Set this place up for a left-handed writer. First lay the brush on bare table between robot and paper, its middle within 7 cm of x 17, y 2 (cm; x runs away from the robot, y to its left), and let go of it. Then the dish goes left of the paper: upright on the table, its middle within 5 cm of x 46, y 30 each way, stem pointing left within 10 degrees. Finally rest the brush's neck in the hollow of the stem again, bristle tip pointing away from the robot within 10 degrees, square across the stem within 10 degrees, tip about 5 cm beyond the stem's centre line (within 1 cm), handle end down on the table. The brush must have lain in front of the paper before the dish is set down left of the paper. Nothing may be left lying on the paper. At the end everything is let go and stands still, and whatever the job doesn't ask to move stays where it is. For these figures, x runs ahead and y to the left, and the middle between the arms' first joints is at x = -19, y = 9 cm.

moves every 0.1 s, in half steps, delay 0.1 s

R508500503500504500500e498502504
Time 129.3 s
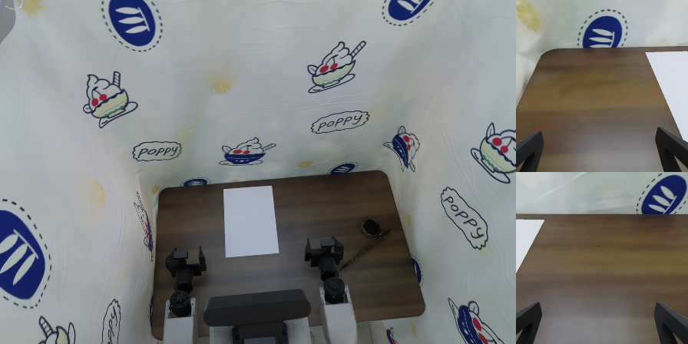C562 R552818347493539592600500507089e559804188 L431815338495536593600500505089e447804180

R531500515500512500500e493506513
R558500527500526500500e486512527
R583500535502538502500e477518538
R601502536500546504500e470522550
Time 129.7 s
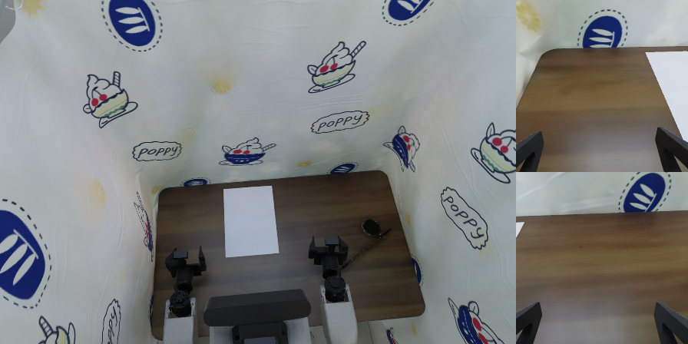C562 R560818349505540592600500495089e557805191 L431815338495536593600500505089e447804180

R612508531498554506500e465522557
R617512522496558506500e463522563
R609516513493558507500e460520567
R604522501491558509500e458518567
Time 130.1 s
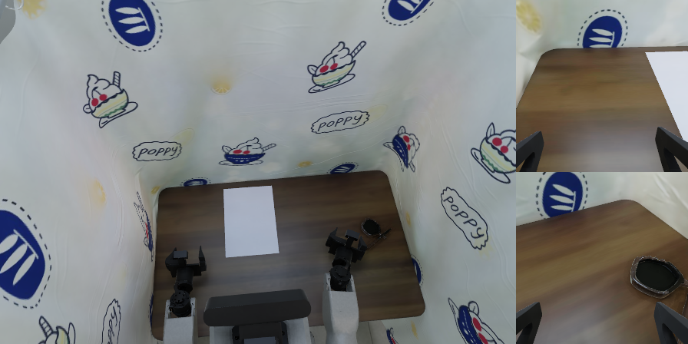C562 R583821352539543582590501457089e551809200 L431815338495536593600500505089e447804180

R589524491491554511500e458516567
R574526484489550511500e461512563
R558526481487544511500e465510557
R539524485489536511500e472506550
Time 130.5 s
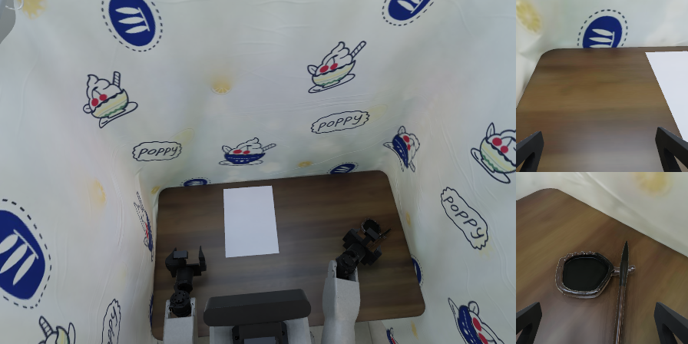C562 R601826348563551558567501426089e544811211 L431815338495536593600500505089e447804180

R527518490493526509500e479504538
R514510495496514506500e486502525
R506504498498506502500e493502511
R504502502
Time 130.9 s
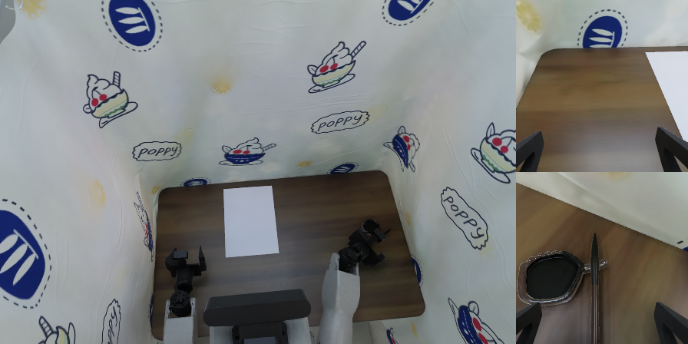C562 R606828346569557545555500416089e540812217 L431815338495536593600500505089e447804180

R504502504
R502502504
R502500502
R504500502
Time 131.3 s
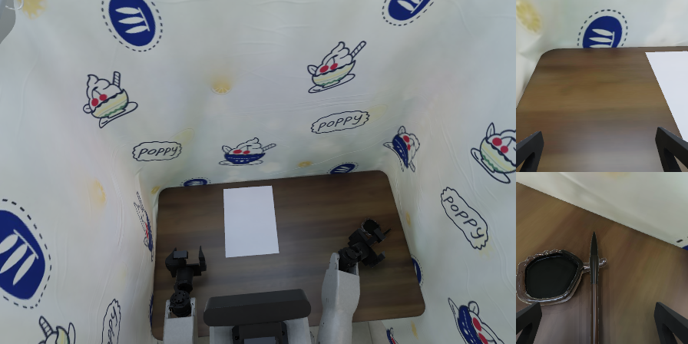C562 R606829346569557544555499416089e540812218 L431815338495536593600500505089e447804180

hold
hold
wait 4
R496522502500494500460
R492544503500488500460
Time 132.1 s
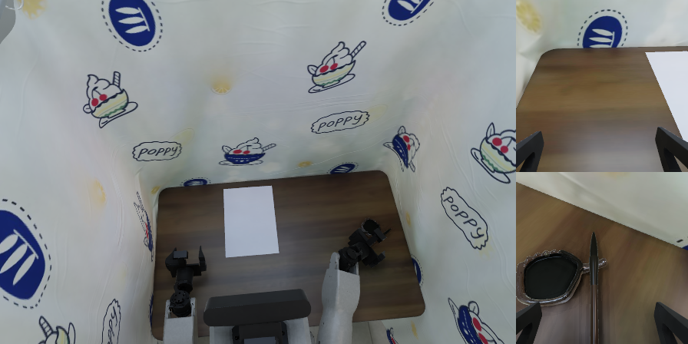C562 R606829346569557544555499416082e540812218 L431815338495536593600500505089e447804180

R496552502500492500460
R504548496498498500475e503498492
R502524500500498500460
R500506504502498500468
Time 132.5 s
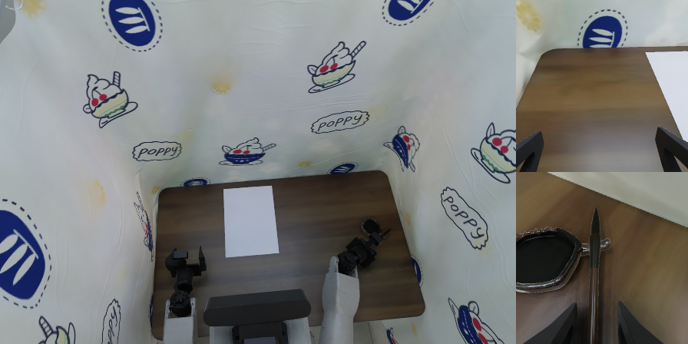C562 R606839346567558547558499418024e542812215 L431815338495536593600500505089e447804180

R500496502502500498484
R500496502500500500493
R498498502500500500493
R498498502500500500493
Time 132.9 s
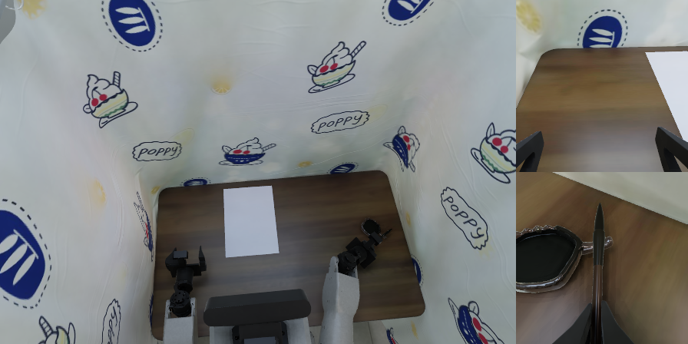C562 R606839346567558547558499418007e542812216 L431815338495536593600500505089e447804180

R498486500
R500474500
R500456502495500508493
R500444500491500513493
R500456504497500508493
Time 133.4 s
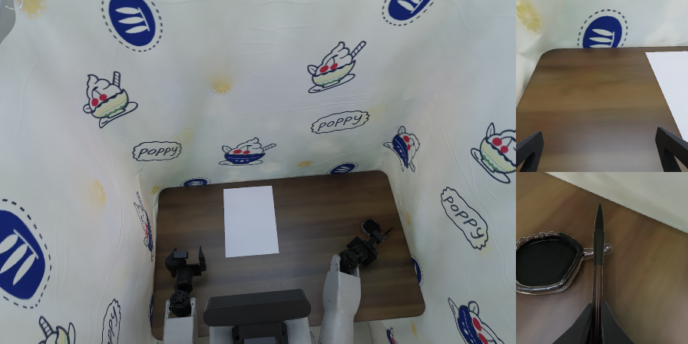C562 R606834346565561545558498419007e541812217 L431815338495536593600500505089e447804180

R495478508
hold
R498508496
R498504498
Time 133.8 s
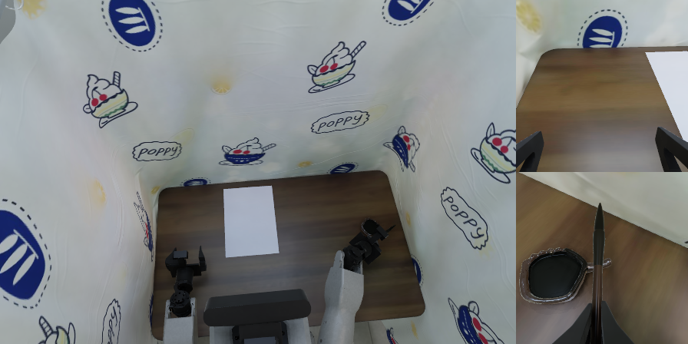C562 R607829347564562545558500419007e540812220 L431815338495536593600500505089e447804180

hold
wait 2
R470502496500494502493
R440504493502486502493
R431506488502484502493
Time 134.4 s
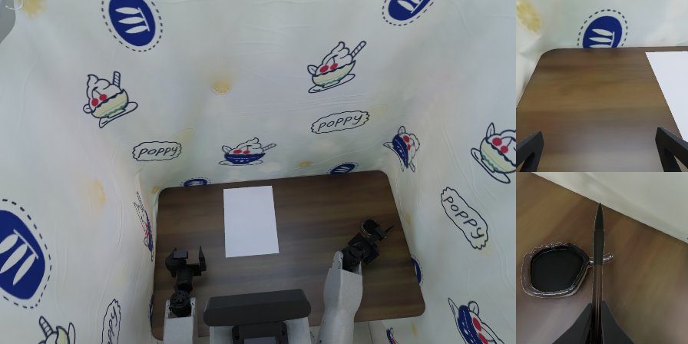C562 R603830347562563547560500420007e539812218 L431815338495536593600500505089e447804180

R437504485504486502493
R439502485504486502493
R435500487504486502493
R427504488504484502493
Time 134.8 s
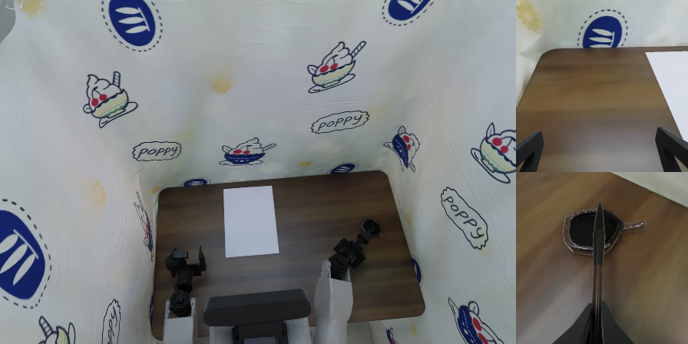C562 R589831344555563555569503427006e538810209 L431815338495536593600500505089e447804180

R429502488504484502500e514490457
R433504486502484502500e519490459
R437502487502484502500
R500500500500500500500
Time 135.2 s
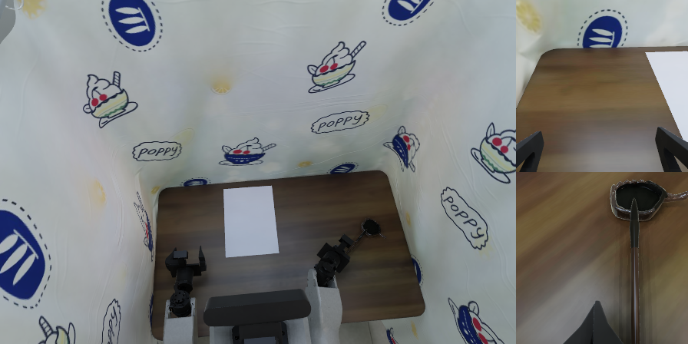C562 R572832343546564562577506436000e538808202 L431815338495536593600500505089e447804180

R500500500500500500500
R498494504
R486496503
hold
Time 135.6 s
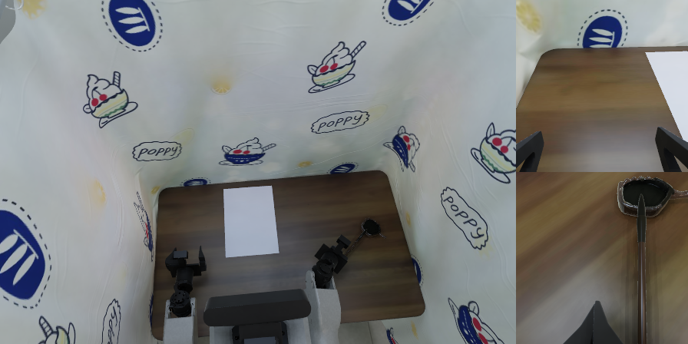C562 R571832343545564563578506437000e539808200 L431815338495536593600500505089e447804180

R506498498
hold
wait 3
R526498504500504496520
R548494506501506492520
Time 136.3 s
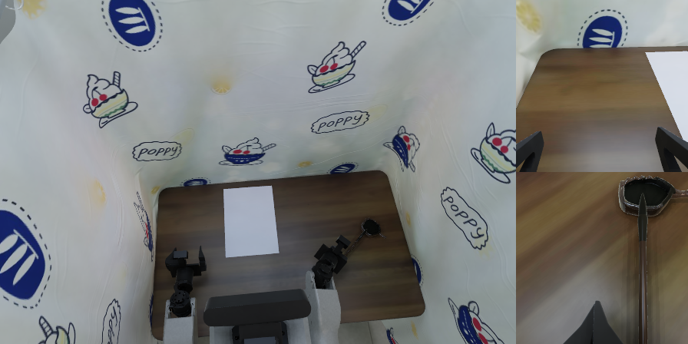C562 R571832342545563562578506437002e539808200 L431815338495536593600500505089e447804180

R554494506501508490516
R532494507501504492500
R522496506500504496521
R524498504500504496521
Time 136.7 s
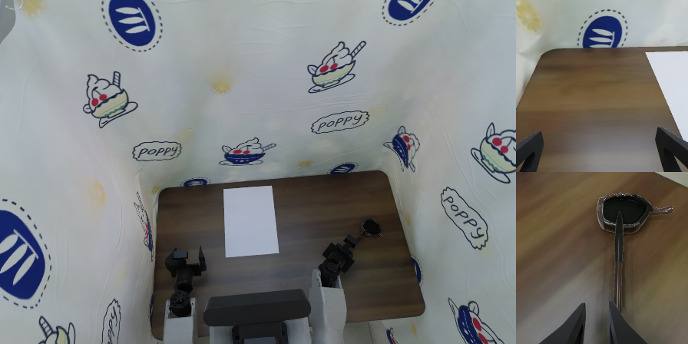C562 R579831343550561561575503434023e541808202 L431815338495536593600500505089e447804180

R526498504500504494512
R526498502500504494500
R520498502
R518496503500504496500
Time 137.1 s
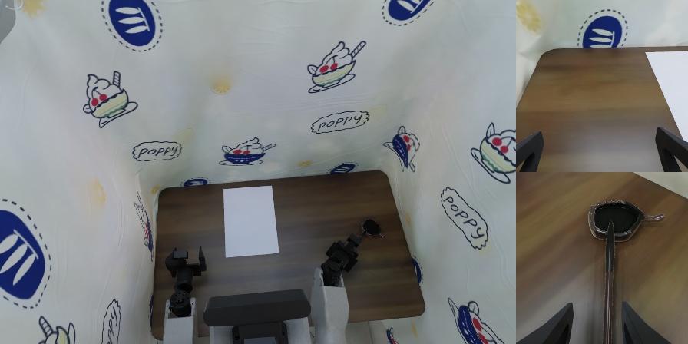C562 R583830343553560560574502433038e543809203 L431815338495536593600500505089e447804180

R518496503
R518498503
R514498503500502496500
R508500503
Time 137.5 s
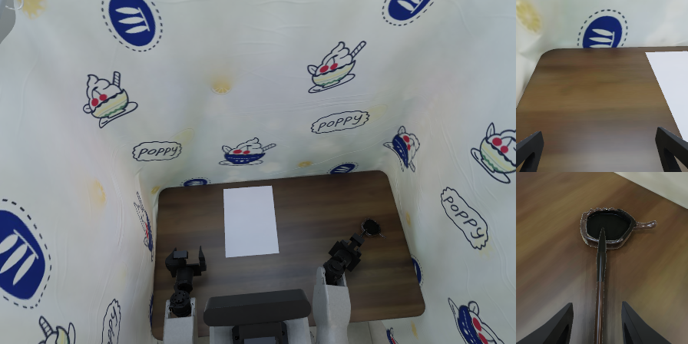C562 R586830344555558560573500432038e543809204 L431815338495536593600500505089e447804180

Re492500503
Re490500503
hold
hold
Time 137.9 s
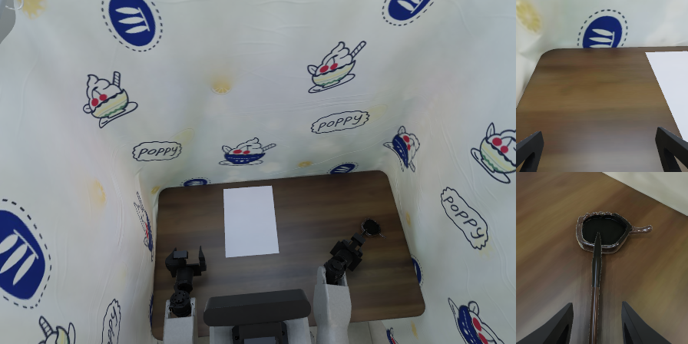C562 R587830344557557559573499431038e544809204 L431815338495536593600500505089e447804180

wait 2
R502520506500500500491
R505540512500502500491
R505548510500500500495
R507540507
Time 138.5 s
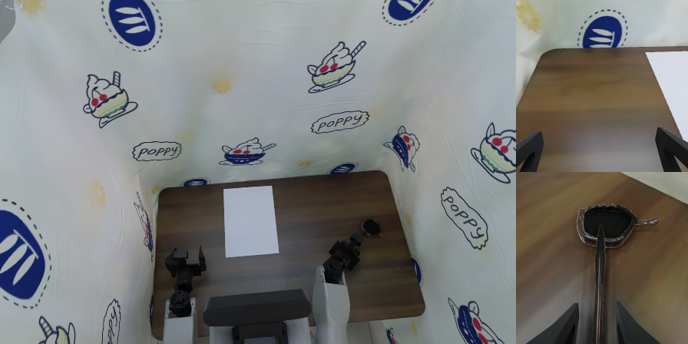C562 R587835345556558559572500431029e543810205 L431815338495536593600500505089e447804180

R506520502500500500470
R506504500500500500470
R504498500500500500484
R502496500500500500493
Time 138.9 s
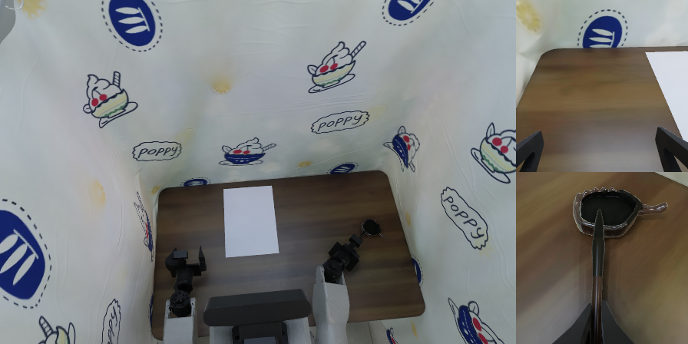C562 R588839346556558558572499431007e544810206 L431815338495536593600500505089e447804180

R502496500502500498493
R502496500502500498493
R502486500500500500493
R502474500
R500456500494500505493
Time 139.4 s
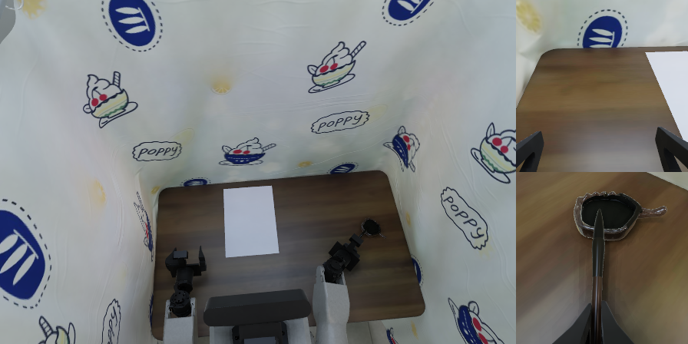C562 R588838346556558559573500431007e543810206 L431815338495536593600500505089e447804180

R500446500489500511493
R500458504495502508493
R496480506
R496502500
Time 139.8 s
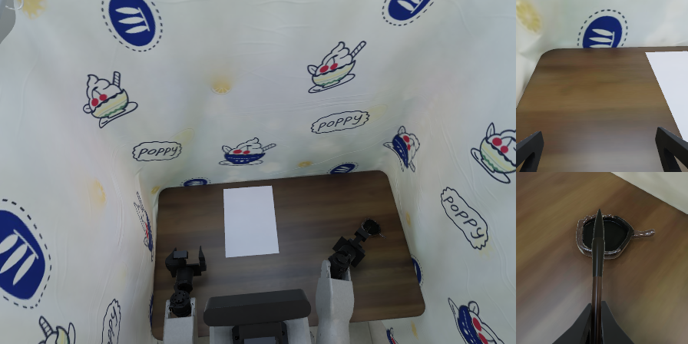C562 R589828347554562557573500431007e542811210 L431815338495536593600500505089e447804180

R498508494
R498506496
R498504498
R498504498
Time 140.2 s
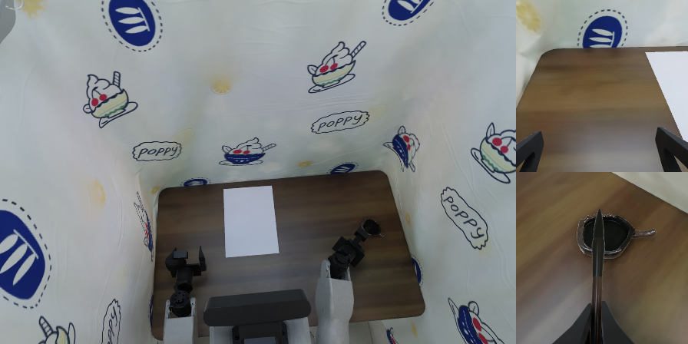C562 R589829346554563556572500431007e541811210 L431815338495536593600500505089e447804180

hold
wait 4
R490498505500498500493e504500498
R461494515504492500493e514500495
R421490528508482503493e531500491
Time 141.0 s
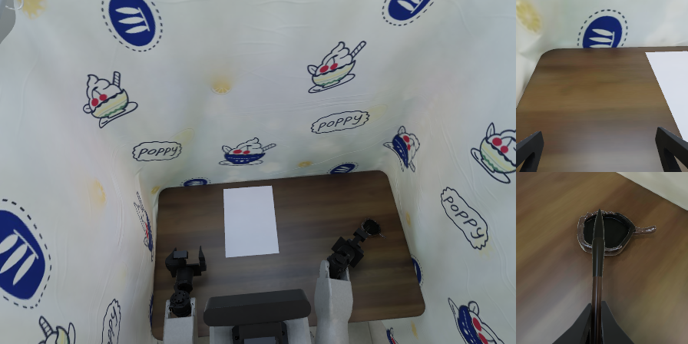C562 R587829347554563557573500431007e542811209 L431815338495536593600500505089e447804180

R387490529510474505493e547500486
R368494521510468505493e558500483
R351500506509466507493e566498479
R343506485507466509493e570496478
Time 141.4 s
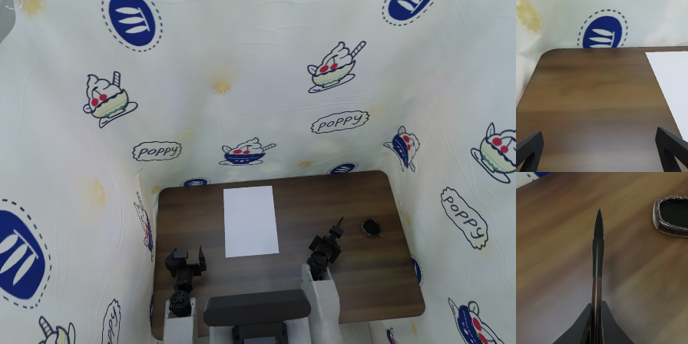C562 R561828352538561569584508447007e549810207 L431815338495536593600500505089e447804180

R348514465503466508493e572492478
R366520451500468506493e568492480
R390522445498474506493e560490483
R420518449498482506493e547492488
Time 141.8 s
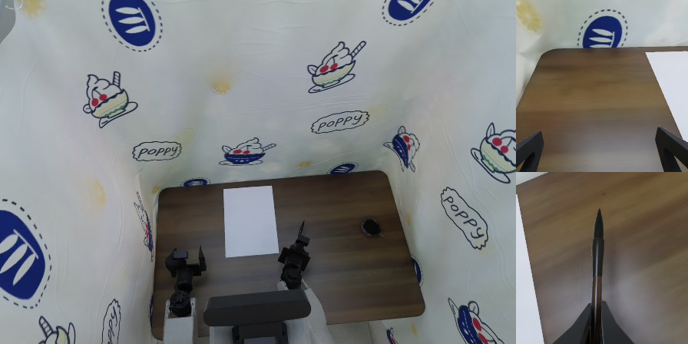C562 R529831344517562577593515467007e561809203 L431815338495536593600500505089e447804180

R455510466500488504493e533494493
R487502487e516498497
R504498500
R504496504
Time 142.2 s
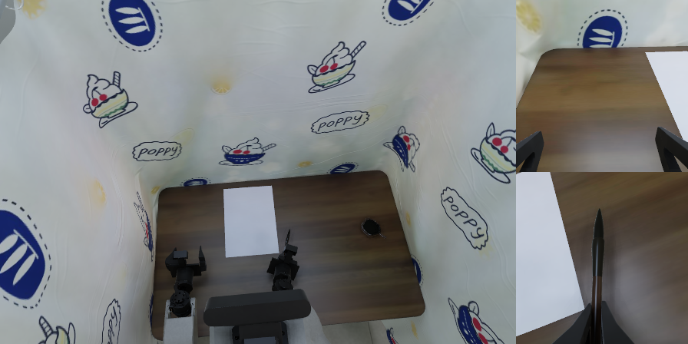C562 R519834338510563577595517474007e566808201 L431815338495536593600500505089e447804180

R502496504
R502496502
hold
hold
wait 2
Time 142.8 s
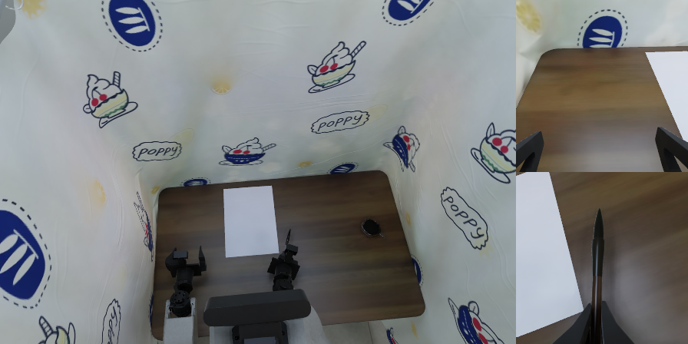C562 R520834338510563577595517474007e566808201 L431815338495536593600500505089e447804180

R500522500
R500542500
R502546498e473498484
R502536498e471498486
R498518496498502500517
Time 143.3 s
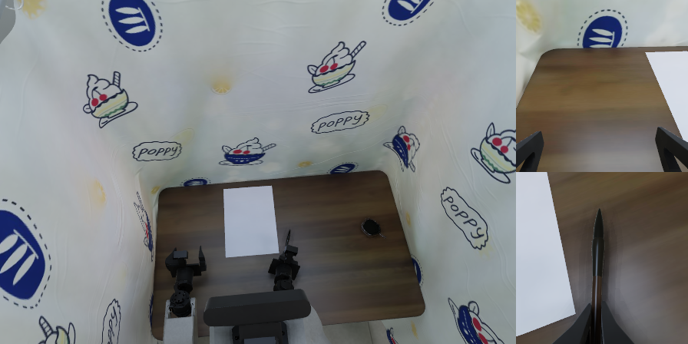C562 R521839339510562578595517474007e566808200 L431815338495536593600500505089e447804180

R488508495498500500517
R496502498500500500514
hold
hold
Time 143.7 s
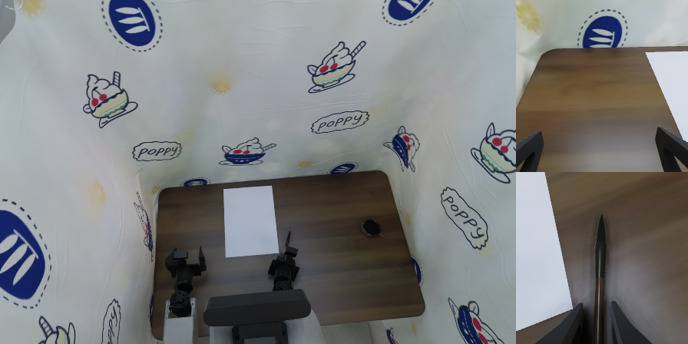C562 R520841338510562578595517474022e564808199 L431815338495536593600500505089e447804180

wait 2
R500484500498500500507
R500464500498500500507
R500444500500500500540
R498458502502502502540e509502509 Le500500500
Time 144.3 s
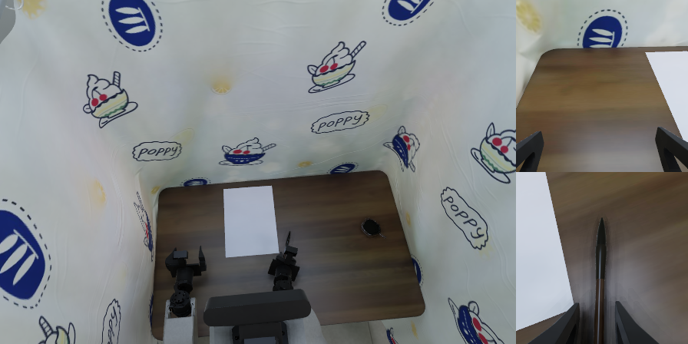C562 R520837338510563577595516475035e564808199 L431815338495536593600500505089e447804180

R500458502500502502540
R500472502500498500529
R500482502502498500517
R500496500502500500506
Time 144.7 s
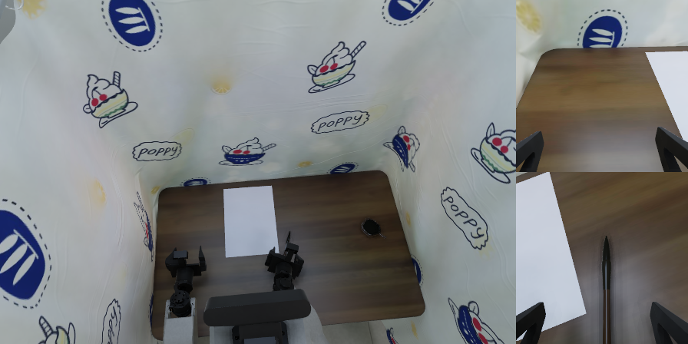C562 R520830338510563577595518474085e564808200 L431815338495536593600500505089e447804180

hold
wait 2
R511498511500502498500e496502506
R545494536504512494500e484508519
R589492570509524489500e469514534
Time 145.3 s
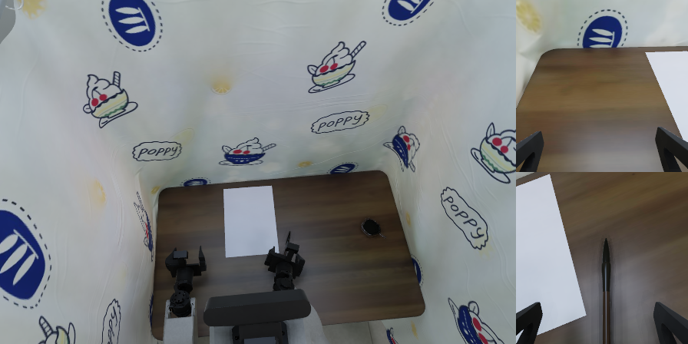C562 R522830339511562578595517473088e563808201 L431815338495536593600500505089e447804180

R633484595513536485500e454518552
R658480601515544485500e443520563
R677480593515548485500e436518571
R687486574511550487500e432514575
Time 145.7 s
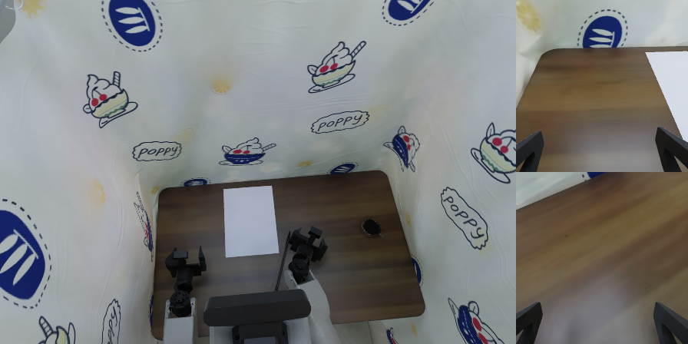C562 R552828356538552576586509450088e556811210 L431815338495536593600500505089e447804180

R682494551507550489500e431510577
R666504528505548490500e434506575
R642514510502542494500e438500567
R611522495498534498500e447498556
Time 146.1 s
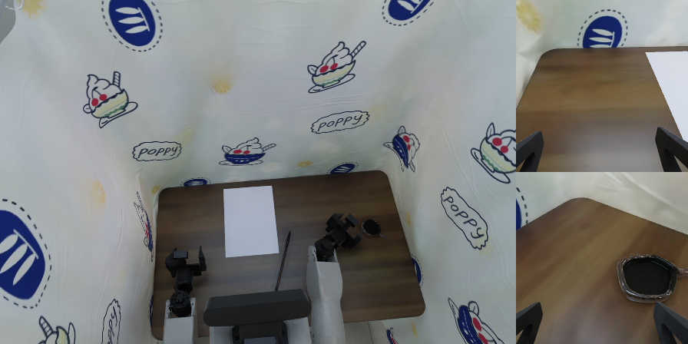C562 R590827365568544559564505424088e545813224 L431815338495536593600500505089e447804180

R577522492498526500500e458496543
R541514493500516500500e472496526
R508506499e485498511
R496502502
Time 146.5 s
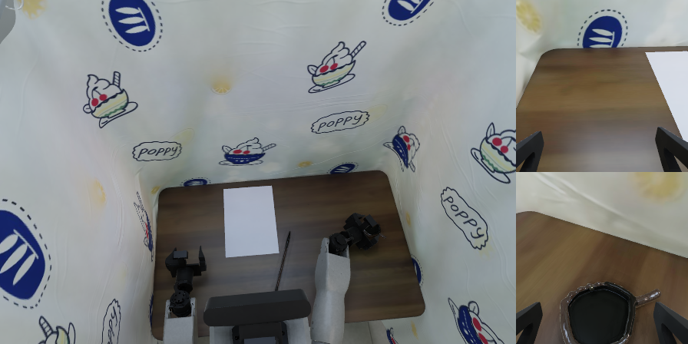C562 R606830363577543547551503414088e538813232 L431815338495536593600500505089e447804180

hold
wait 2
R509520507500510500500
R519540514500518500500
R511534515500514502500
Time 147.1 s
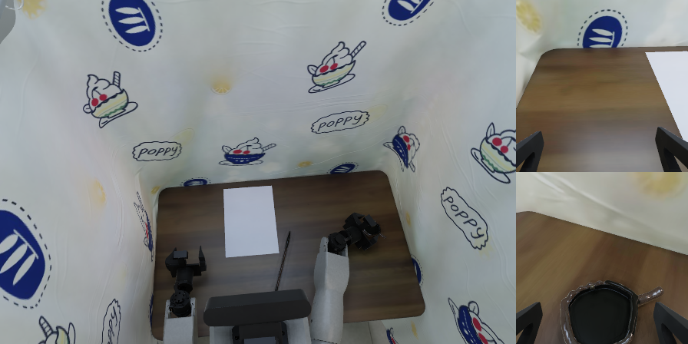C562 R606833364579543545548503412088e537813234 L431815338495536593600500505089e447804180

R507526511500508500500
R510526505500508500500
R508526501498506500500e489498517
R504512498498504500469e489498509
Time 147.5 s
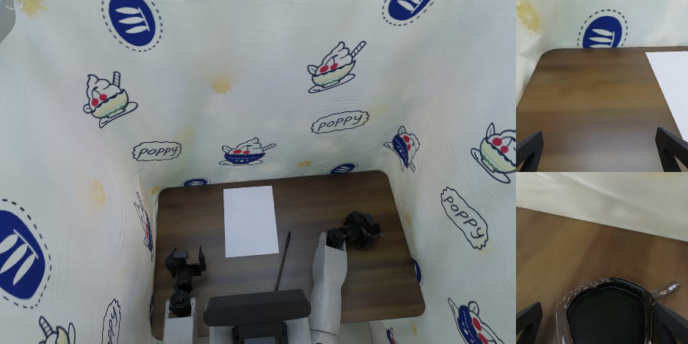C562 R608838366581543539542503409088e536813239 L431815338495536593600500505089e447804180

R498502500500502500469
R498498502502500500481
R498498502502500500482
R500498500500500500482
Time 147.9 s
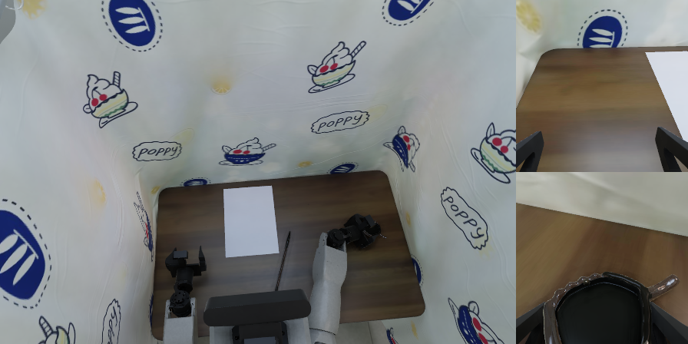C562 R609840365582543538541502409077e535812240 L431815338495536593600500505089e447804180

R500490500
R500482500500496500490
R500464502500488500490
R500454500500482500490
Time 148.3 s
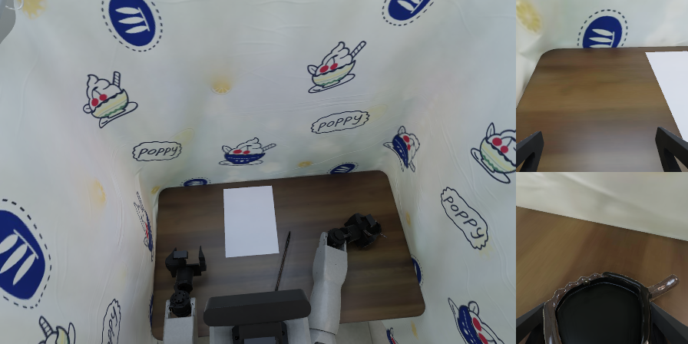C562 R609837366581543539542503409077e535812240 L431815338495536593600500505089e447804180

R502472496500488500490
R508490495
R504502496
hold
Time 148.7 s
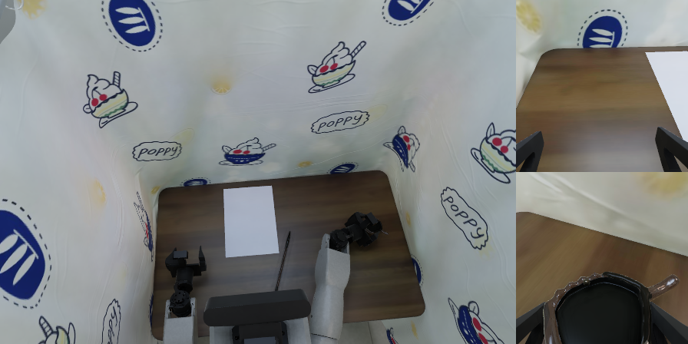C562 R608833366578543545548503412077e537813236 L431815338495536593600500505089e447804180

hold
hold
R479498508500484500490 L519502510500506500500
R456496516500468500490 L537506519498514500500
R447494516500460498490 L550506526498518500500
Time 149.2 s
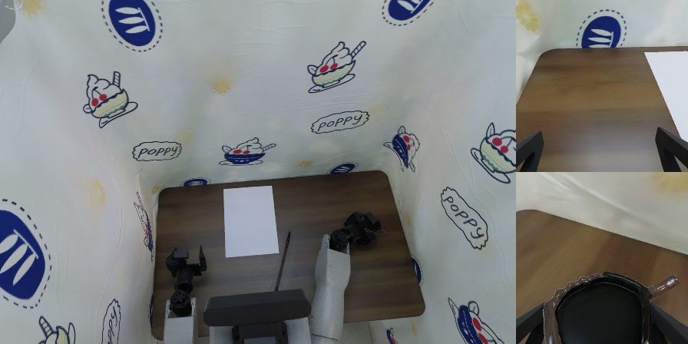C562 R605832367575543550554504416077e538813235 L433816339497536593600500503089e447804181

R451498508498460498490 L544502530498516502500
R455498508500460498490 L544502528498516502500
R455494512500462498490 L546504528500518502500
R453496512498462498490e583500465 L544504528500518502500
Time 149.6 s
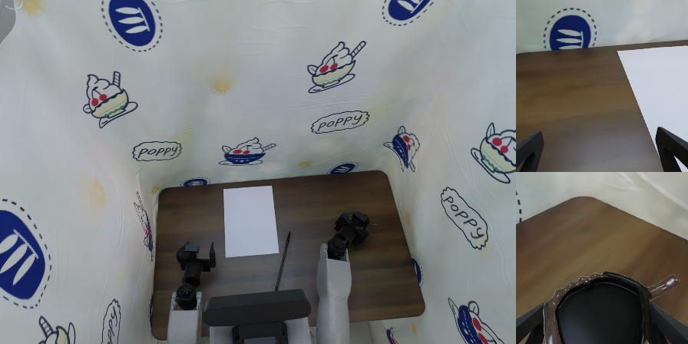C562 R594832371557543569576503435077e547814226 L443817344508538592600499491089e443806185

R449498514498460500490e589498471 L542506528498518502500
R451494516500458498490 L544504528498516502500
R457496514500460496490 L544504528500516502500
R455498514500462498490 L544504528498516502500
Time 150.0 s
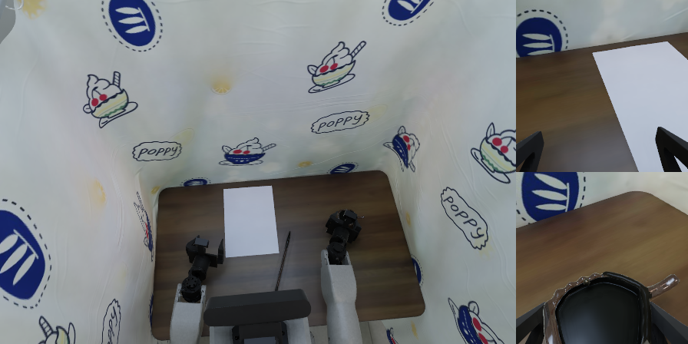C562 R582832374535544583591504459077e561813220 L452818349519539590598500480089e439808191

R449500516500460498490 L542504528498516502500
R449500516500460498490 L542502530500518502500
R453500514500460498490 L544504528500518502500
R455502514500462498490 L542506528498516502500
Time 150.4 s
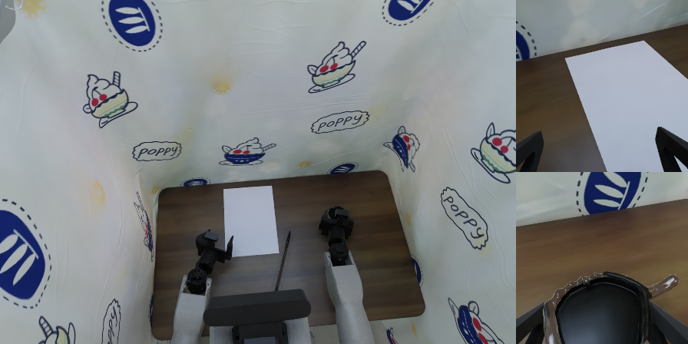C562 R571832377510544589599504487077e574811220 L461819353529540587595499468089e435810199

R453502516500462498490 L544504528498516502500
R450500518500462500490 L544502530500516502500
R452496520502462500490 L544504530500516504500
R456494522502462498490 L542504528500516504500
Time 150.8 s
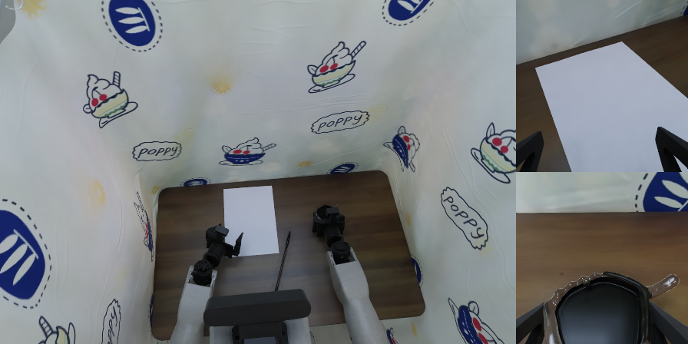C562 R559834379485545588599504514076e586809224 L471821358539542582591499458089e433812207

R456494522502460498490 L542504528498518502500
R454494522502460498490 L542504528498518502500
R454494524502462498490 L540504529500516502500
R454494524502462498490 L544502530500516502500
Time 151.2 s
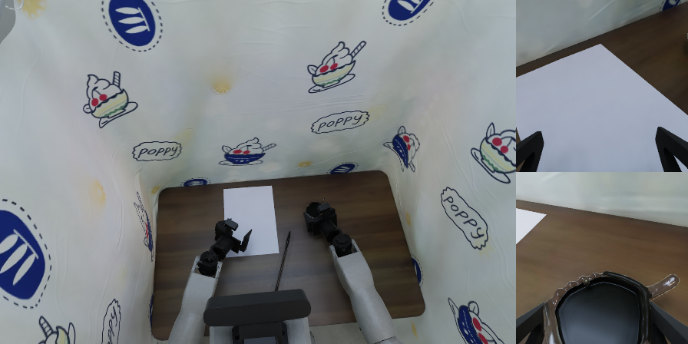C562 R548834382461545580591504542076e597805233 L480822363548543576585499447089e431813216

R454492524504462500490 L544504528500516502500
R456492526504462500490 L542504530500516504500
R454494526502462498490 L540504529500516504500
R460500525502466498490 L536502527500516502500
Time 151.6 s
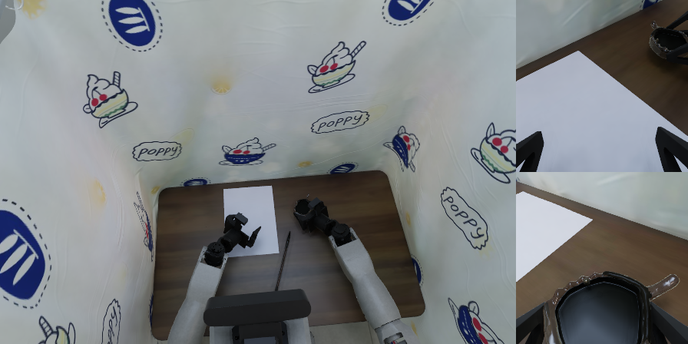C562 R537835384439544566575506566076e603802244 L489824367556545570578499438089e430813225

R468502525504472498490 L530500525500512502500
R476506520504480500490 L522500520500508502500
R485502515502486500490 L515500513500506502500
R489506509502492500490 L515502509500506502500
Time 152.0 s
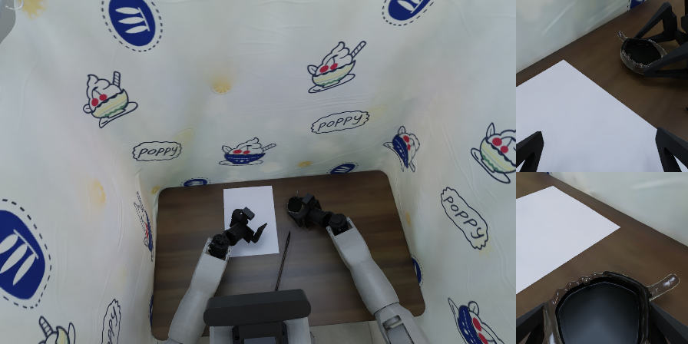C562 R530836387428544554562505579076e604800255 L495824371560546565573500432089e429813232

R491512507502494500490 L515502509500506500500
R492512505500494500490 L517500509500506500500
R492510505500494500490 L513498511500506500500
R494510505 L515498509
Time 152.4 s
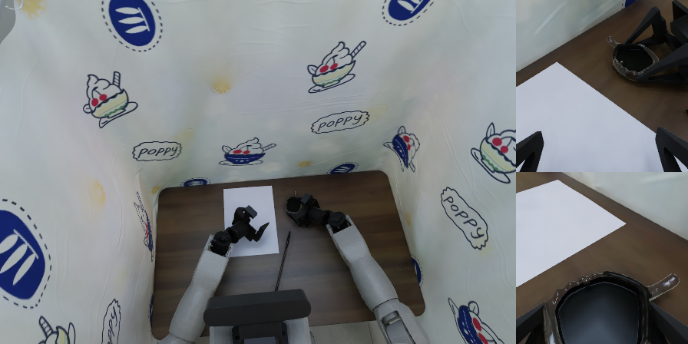C562 R529839388426544550558504581076e603799258 L497825372562547563571500430089e429812236

R492508505502494500490 L513498509502504502500
R488510503 L513500507502504500500
R492506503 L510498505
R496504500 L504498502
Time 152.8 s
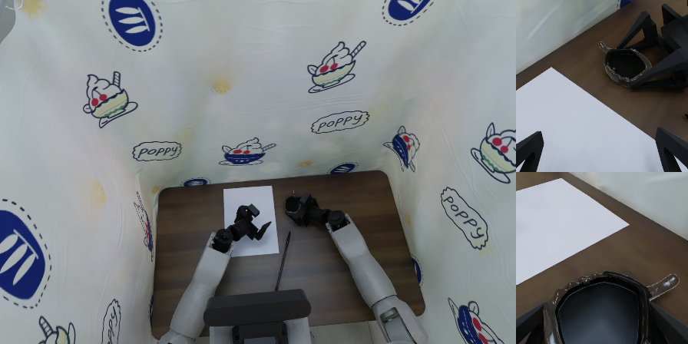C562 R528840389424544549555503583076e603799260 L499826374564547561569500428089e429812238

R496504498 L504498500
R496504498 L504498500
R498502500
R498502500 L504498500
R498504498 L504498500
R498504498 L502498500
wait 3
R500500500500500500514 L509502507498504502500
R500502500500500500514 L521502512498508502500
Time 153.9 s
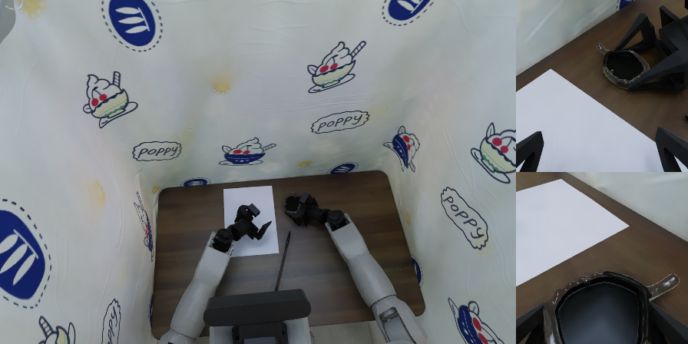C562 R528840389424543549555503583077e602799260 L500826374564546561568500427089e429812239

R513476491500500500512 L527500518500510502500
R525446484 L524500520500510502500
R530440480500502500500 L521502516500508502500
R554452482502516498500 L527502518500510502500
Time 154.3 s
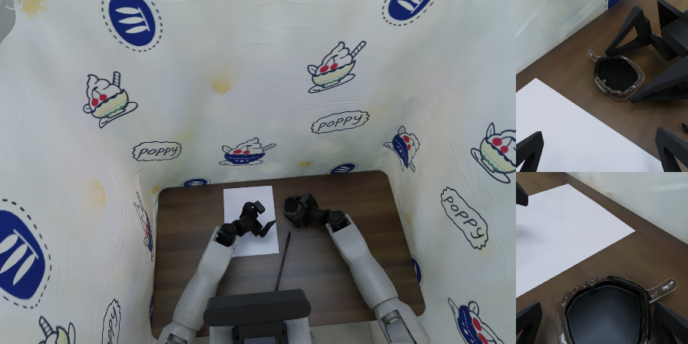C562 R528835386424544548555504584089e604799257 L505826376568548555563500423089e430811245

R560464473500526498500 L534504521500512502500
R541488465498520498500 L527502518500508500500
R539498461498522498500 L530498523502510500500
R553490466498532498500 L538506523500514502500
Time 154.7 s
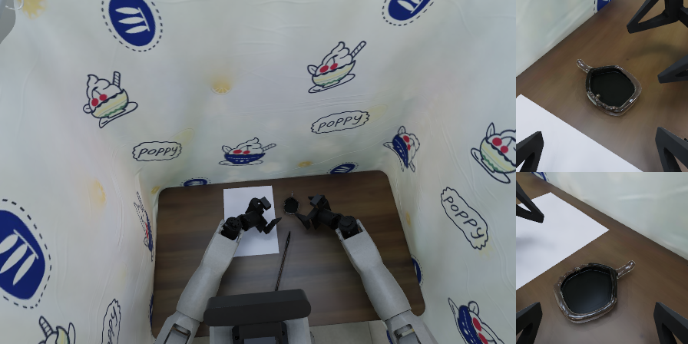C562 R539829383433545559567502575089e610797248 L511827379572548550557500418089e431810252

R536486477500522500500 L527504518500510502500
R526496472498516500500 L526494522502508502500
R530492478498520500500 L528498520500510502500
R538484479500522500500 L530506521498512502500
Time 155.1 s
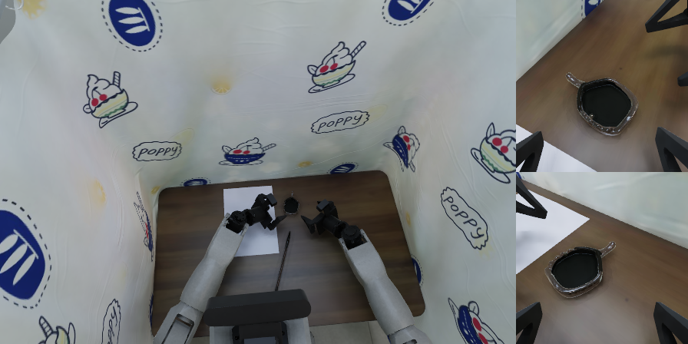C562 R547826379444545569578501563089e611798238 L518828382575549544551500414089e433808259

R519496484500512500500 L519496516500506500500
R513498485500510500500 L515496513502504500500
R517494487500512500500 L513504511500506502500
R517488489500512500500 L517508507500506502500
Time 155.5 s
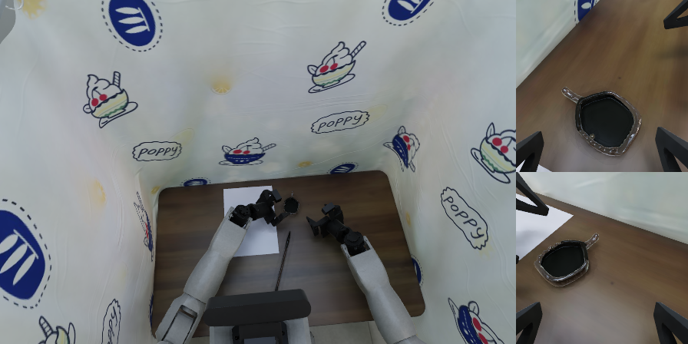C562 R552825376451546575584500555089e610798231 L522828385577550540546500411089e435806264

R517494491498510500500 L515500511500504500500
R515496491500508500500 L511498511500504500500
R515492493500508500500 L511500509
R515492493500510500500 L511500507500504502500
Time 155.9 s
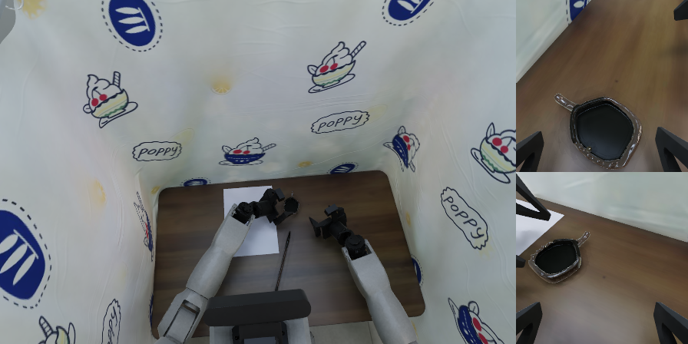C562 R555824375457546577587500549089e609799228 L525829387578550537543500410089e437805268

R513492493500508500500 L512502505
R506496495 L508500505
R504498498 L502498504
R504496500
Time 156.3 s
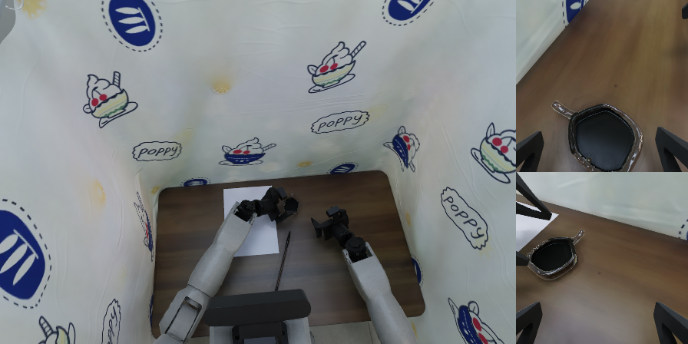C562 R557824373459546579589499546089e608799226 L527829387579551535541500409089e438804270

R504496502
R504496502
R504496502
R504496500
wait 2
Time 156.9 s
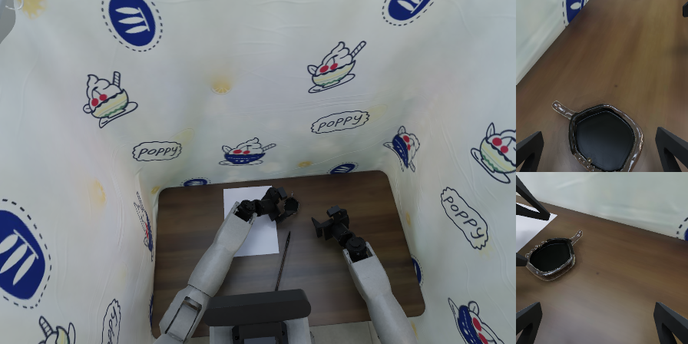C562 R557823374460546579589499546089e608799226 L527829388579551535541500409089e438804270

hold
hold
L512522499500502500500
L524542498
L523536494
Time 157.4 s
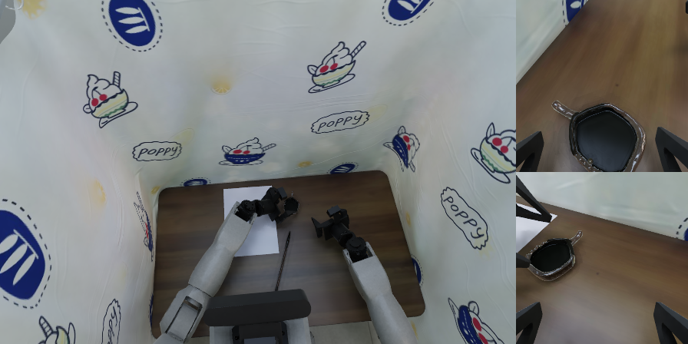C562 R557823373460546579589500545089e608799226 L527831388579551535541500409089e438804270

L518530495
L508530501
L502528502
L500514500500500500469
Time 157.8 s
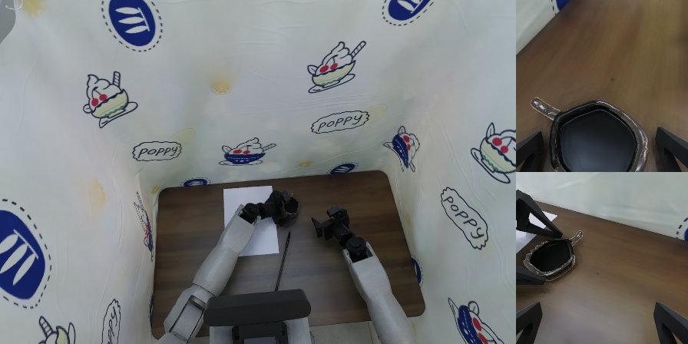C562 R557823373460546579589500545089e608799226 L530838387579551534540500408089e441804270

L502502498500502498469
L502498498500502498482
L504496500502500498483
L502496500502500500483
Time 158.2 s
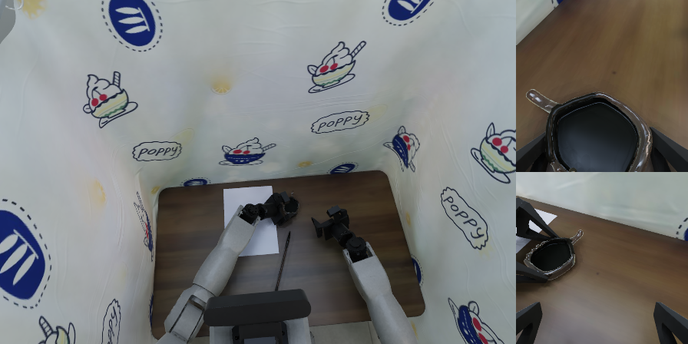C562 R557823373460546579589500545089e608799226 L530839387579551534540500408076e441804270

L502496500
L502490498
L502482500
L500464500
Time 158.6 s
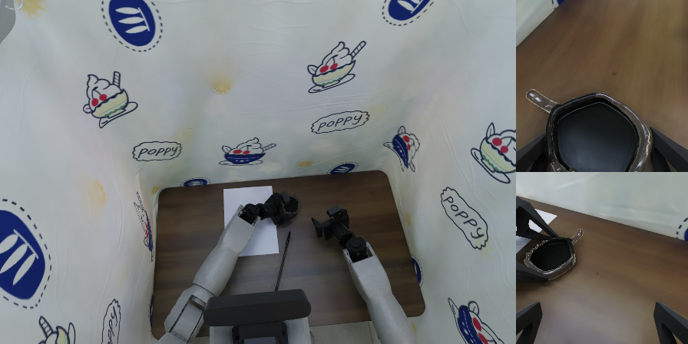C562 R557823373460546579589500545089e608799226 L530839387579551534540500408076e441804270

L498454500
L498464502
L494486503
L492498503
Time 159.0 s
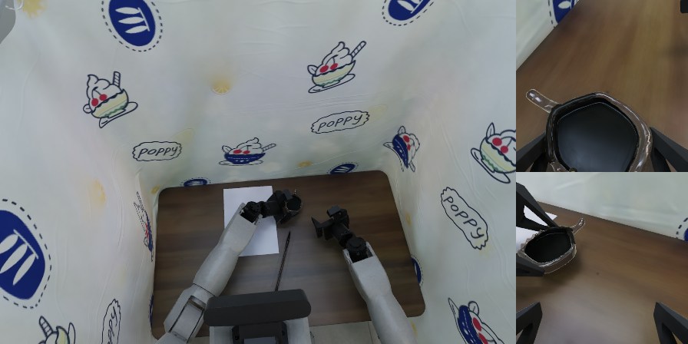C562 R557823373460546579589500545089e608799226 L532832387579550534539500408076e441804270

L492502503
L492502503
L494500503
L494500502
L496500502
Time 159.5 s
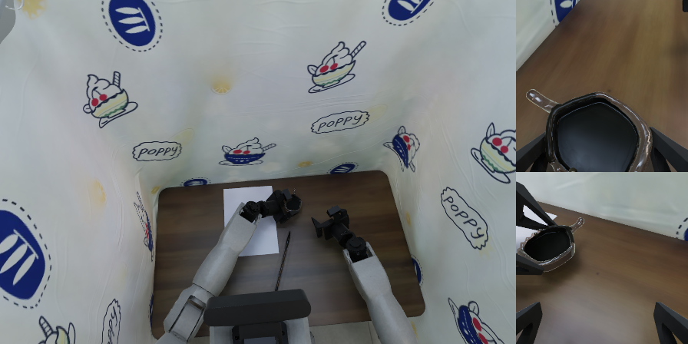C562 R557823373460546579589500545089e608799226 L531832387579551534539500408076e441804270

hold
hold
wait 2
L474496500500484500490
L446496502500470500490
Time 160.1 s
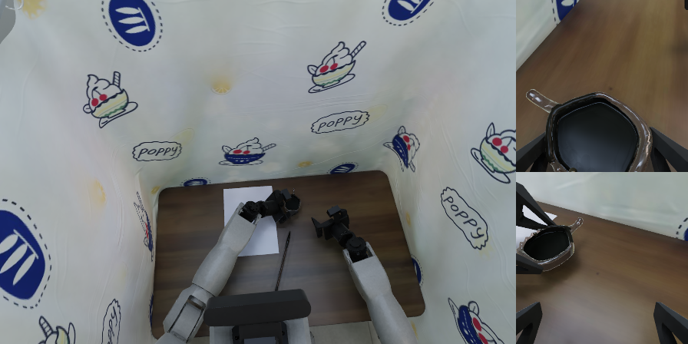C562 R557823373460546579589500545089e608799226 L530832388578551536541501409076e440805269

L430498496500462498490
L433514482496462500490
L437514481496462500490
L441504483498464498490
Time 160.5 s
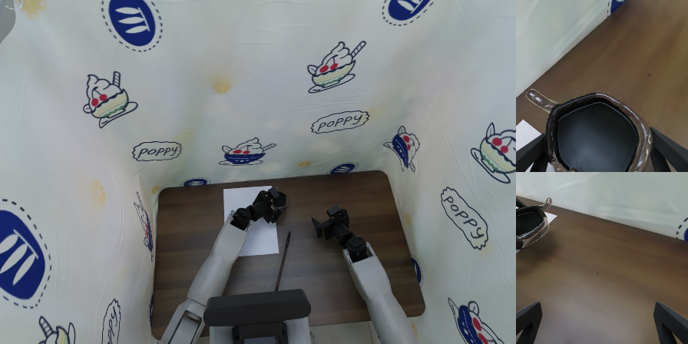C562 R557823373460546579589500545089e608799226 L516830389566551555564501423076e440809259

L439502489500464498490
L443502489498464498490
L445502489498464498490
L447502490500462498490
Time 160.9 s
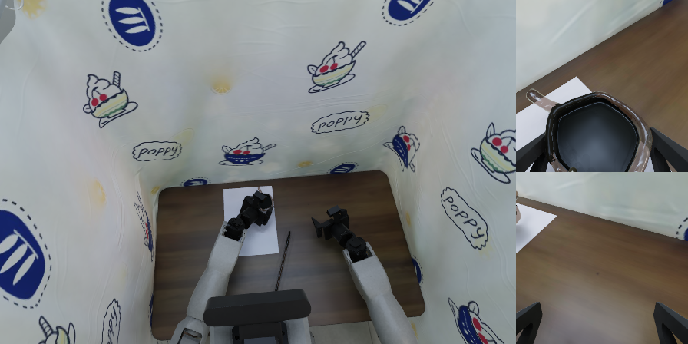C562 R557823373460546579589500545089e608799226 L501830389549551571582501442076e443812247

L447506490500462498490
L447508488498464498490
L445504489498464498490
L441502491498462498490
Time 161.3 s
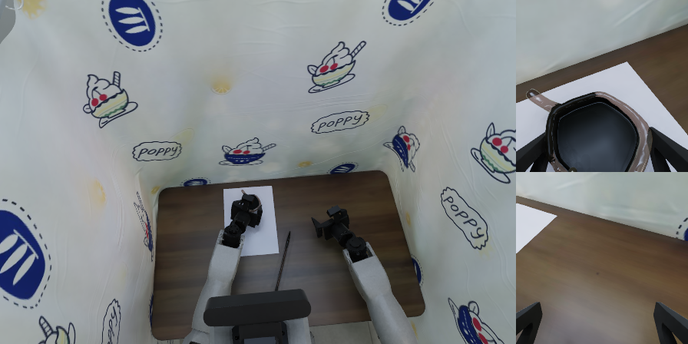C562 R557823373460546579589500545089e608799226 L487831388529551581594501466076e451813238

L442504493500462498490e534500475
L447504492500462498490e526498480
L444504493500464498490
L438502495500462498490
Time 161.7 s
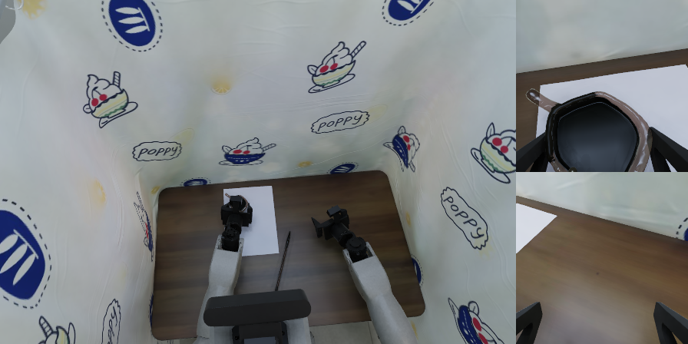C562 R557823373460546579589500545089e608799226 L473831388505550586600502493076e458813234

L442502495500462496490
L448500494500464496490e520496500
Re498502500 L474502494500480498490e484502503
L466504497500480500490
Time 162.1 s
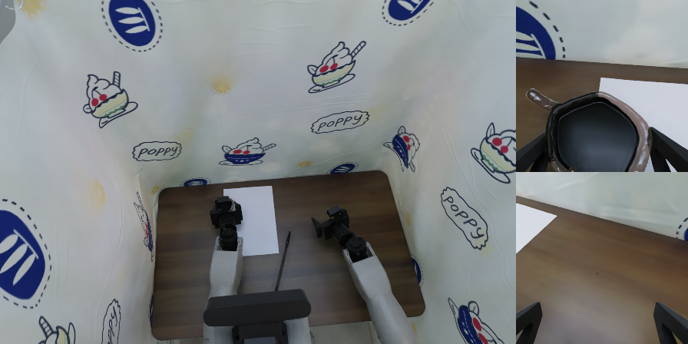C562 R557823373460546579589500545089e608799226 L461831387484551585598500519076e465812233

L438502499500468504490
L434498501500460500490e510496521
L452496502502464498490e498498524
L475496506502482498490
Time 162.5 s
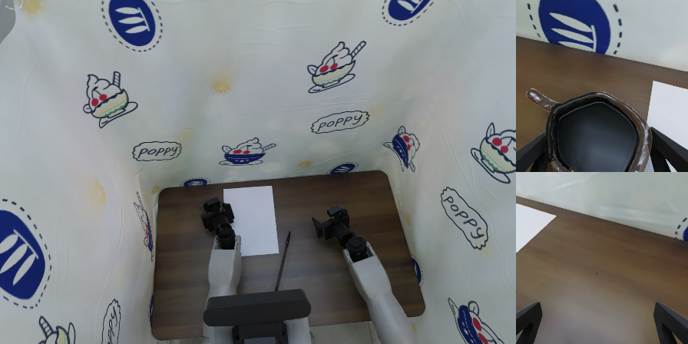C562 R557823374460546579589500545089e608799226 L449833386465551578591501540076e466812234

L464504501500482502490
L464514499500480500490e489500515
L470516500500480498490e487500517
L480510504500486500490
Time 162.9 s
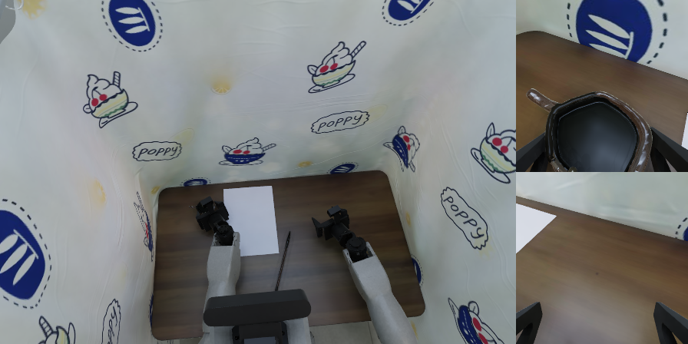C562 R557823374460546579589500545089e608799225 L441834385454551573585500553076e465812237

L484504501500492502490
L492506501502496500490
L496510502502496500490
L496514500500494500490e490502505
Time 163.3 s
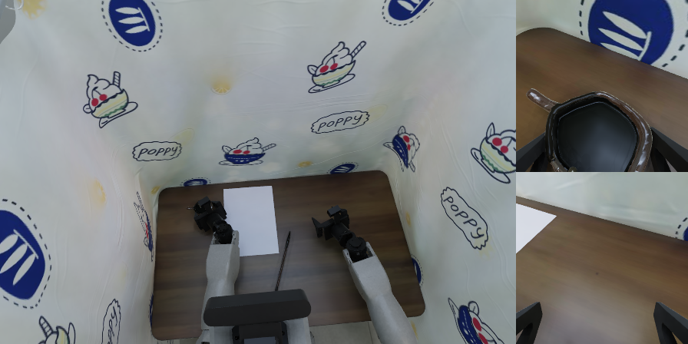C562 R557823374460546579589500545089e608799225 L438836386450550571582500558076e463812239

L496514500e488502505
L496510502500498500490
L492508501502496502490
L496508502
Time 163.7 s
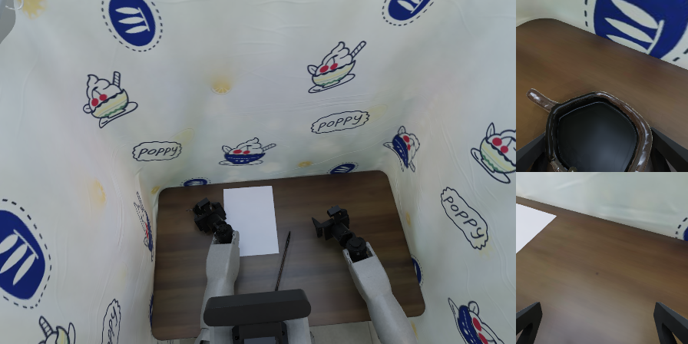C562 R557823374460546579589500545089e608799225 L437839386448551569580500560076e462812240

hold
hold
hold
hold
L500500498498500500515
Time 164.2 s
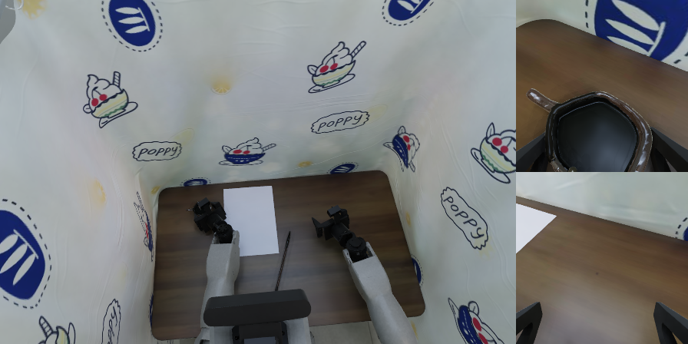C562 R557823374460546579589500545089e608799225 L437839386448550569580500561076e462812240

L500500498498500500515
L500500500500498500513
hold
hold
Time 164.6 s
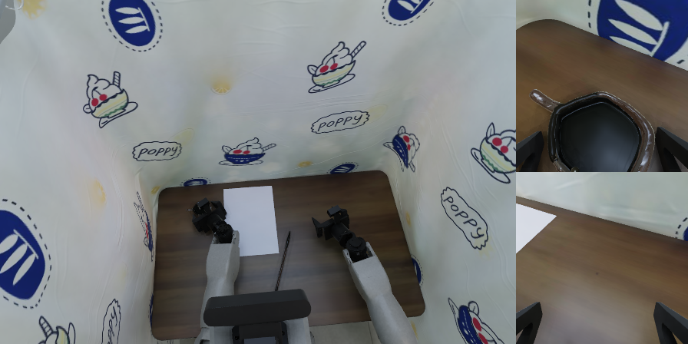C562 R557823374460546579589500545089e608799225 L436839386447550568579501561089e462812240

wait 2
L507478491
L513458483
L520444478
Re498502500 L517472483e495502484
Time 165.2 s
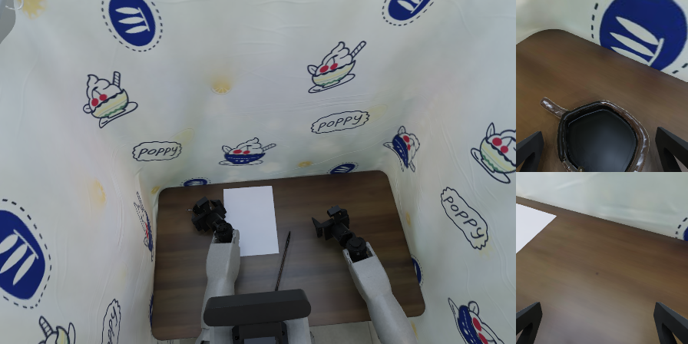C562 R557823374460546579589500545089e608799225 L437833385446549568578500562089e463812239

L518476479
L509488487
L497494490
L498504496
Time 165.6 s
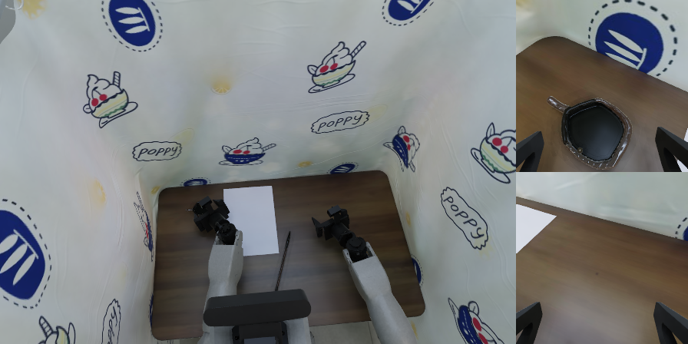C562 R557823374460546579589500545089e608799225 L440828382447550569579500561089e464812237

L498506496
L498506496
L500506496
L500504498
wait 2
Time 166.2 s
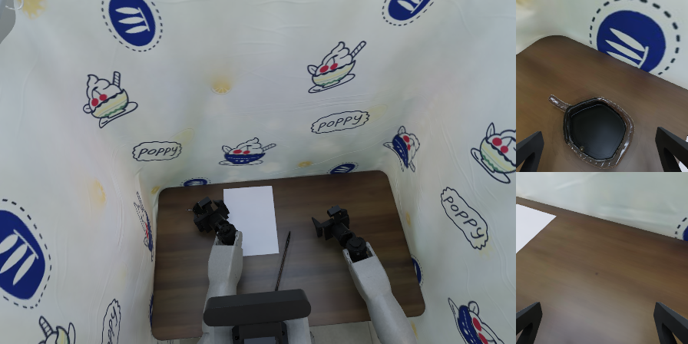C562 R557823374460546579589500545089e608799225 L440828382447550568579500561089e463812237

hold
L508496501500504500500e496500498
L530490504502510500500e486502497
L559480509504518500500e476504496
L594470510504528500500e464506495
L616466504504534500500e456506494
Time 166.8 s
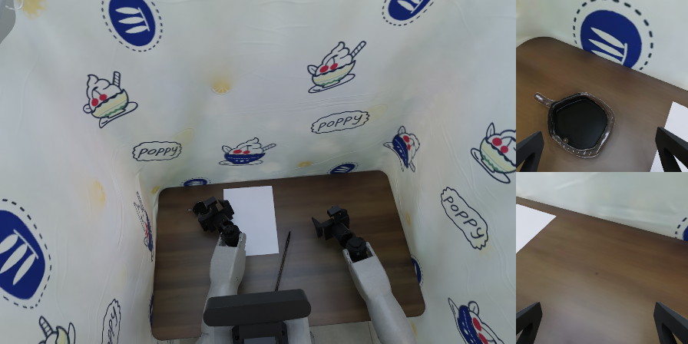C562 R557823374460546579589500545089e608799225 L448827383452549573584500555089e460813236

L633468491504540500500e445506491
L645474474504544500500e439506491
L650484456502548502500e433504490
L648500434496548502500e429502490
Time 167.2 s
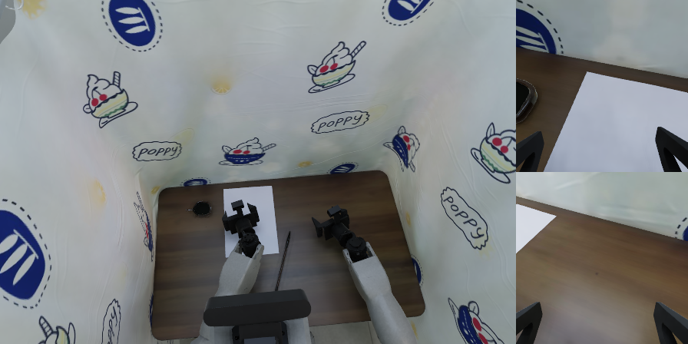C562 R557823374460546579589500545089e608799225 L478823378475548584596499528089e451814234

L641514415494548502500e429500490
L626520404492546503500e431498490
L609528399490542503500e435496491
L591530399490536501500e440494493
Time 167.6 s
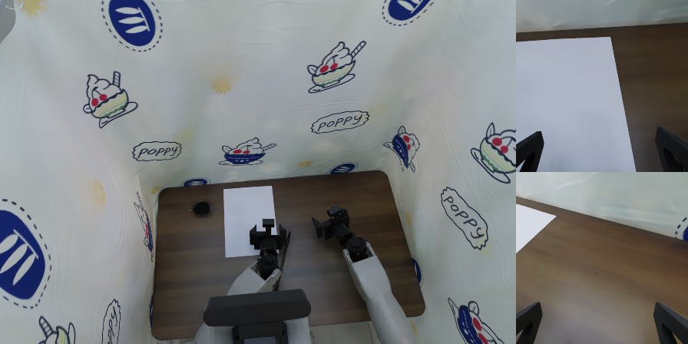C562 R557823374460546579589500545089e608799225 L507827360503553584600501496089e438814231

L568526411492530501500e448494494
L546520430494524502500e460494497
L523510460496514502500e476496500
L507498489e490498503
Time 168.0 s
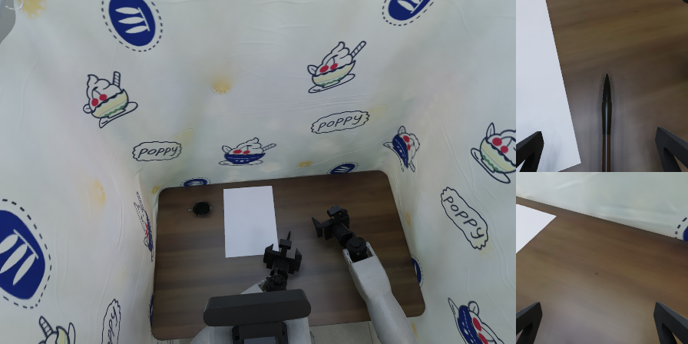C562 R557823374460546579589500545089e608799225 L520834342519559578597501476089e429813229

L502492504
L502492506
L502494504
L502494504
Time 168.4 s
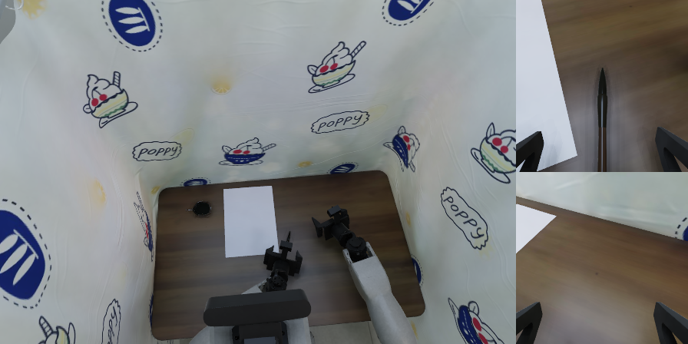C562 R557823374460546579589500545089e608799225 L521834341520559578597501475089e428813229

L502494504
L502494502
L502496502
hold
hold
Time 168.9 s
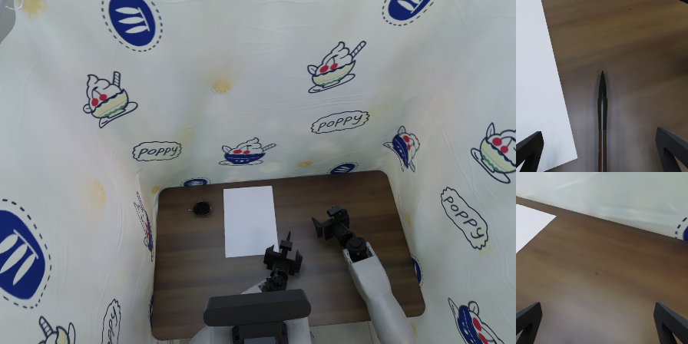C562 R557823374460546579589500545089e608799225 L521833342520559578597501475089e428813229

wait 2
L499520490500502500460
L498538480500502500460
L497548484500502500460e505502468
L497550494500500502473e517504469
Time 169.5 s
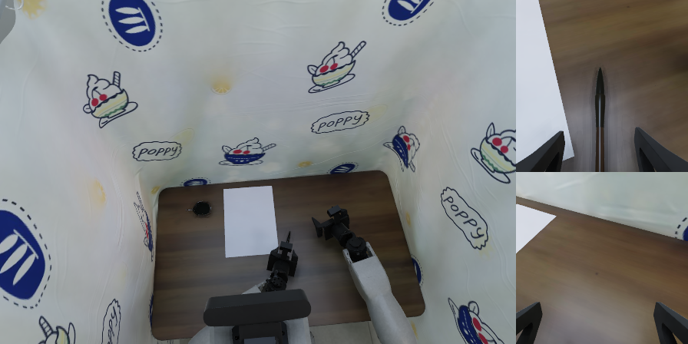C562 R557823374460546579589500545089e608799225 L521835341521558578596501473047e427812228

L498534494498498500461
L506510495498500498470
L506506495496502500486
L504506496498500500494
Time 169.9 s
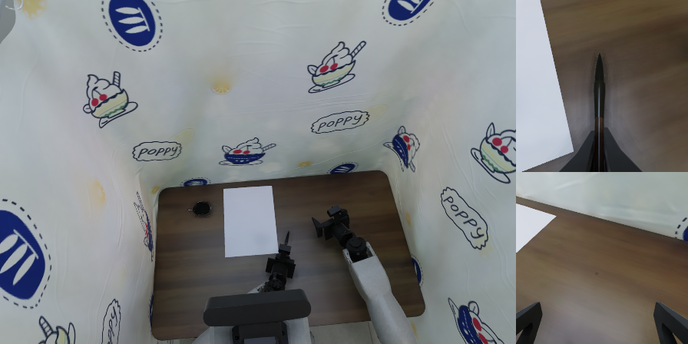C562 R557823374460546579589500545089e608799225 L520840341520558579597501474007e428813225

L504506496498500500494
L502506496498500500494
L500490496
L500474496
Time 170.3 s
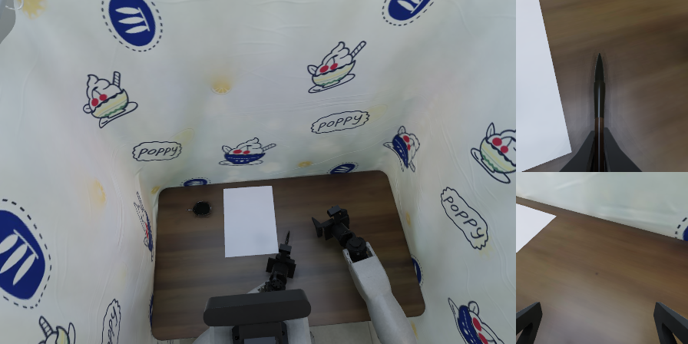C562 R557823374460546579589500545089e608799225 L520840341520558579597501474007e429813225

L502454496
L502436502e521502486
L502452504e519502486
L502478500
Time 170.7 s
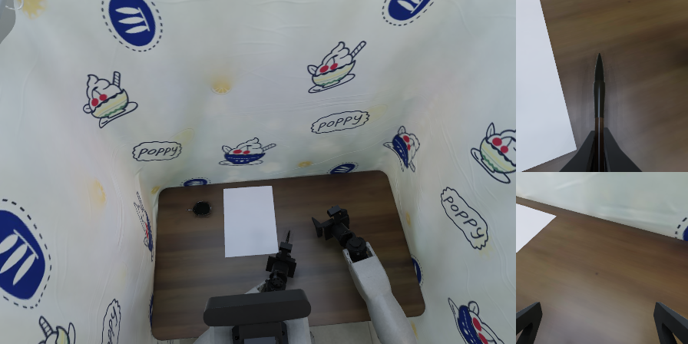C562 R557823374460546579589500545089e608799225 L520833340520560578597501474007e430813224

L502498496
hold
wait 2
L496498506e498500500
L482494523504498500494e502500500
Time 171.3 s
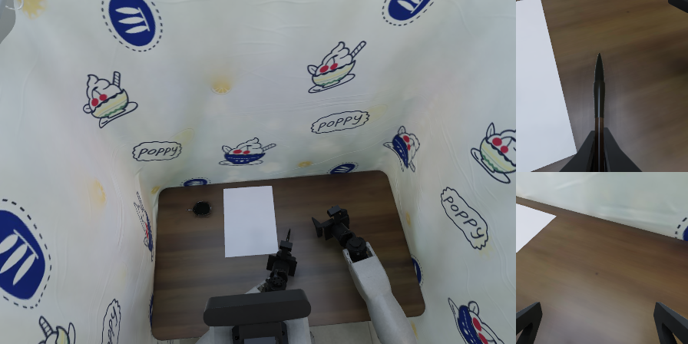C562 R557823374460546579589500545089e608799225 L521831340521559578597500474007e432813224

L462488547506494498494e506500500
L434484573508490497494e514502501
L417480587508488497494e518502501
L402480590508486497494e524502502
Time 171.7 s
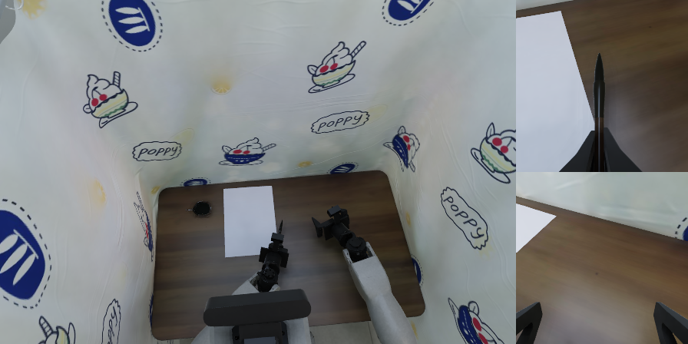C562 R557823374460546579589500545089e608799225 L511829351519556581597500477007e433813224

L386484591508484497494e526502500
L367488585506482497494e526502498
L351496576504482498494e524502498
L342502561504482500494e524502496
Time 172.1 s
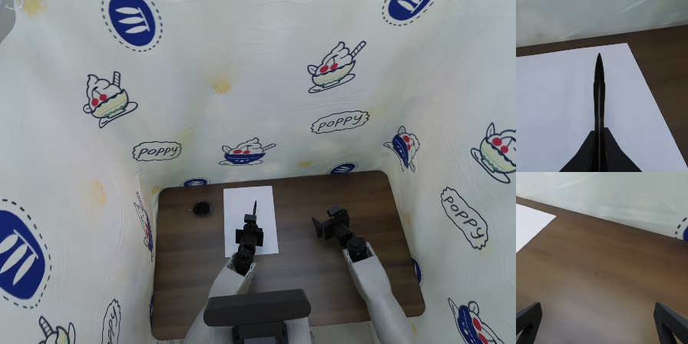C562 R557823374460546579589500545089e608799225 L486825369511550586599499488007e437814224

L338510545502484500494e523502494
L339518527500484500494e523502492
L346524513498484500494e521500492
L359526500496486500494e519500494
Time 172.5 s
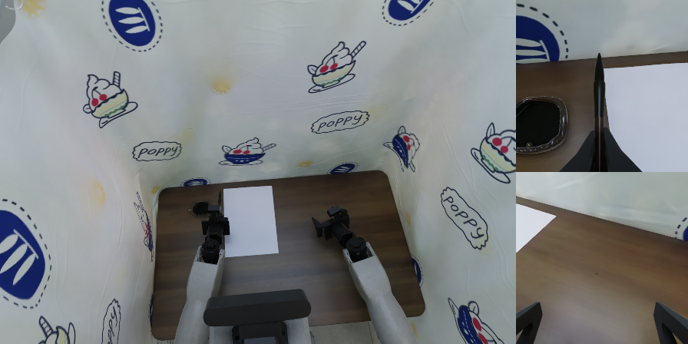C562 R557823374460546579589500545089e608799225 L452826378501549587600500499007e440814223

L376526492496488500494e517500493
L399522486496490500494e515500493
L429520486496492500494e512500495
L461514491e508500497
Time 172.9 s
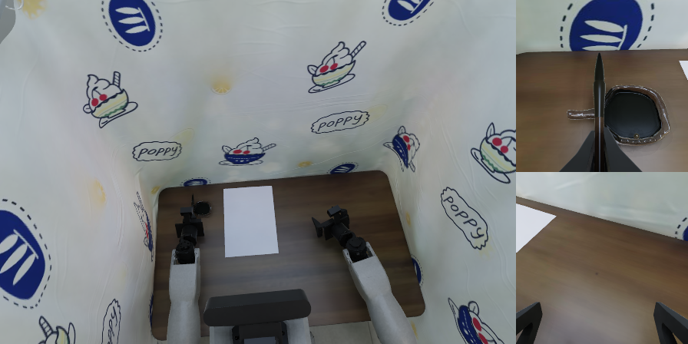C562 R557823374460546579589500545089e608799225 L427831376493551586600501507007e442814222

L490506495e506500498
hold
hold
hold
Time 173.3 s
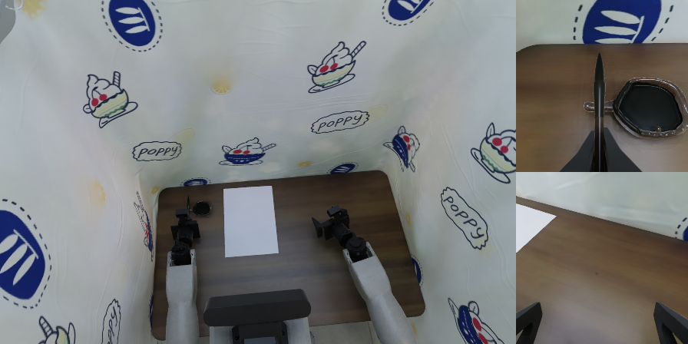C562 R557823374460546579589500545089e608799225 L424832375493552585600501508007e443814222

hold
L502504500
L500510498500498500494
L500514498
L500518498
L498514498
L498510500
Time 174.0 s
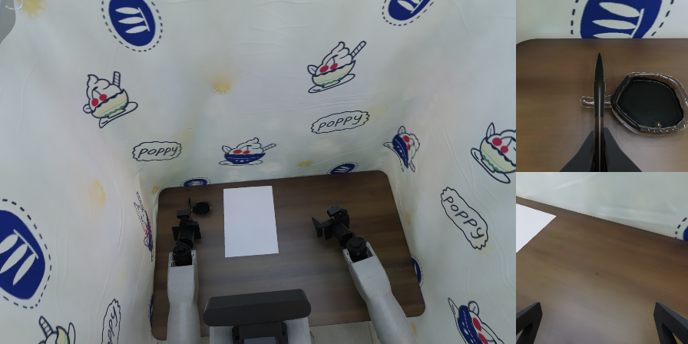C562 R557823374460546579589500545089e608799225 L425835375493552585600500508007e444814221

L498508500
L498504500
hold
hold
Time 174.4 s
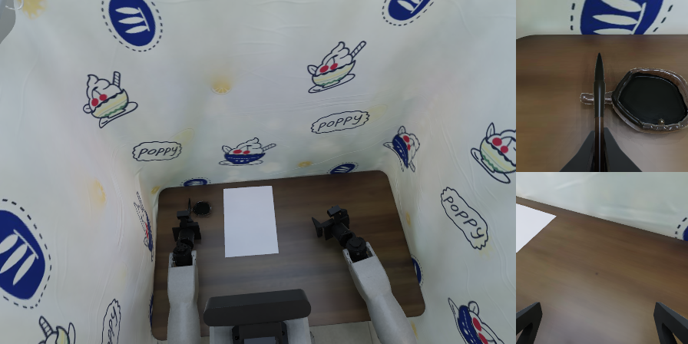C562 R557823374460546579589500545089e608799225 L425836375493552585600500508007e444814221

hold
L498500500500498500518
L498500500500498500518
L502500500500500500514
hold
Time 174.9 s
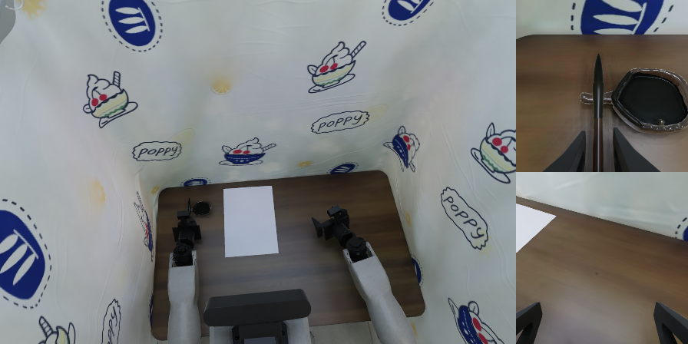C562 R557823374460546579589500545089e608799225 L425836375492552585600500509022e444814221

hold
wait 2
L498482498500500500506
L500462496500500500506
L501438486500500500522
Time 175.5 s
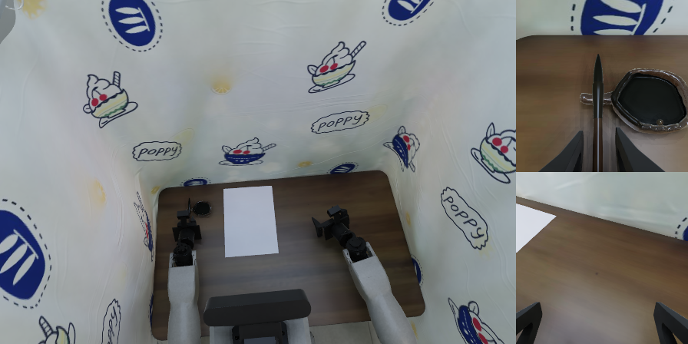C562 R557823374460546579589500545089e608799225 L425835375492552585600500509026e444814221

L500426478502500500520
L501426468502500500534
L501434464500500500524
L500462476500500500513
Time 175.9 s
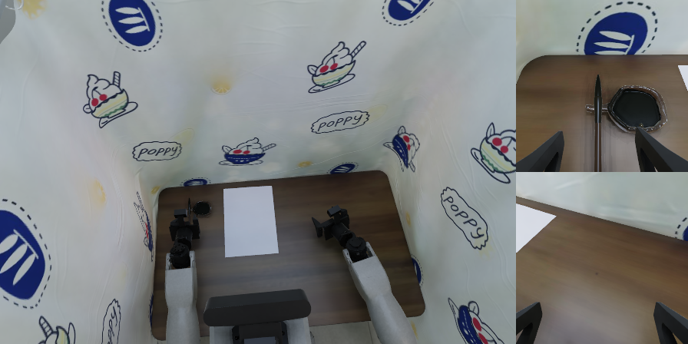C562 R557823374460546579589500545089e608799225 L426821370492552585600500509062e445814219

L497486492
L496502498
L498502498
hold
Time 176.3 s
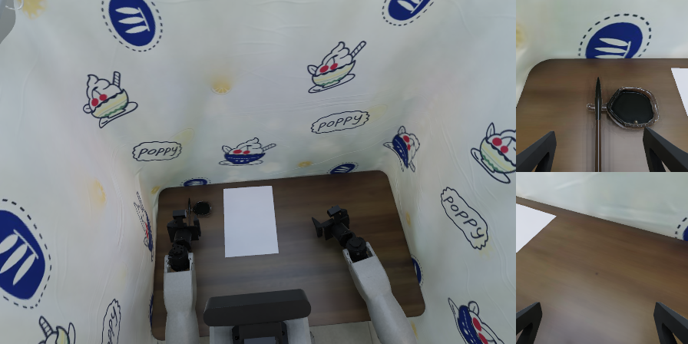C562 R557823374460546579589500545089e608799225 L426817368492551585600501509069e445814217

Le488500499
Le488500499
hold
hold
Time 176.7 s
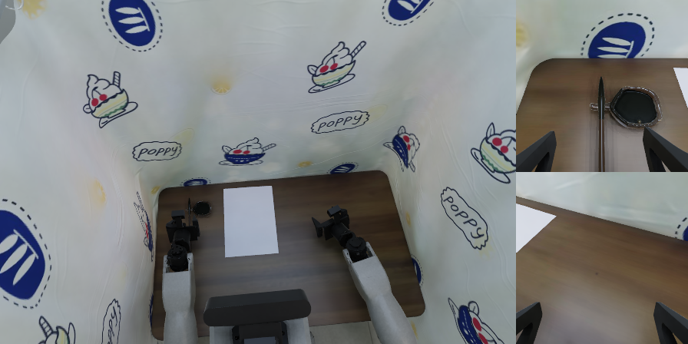C562 R557823374460546579589500545089e608799225 L425817368492552585600501509069e443814217

hold
hold
hold
hold
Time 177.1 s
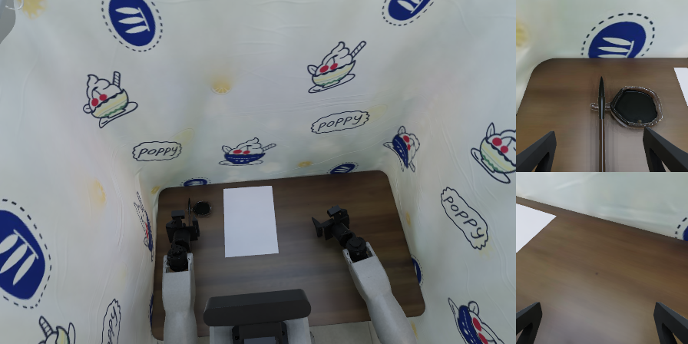C562 R557823374460546579589500545089e608799225 L425817368492552585600501509069e443814217

hold
hold
hold
hold
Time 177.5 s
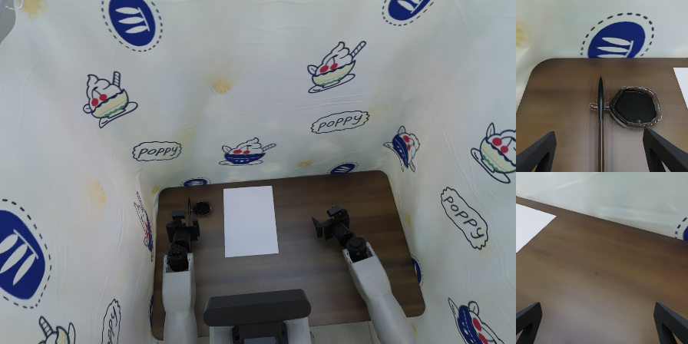C562 R557823374460546579589500545089e608799225 L425817368492552585600501509069e443814217

hold
hold
hold
hold
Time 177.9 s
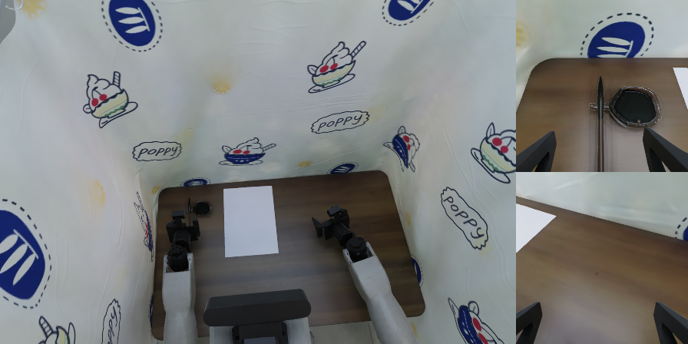C562 R557823374460546579589500545089e608799225 L425817368492552585600501509069e443814217

done
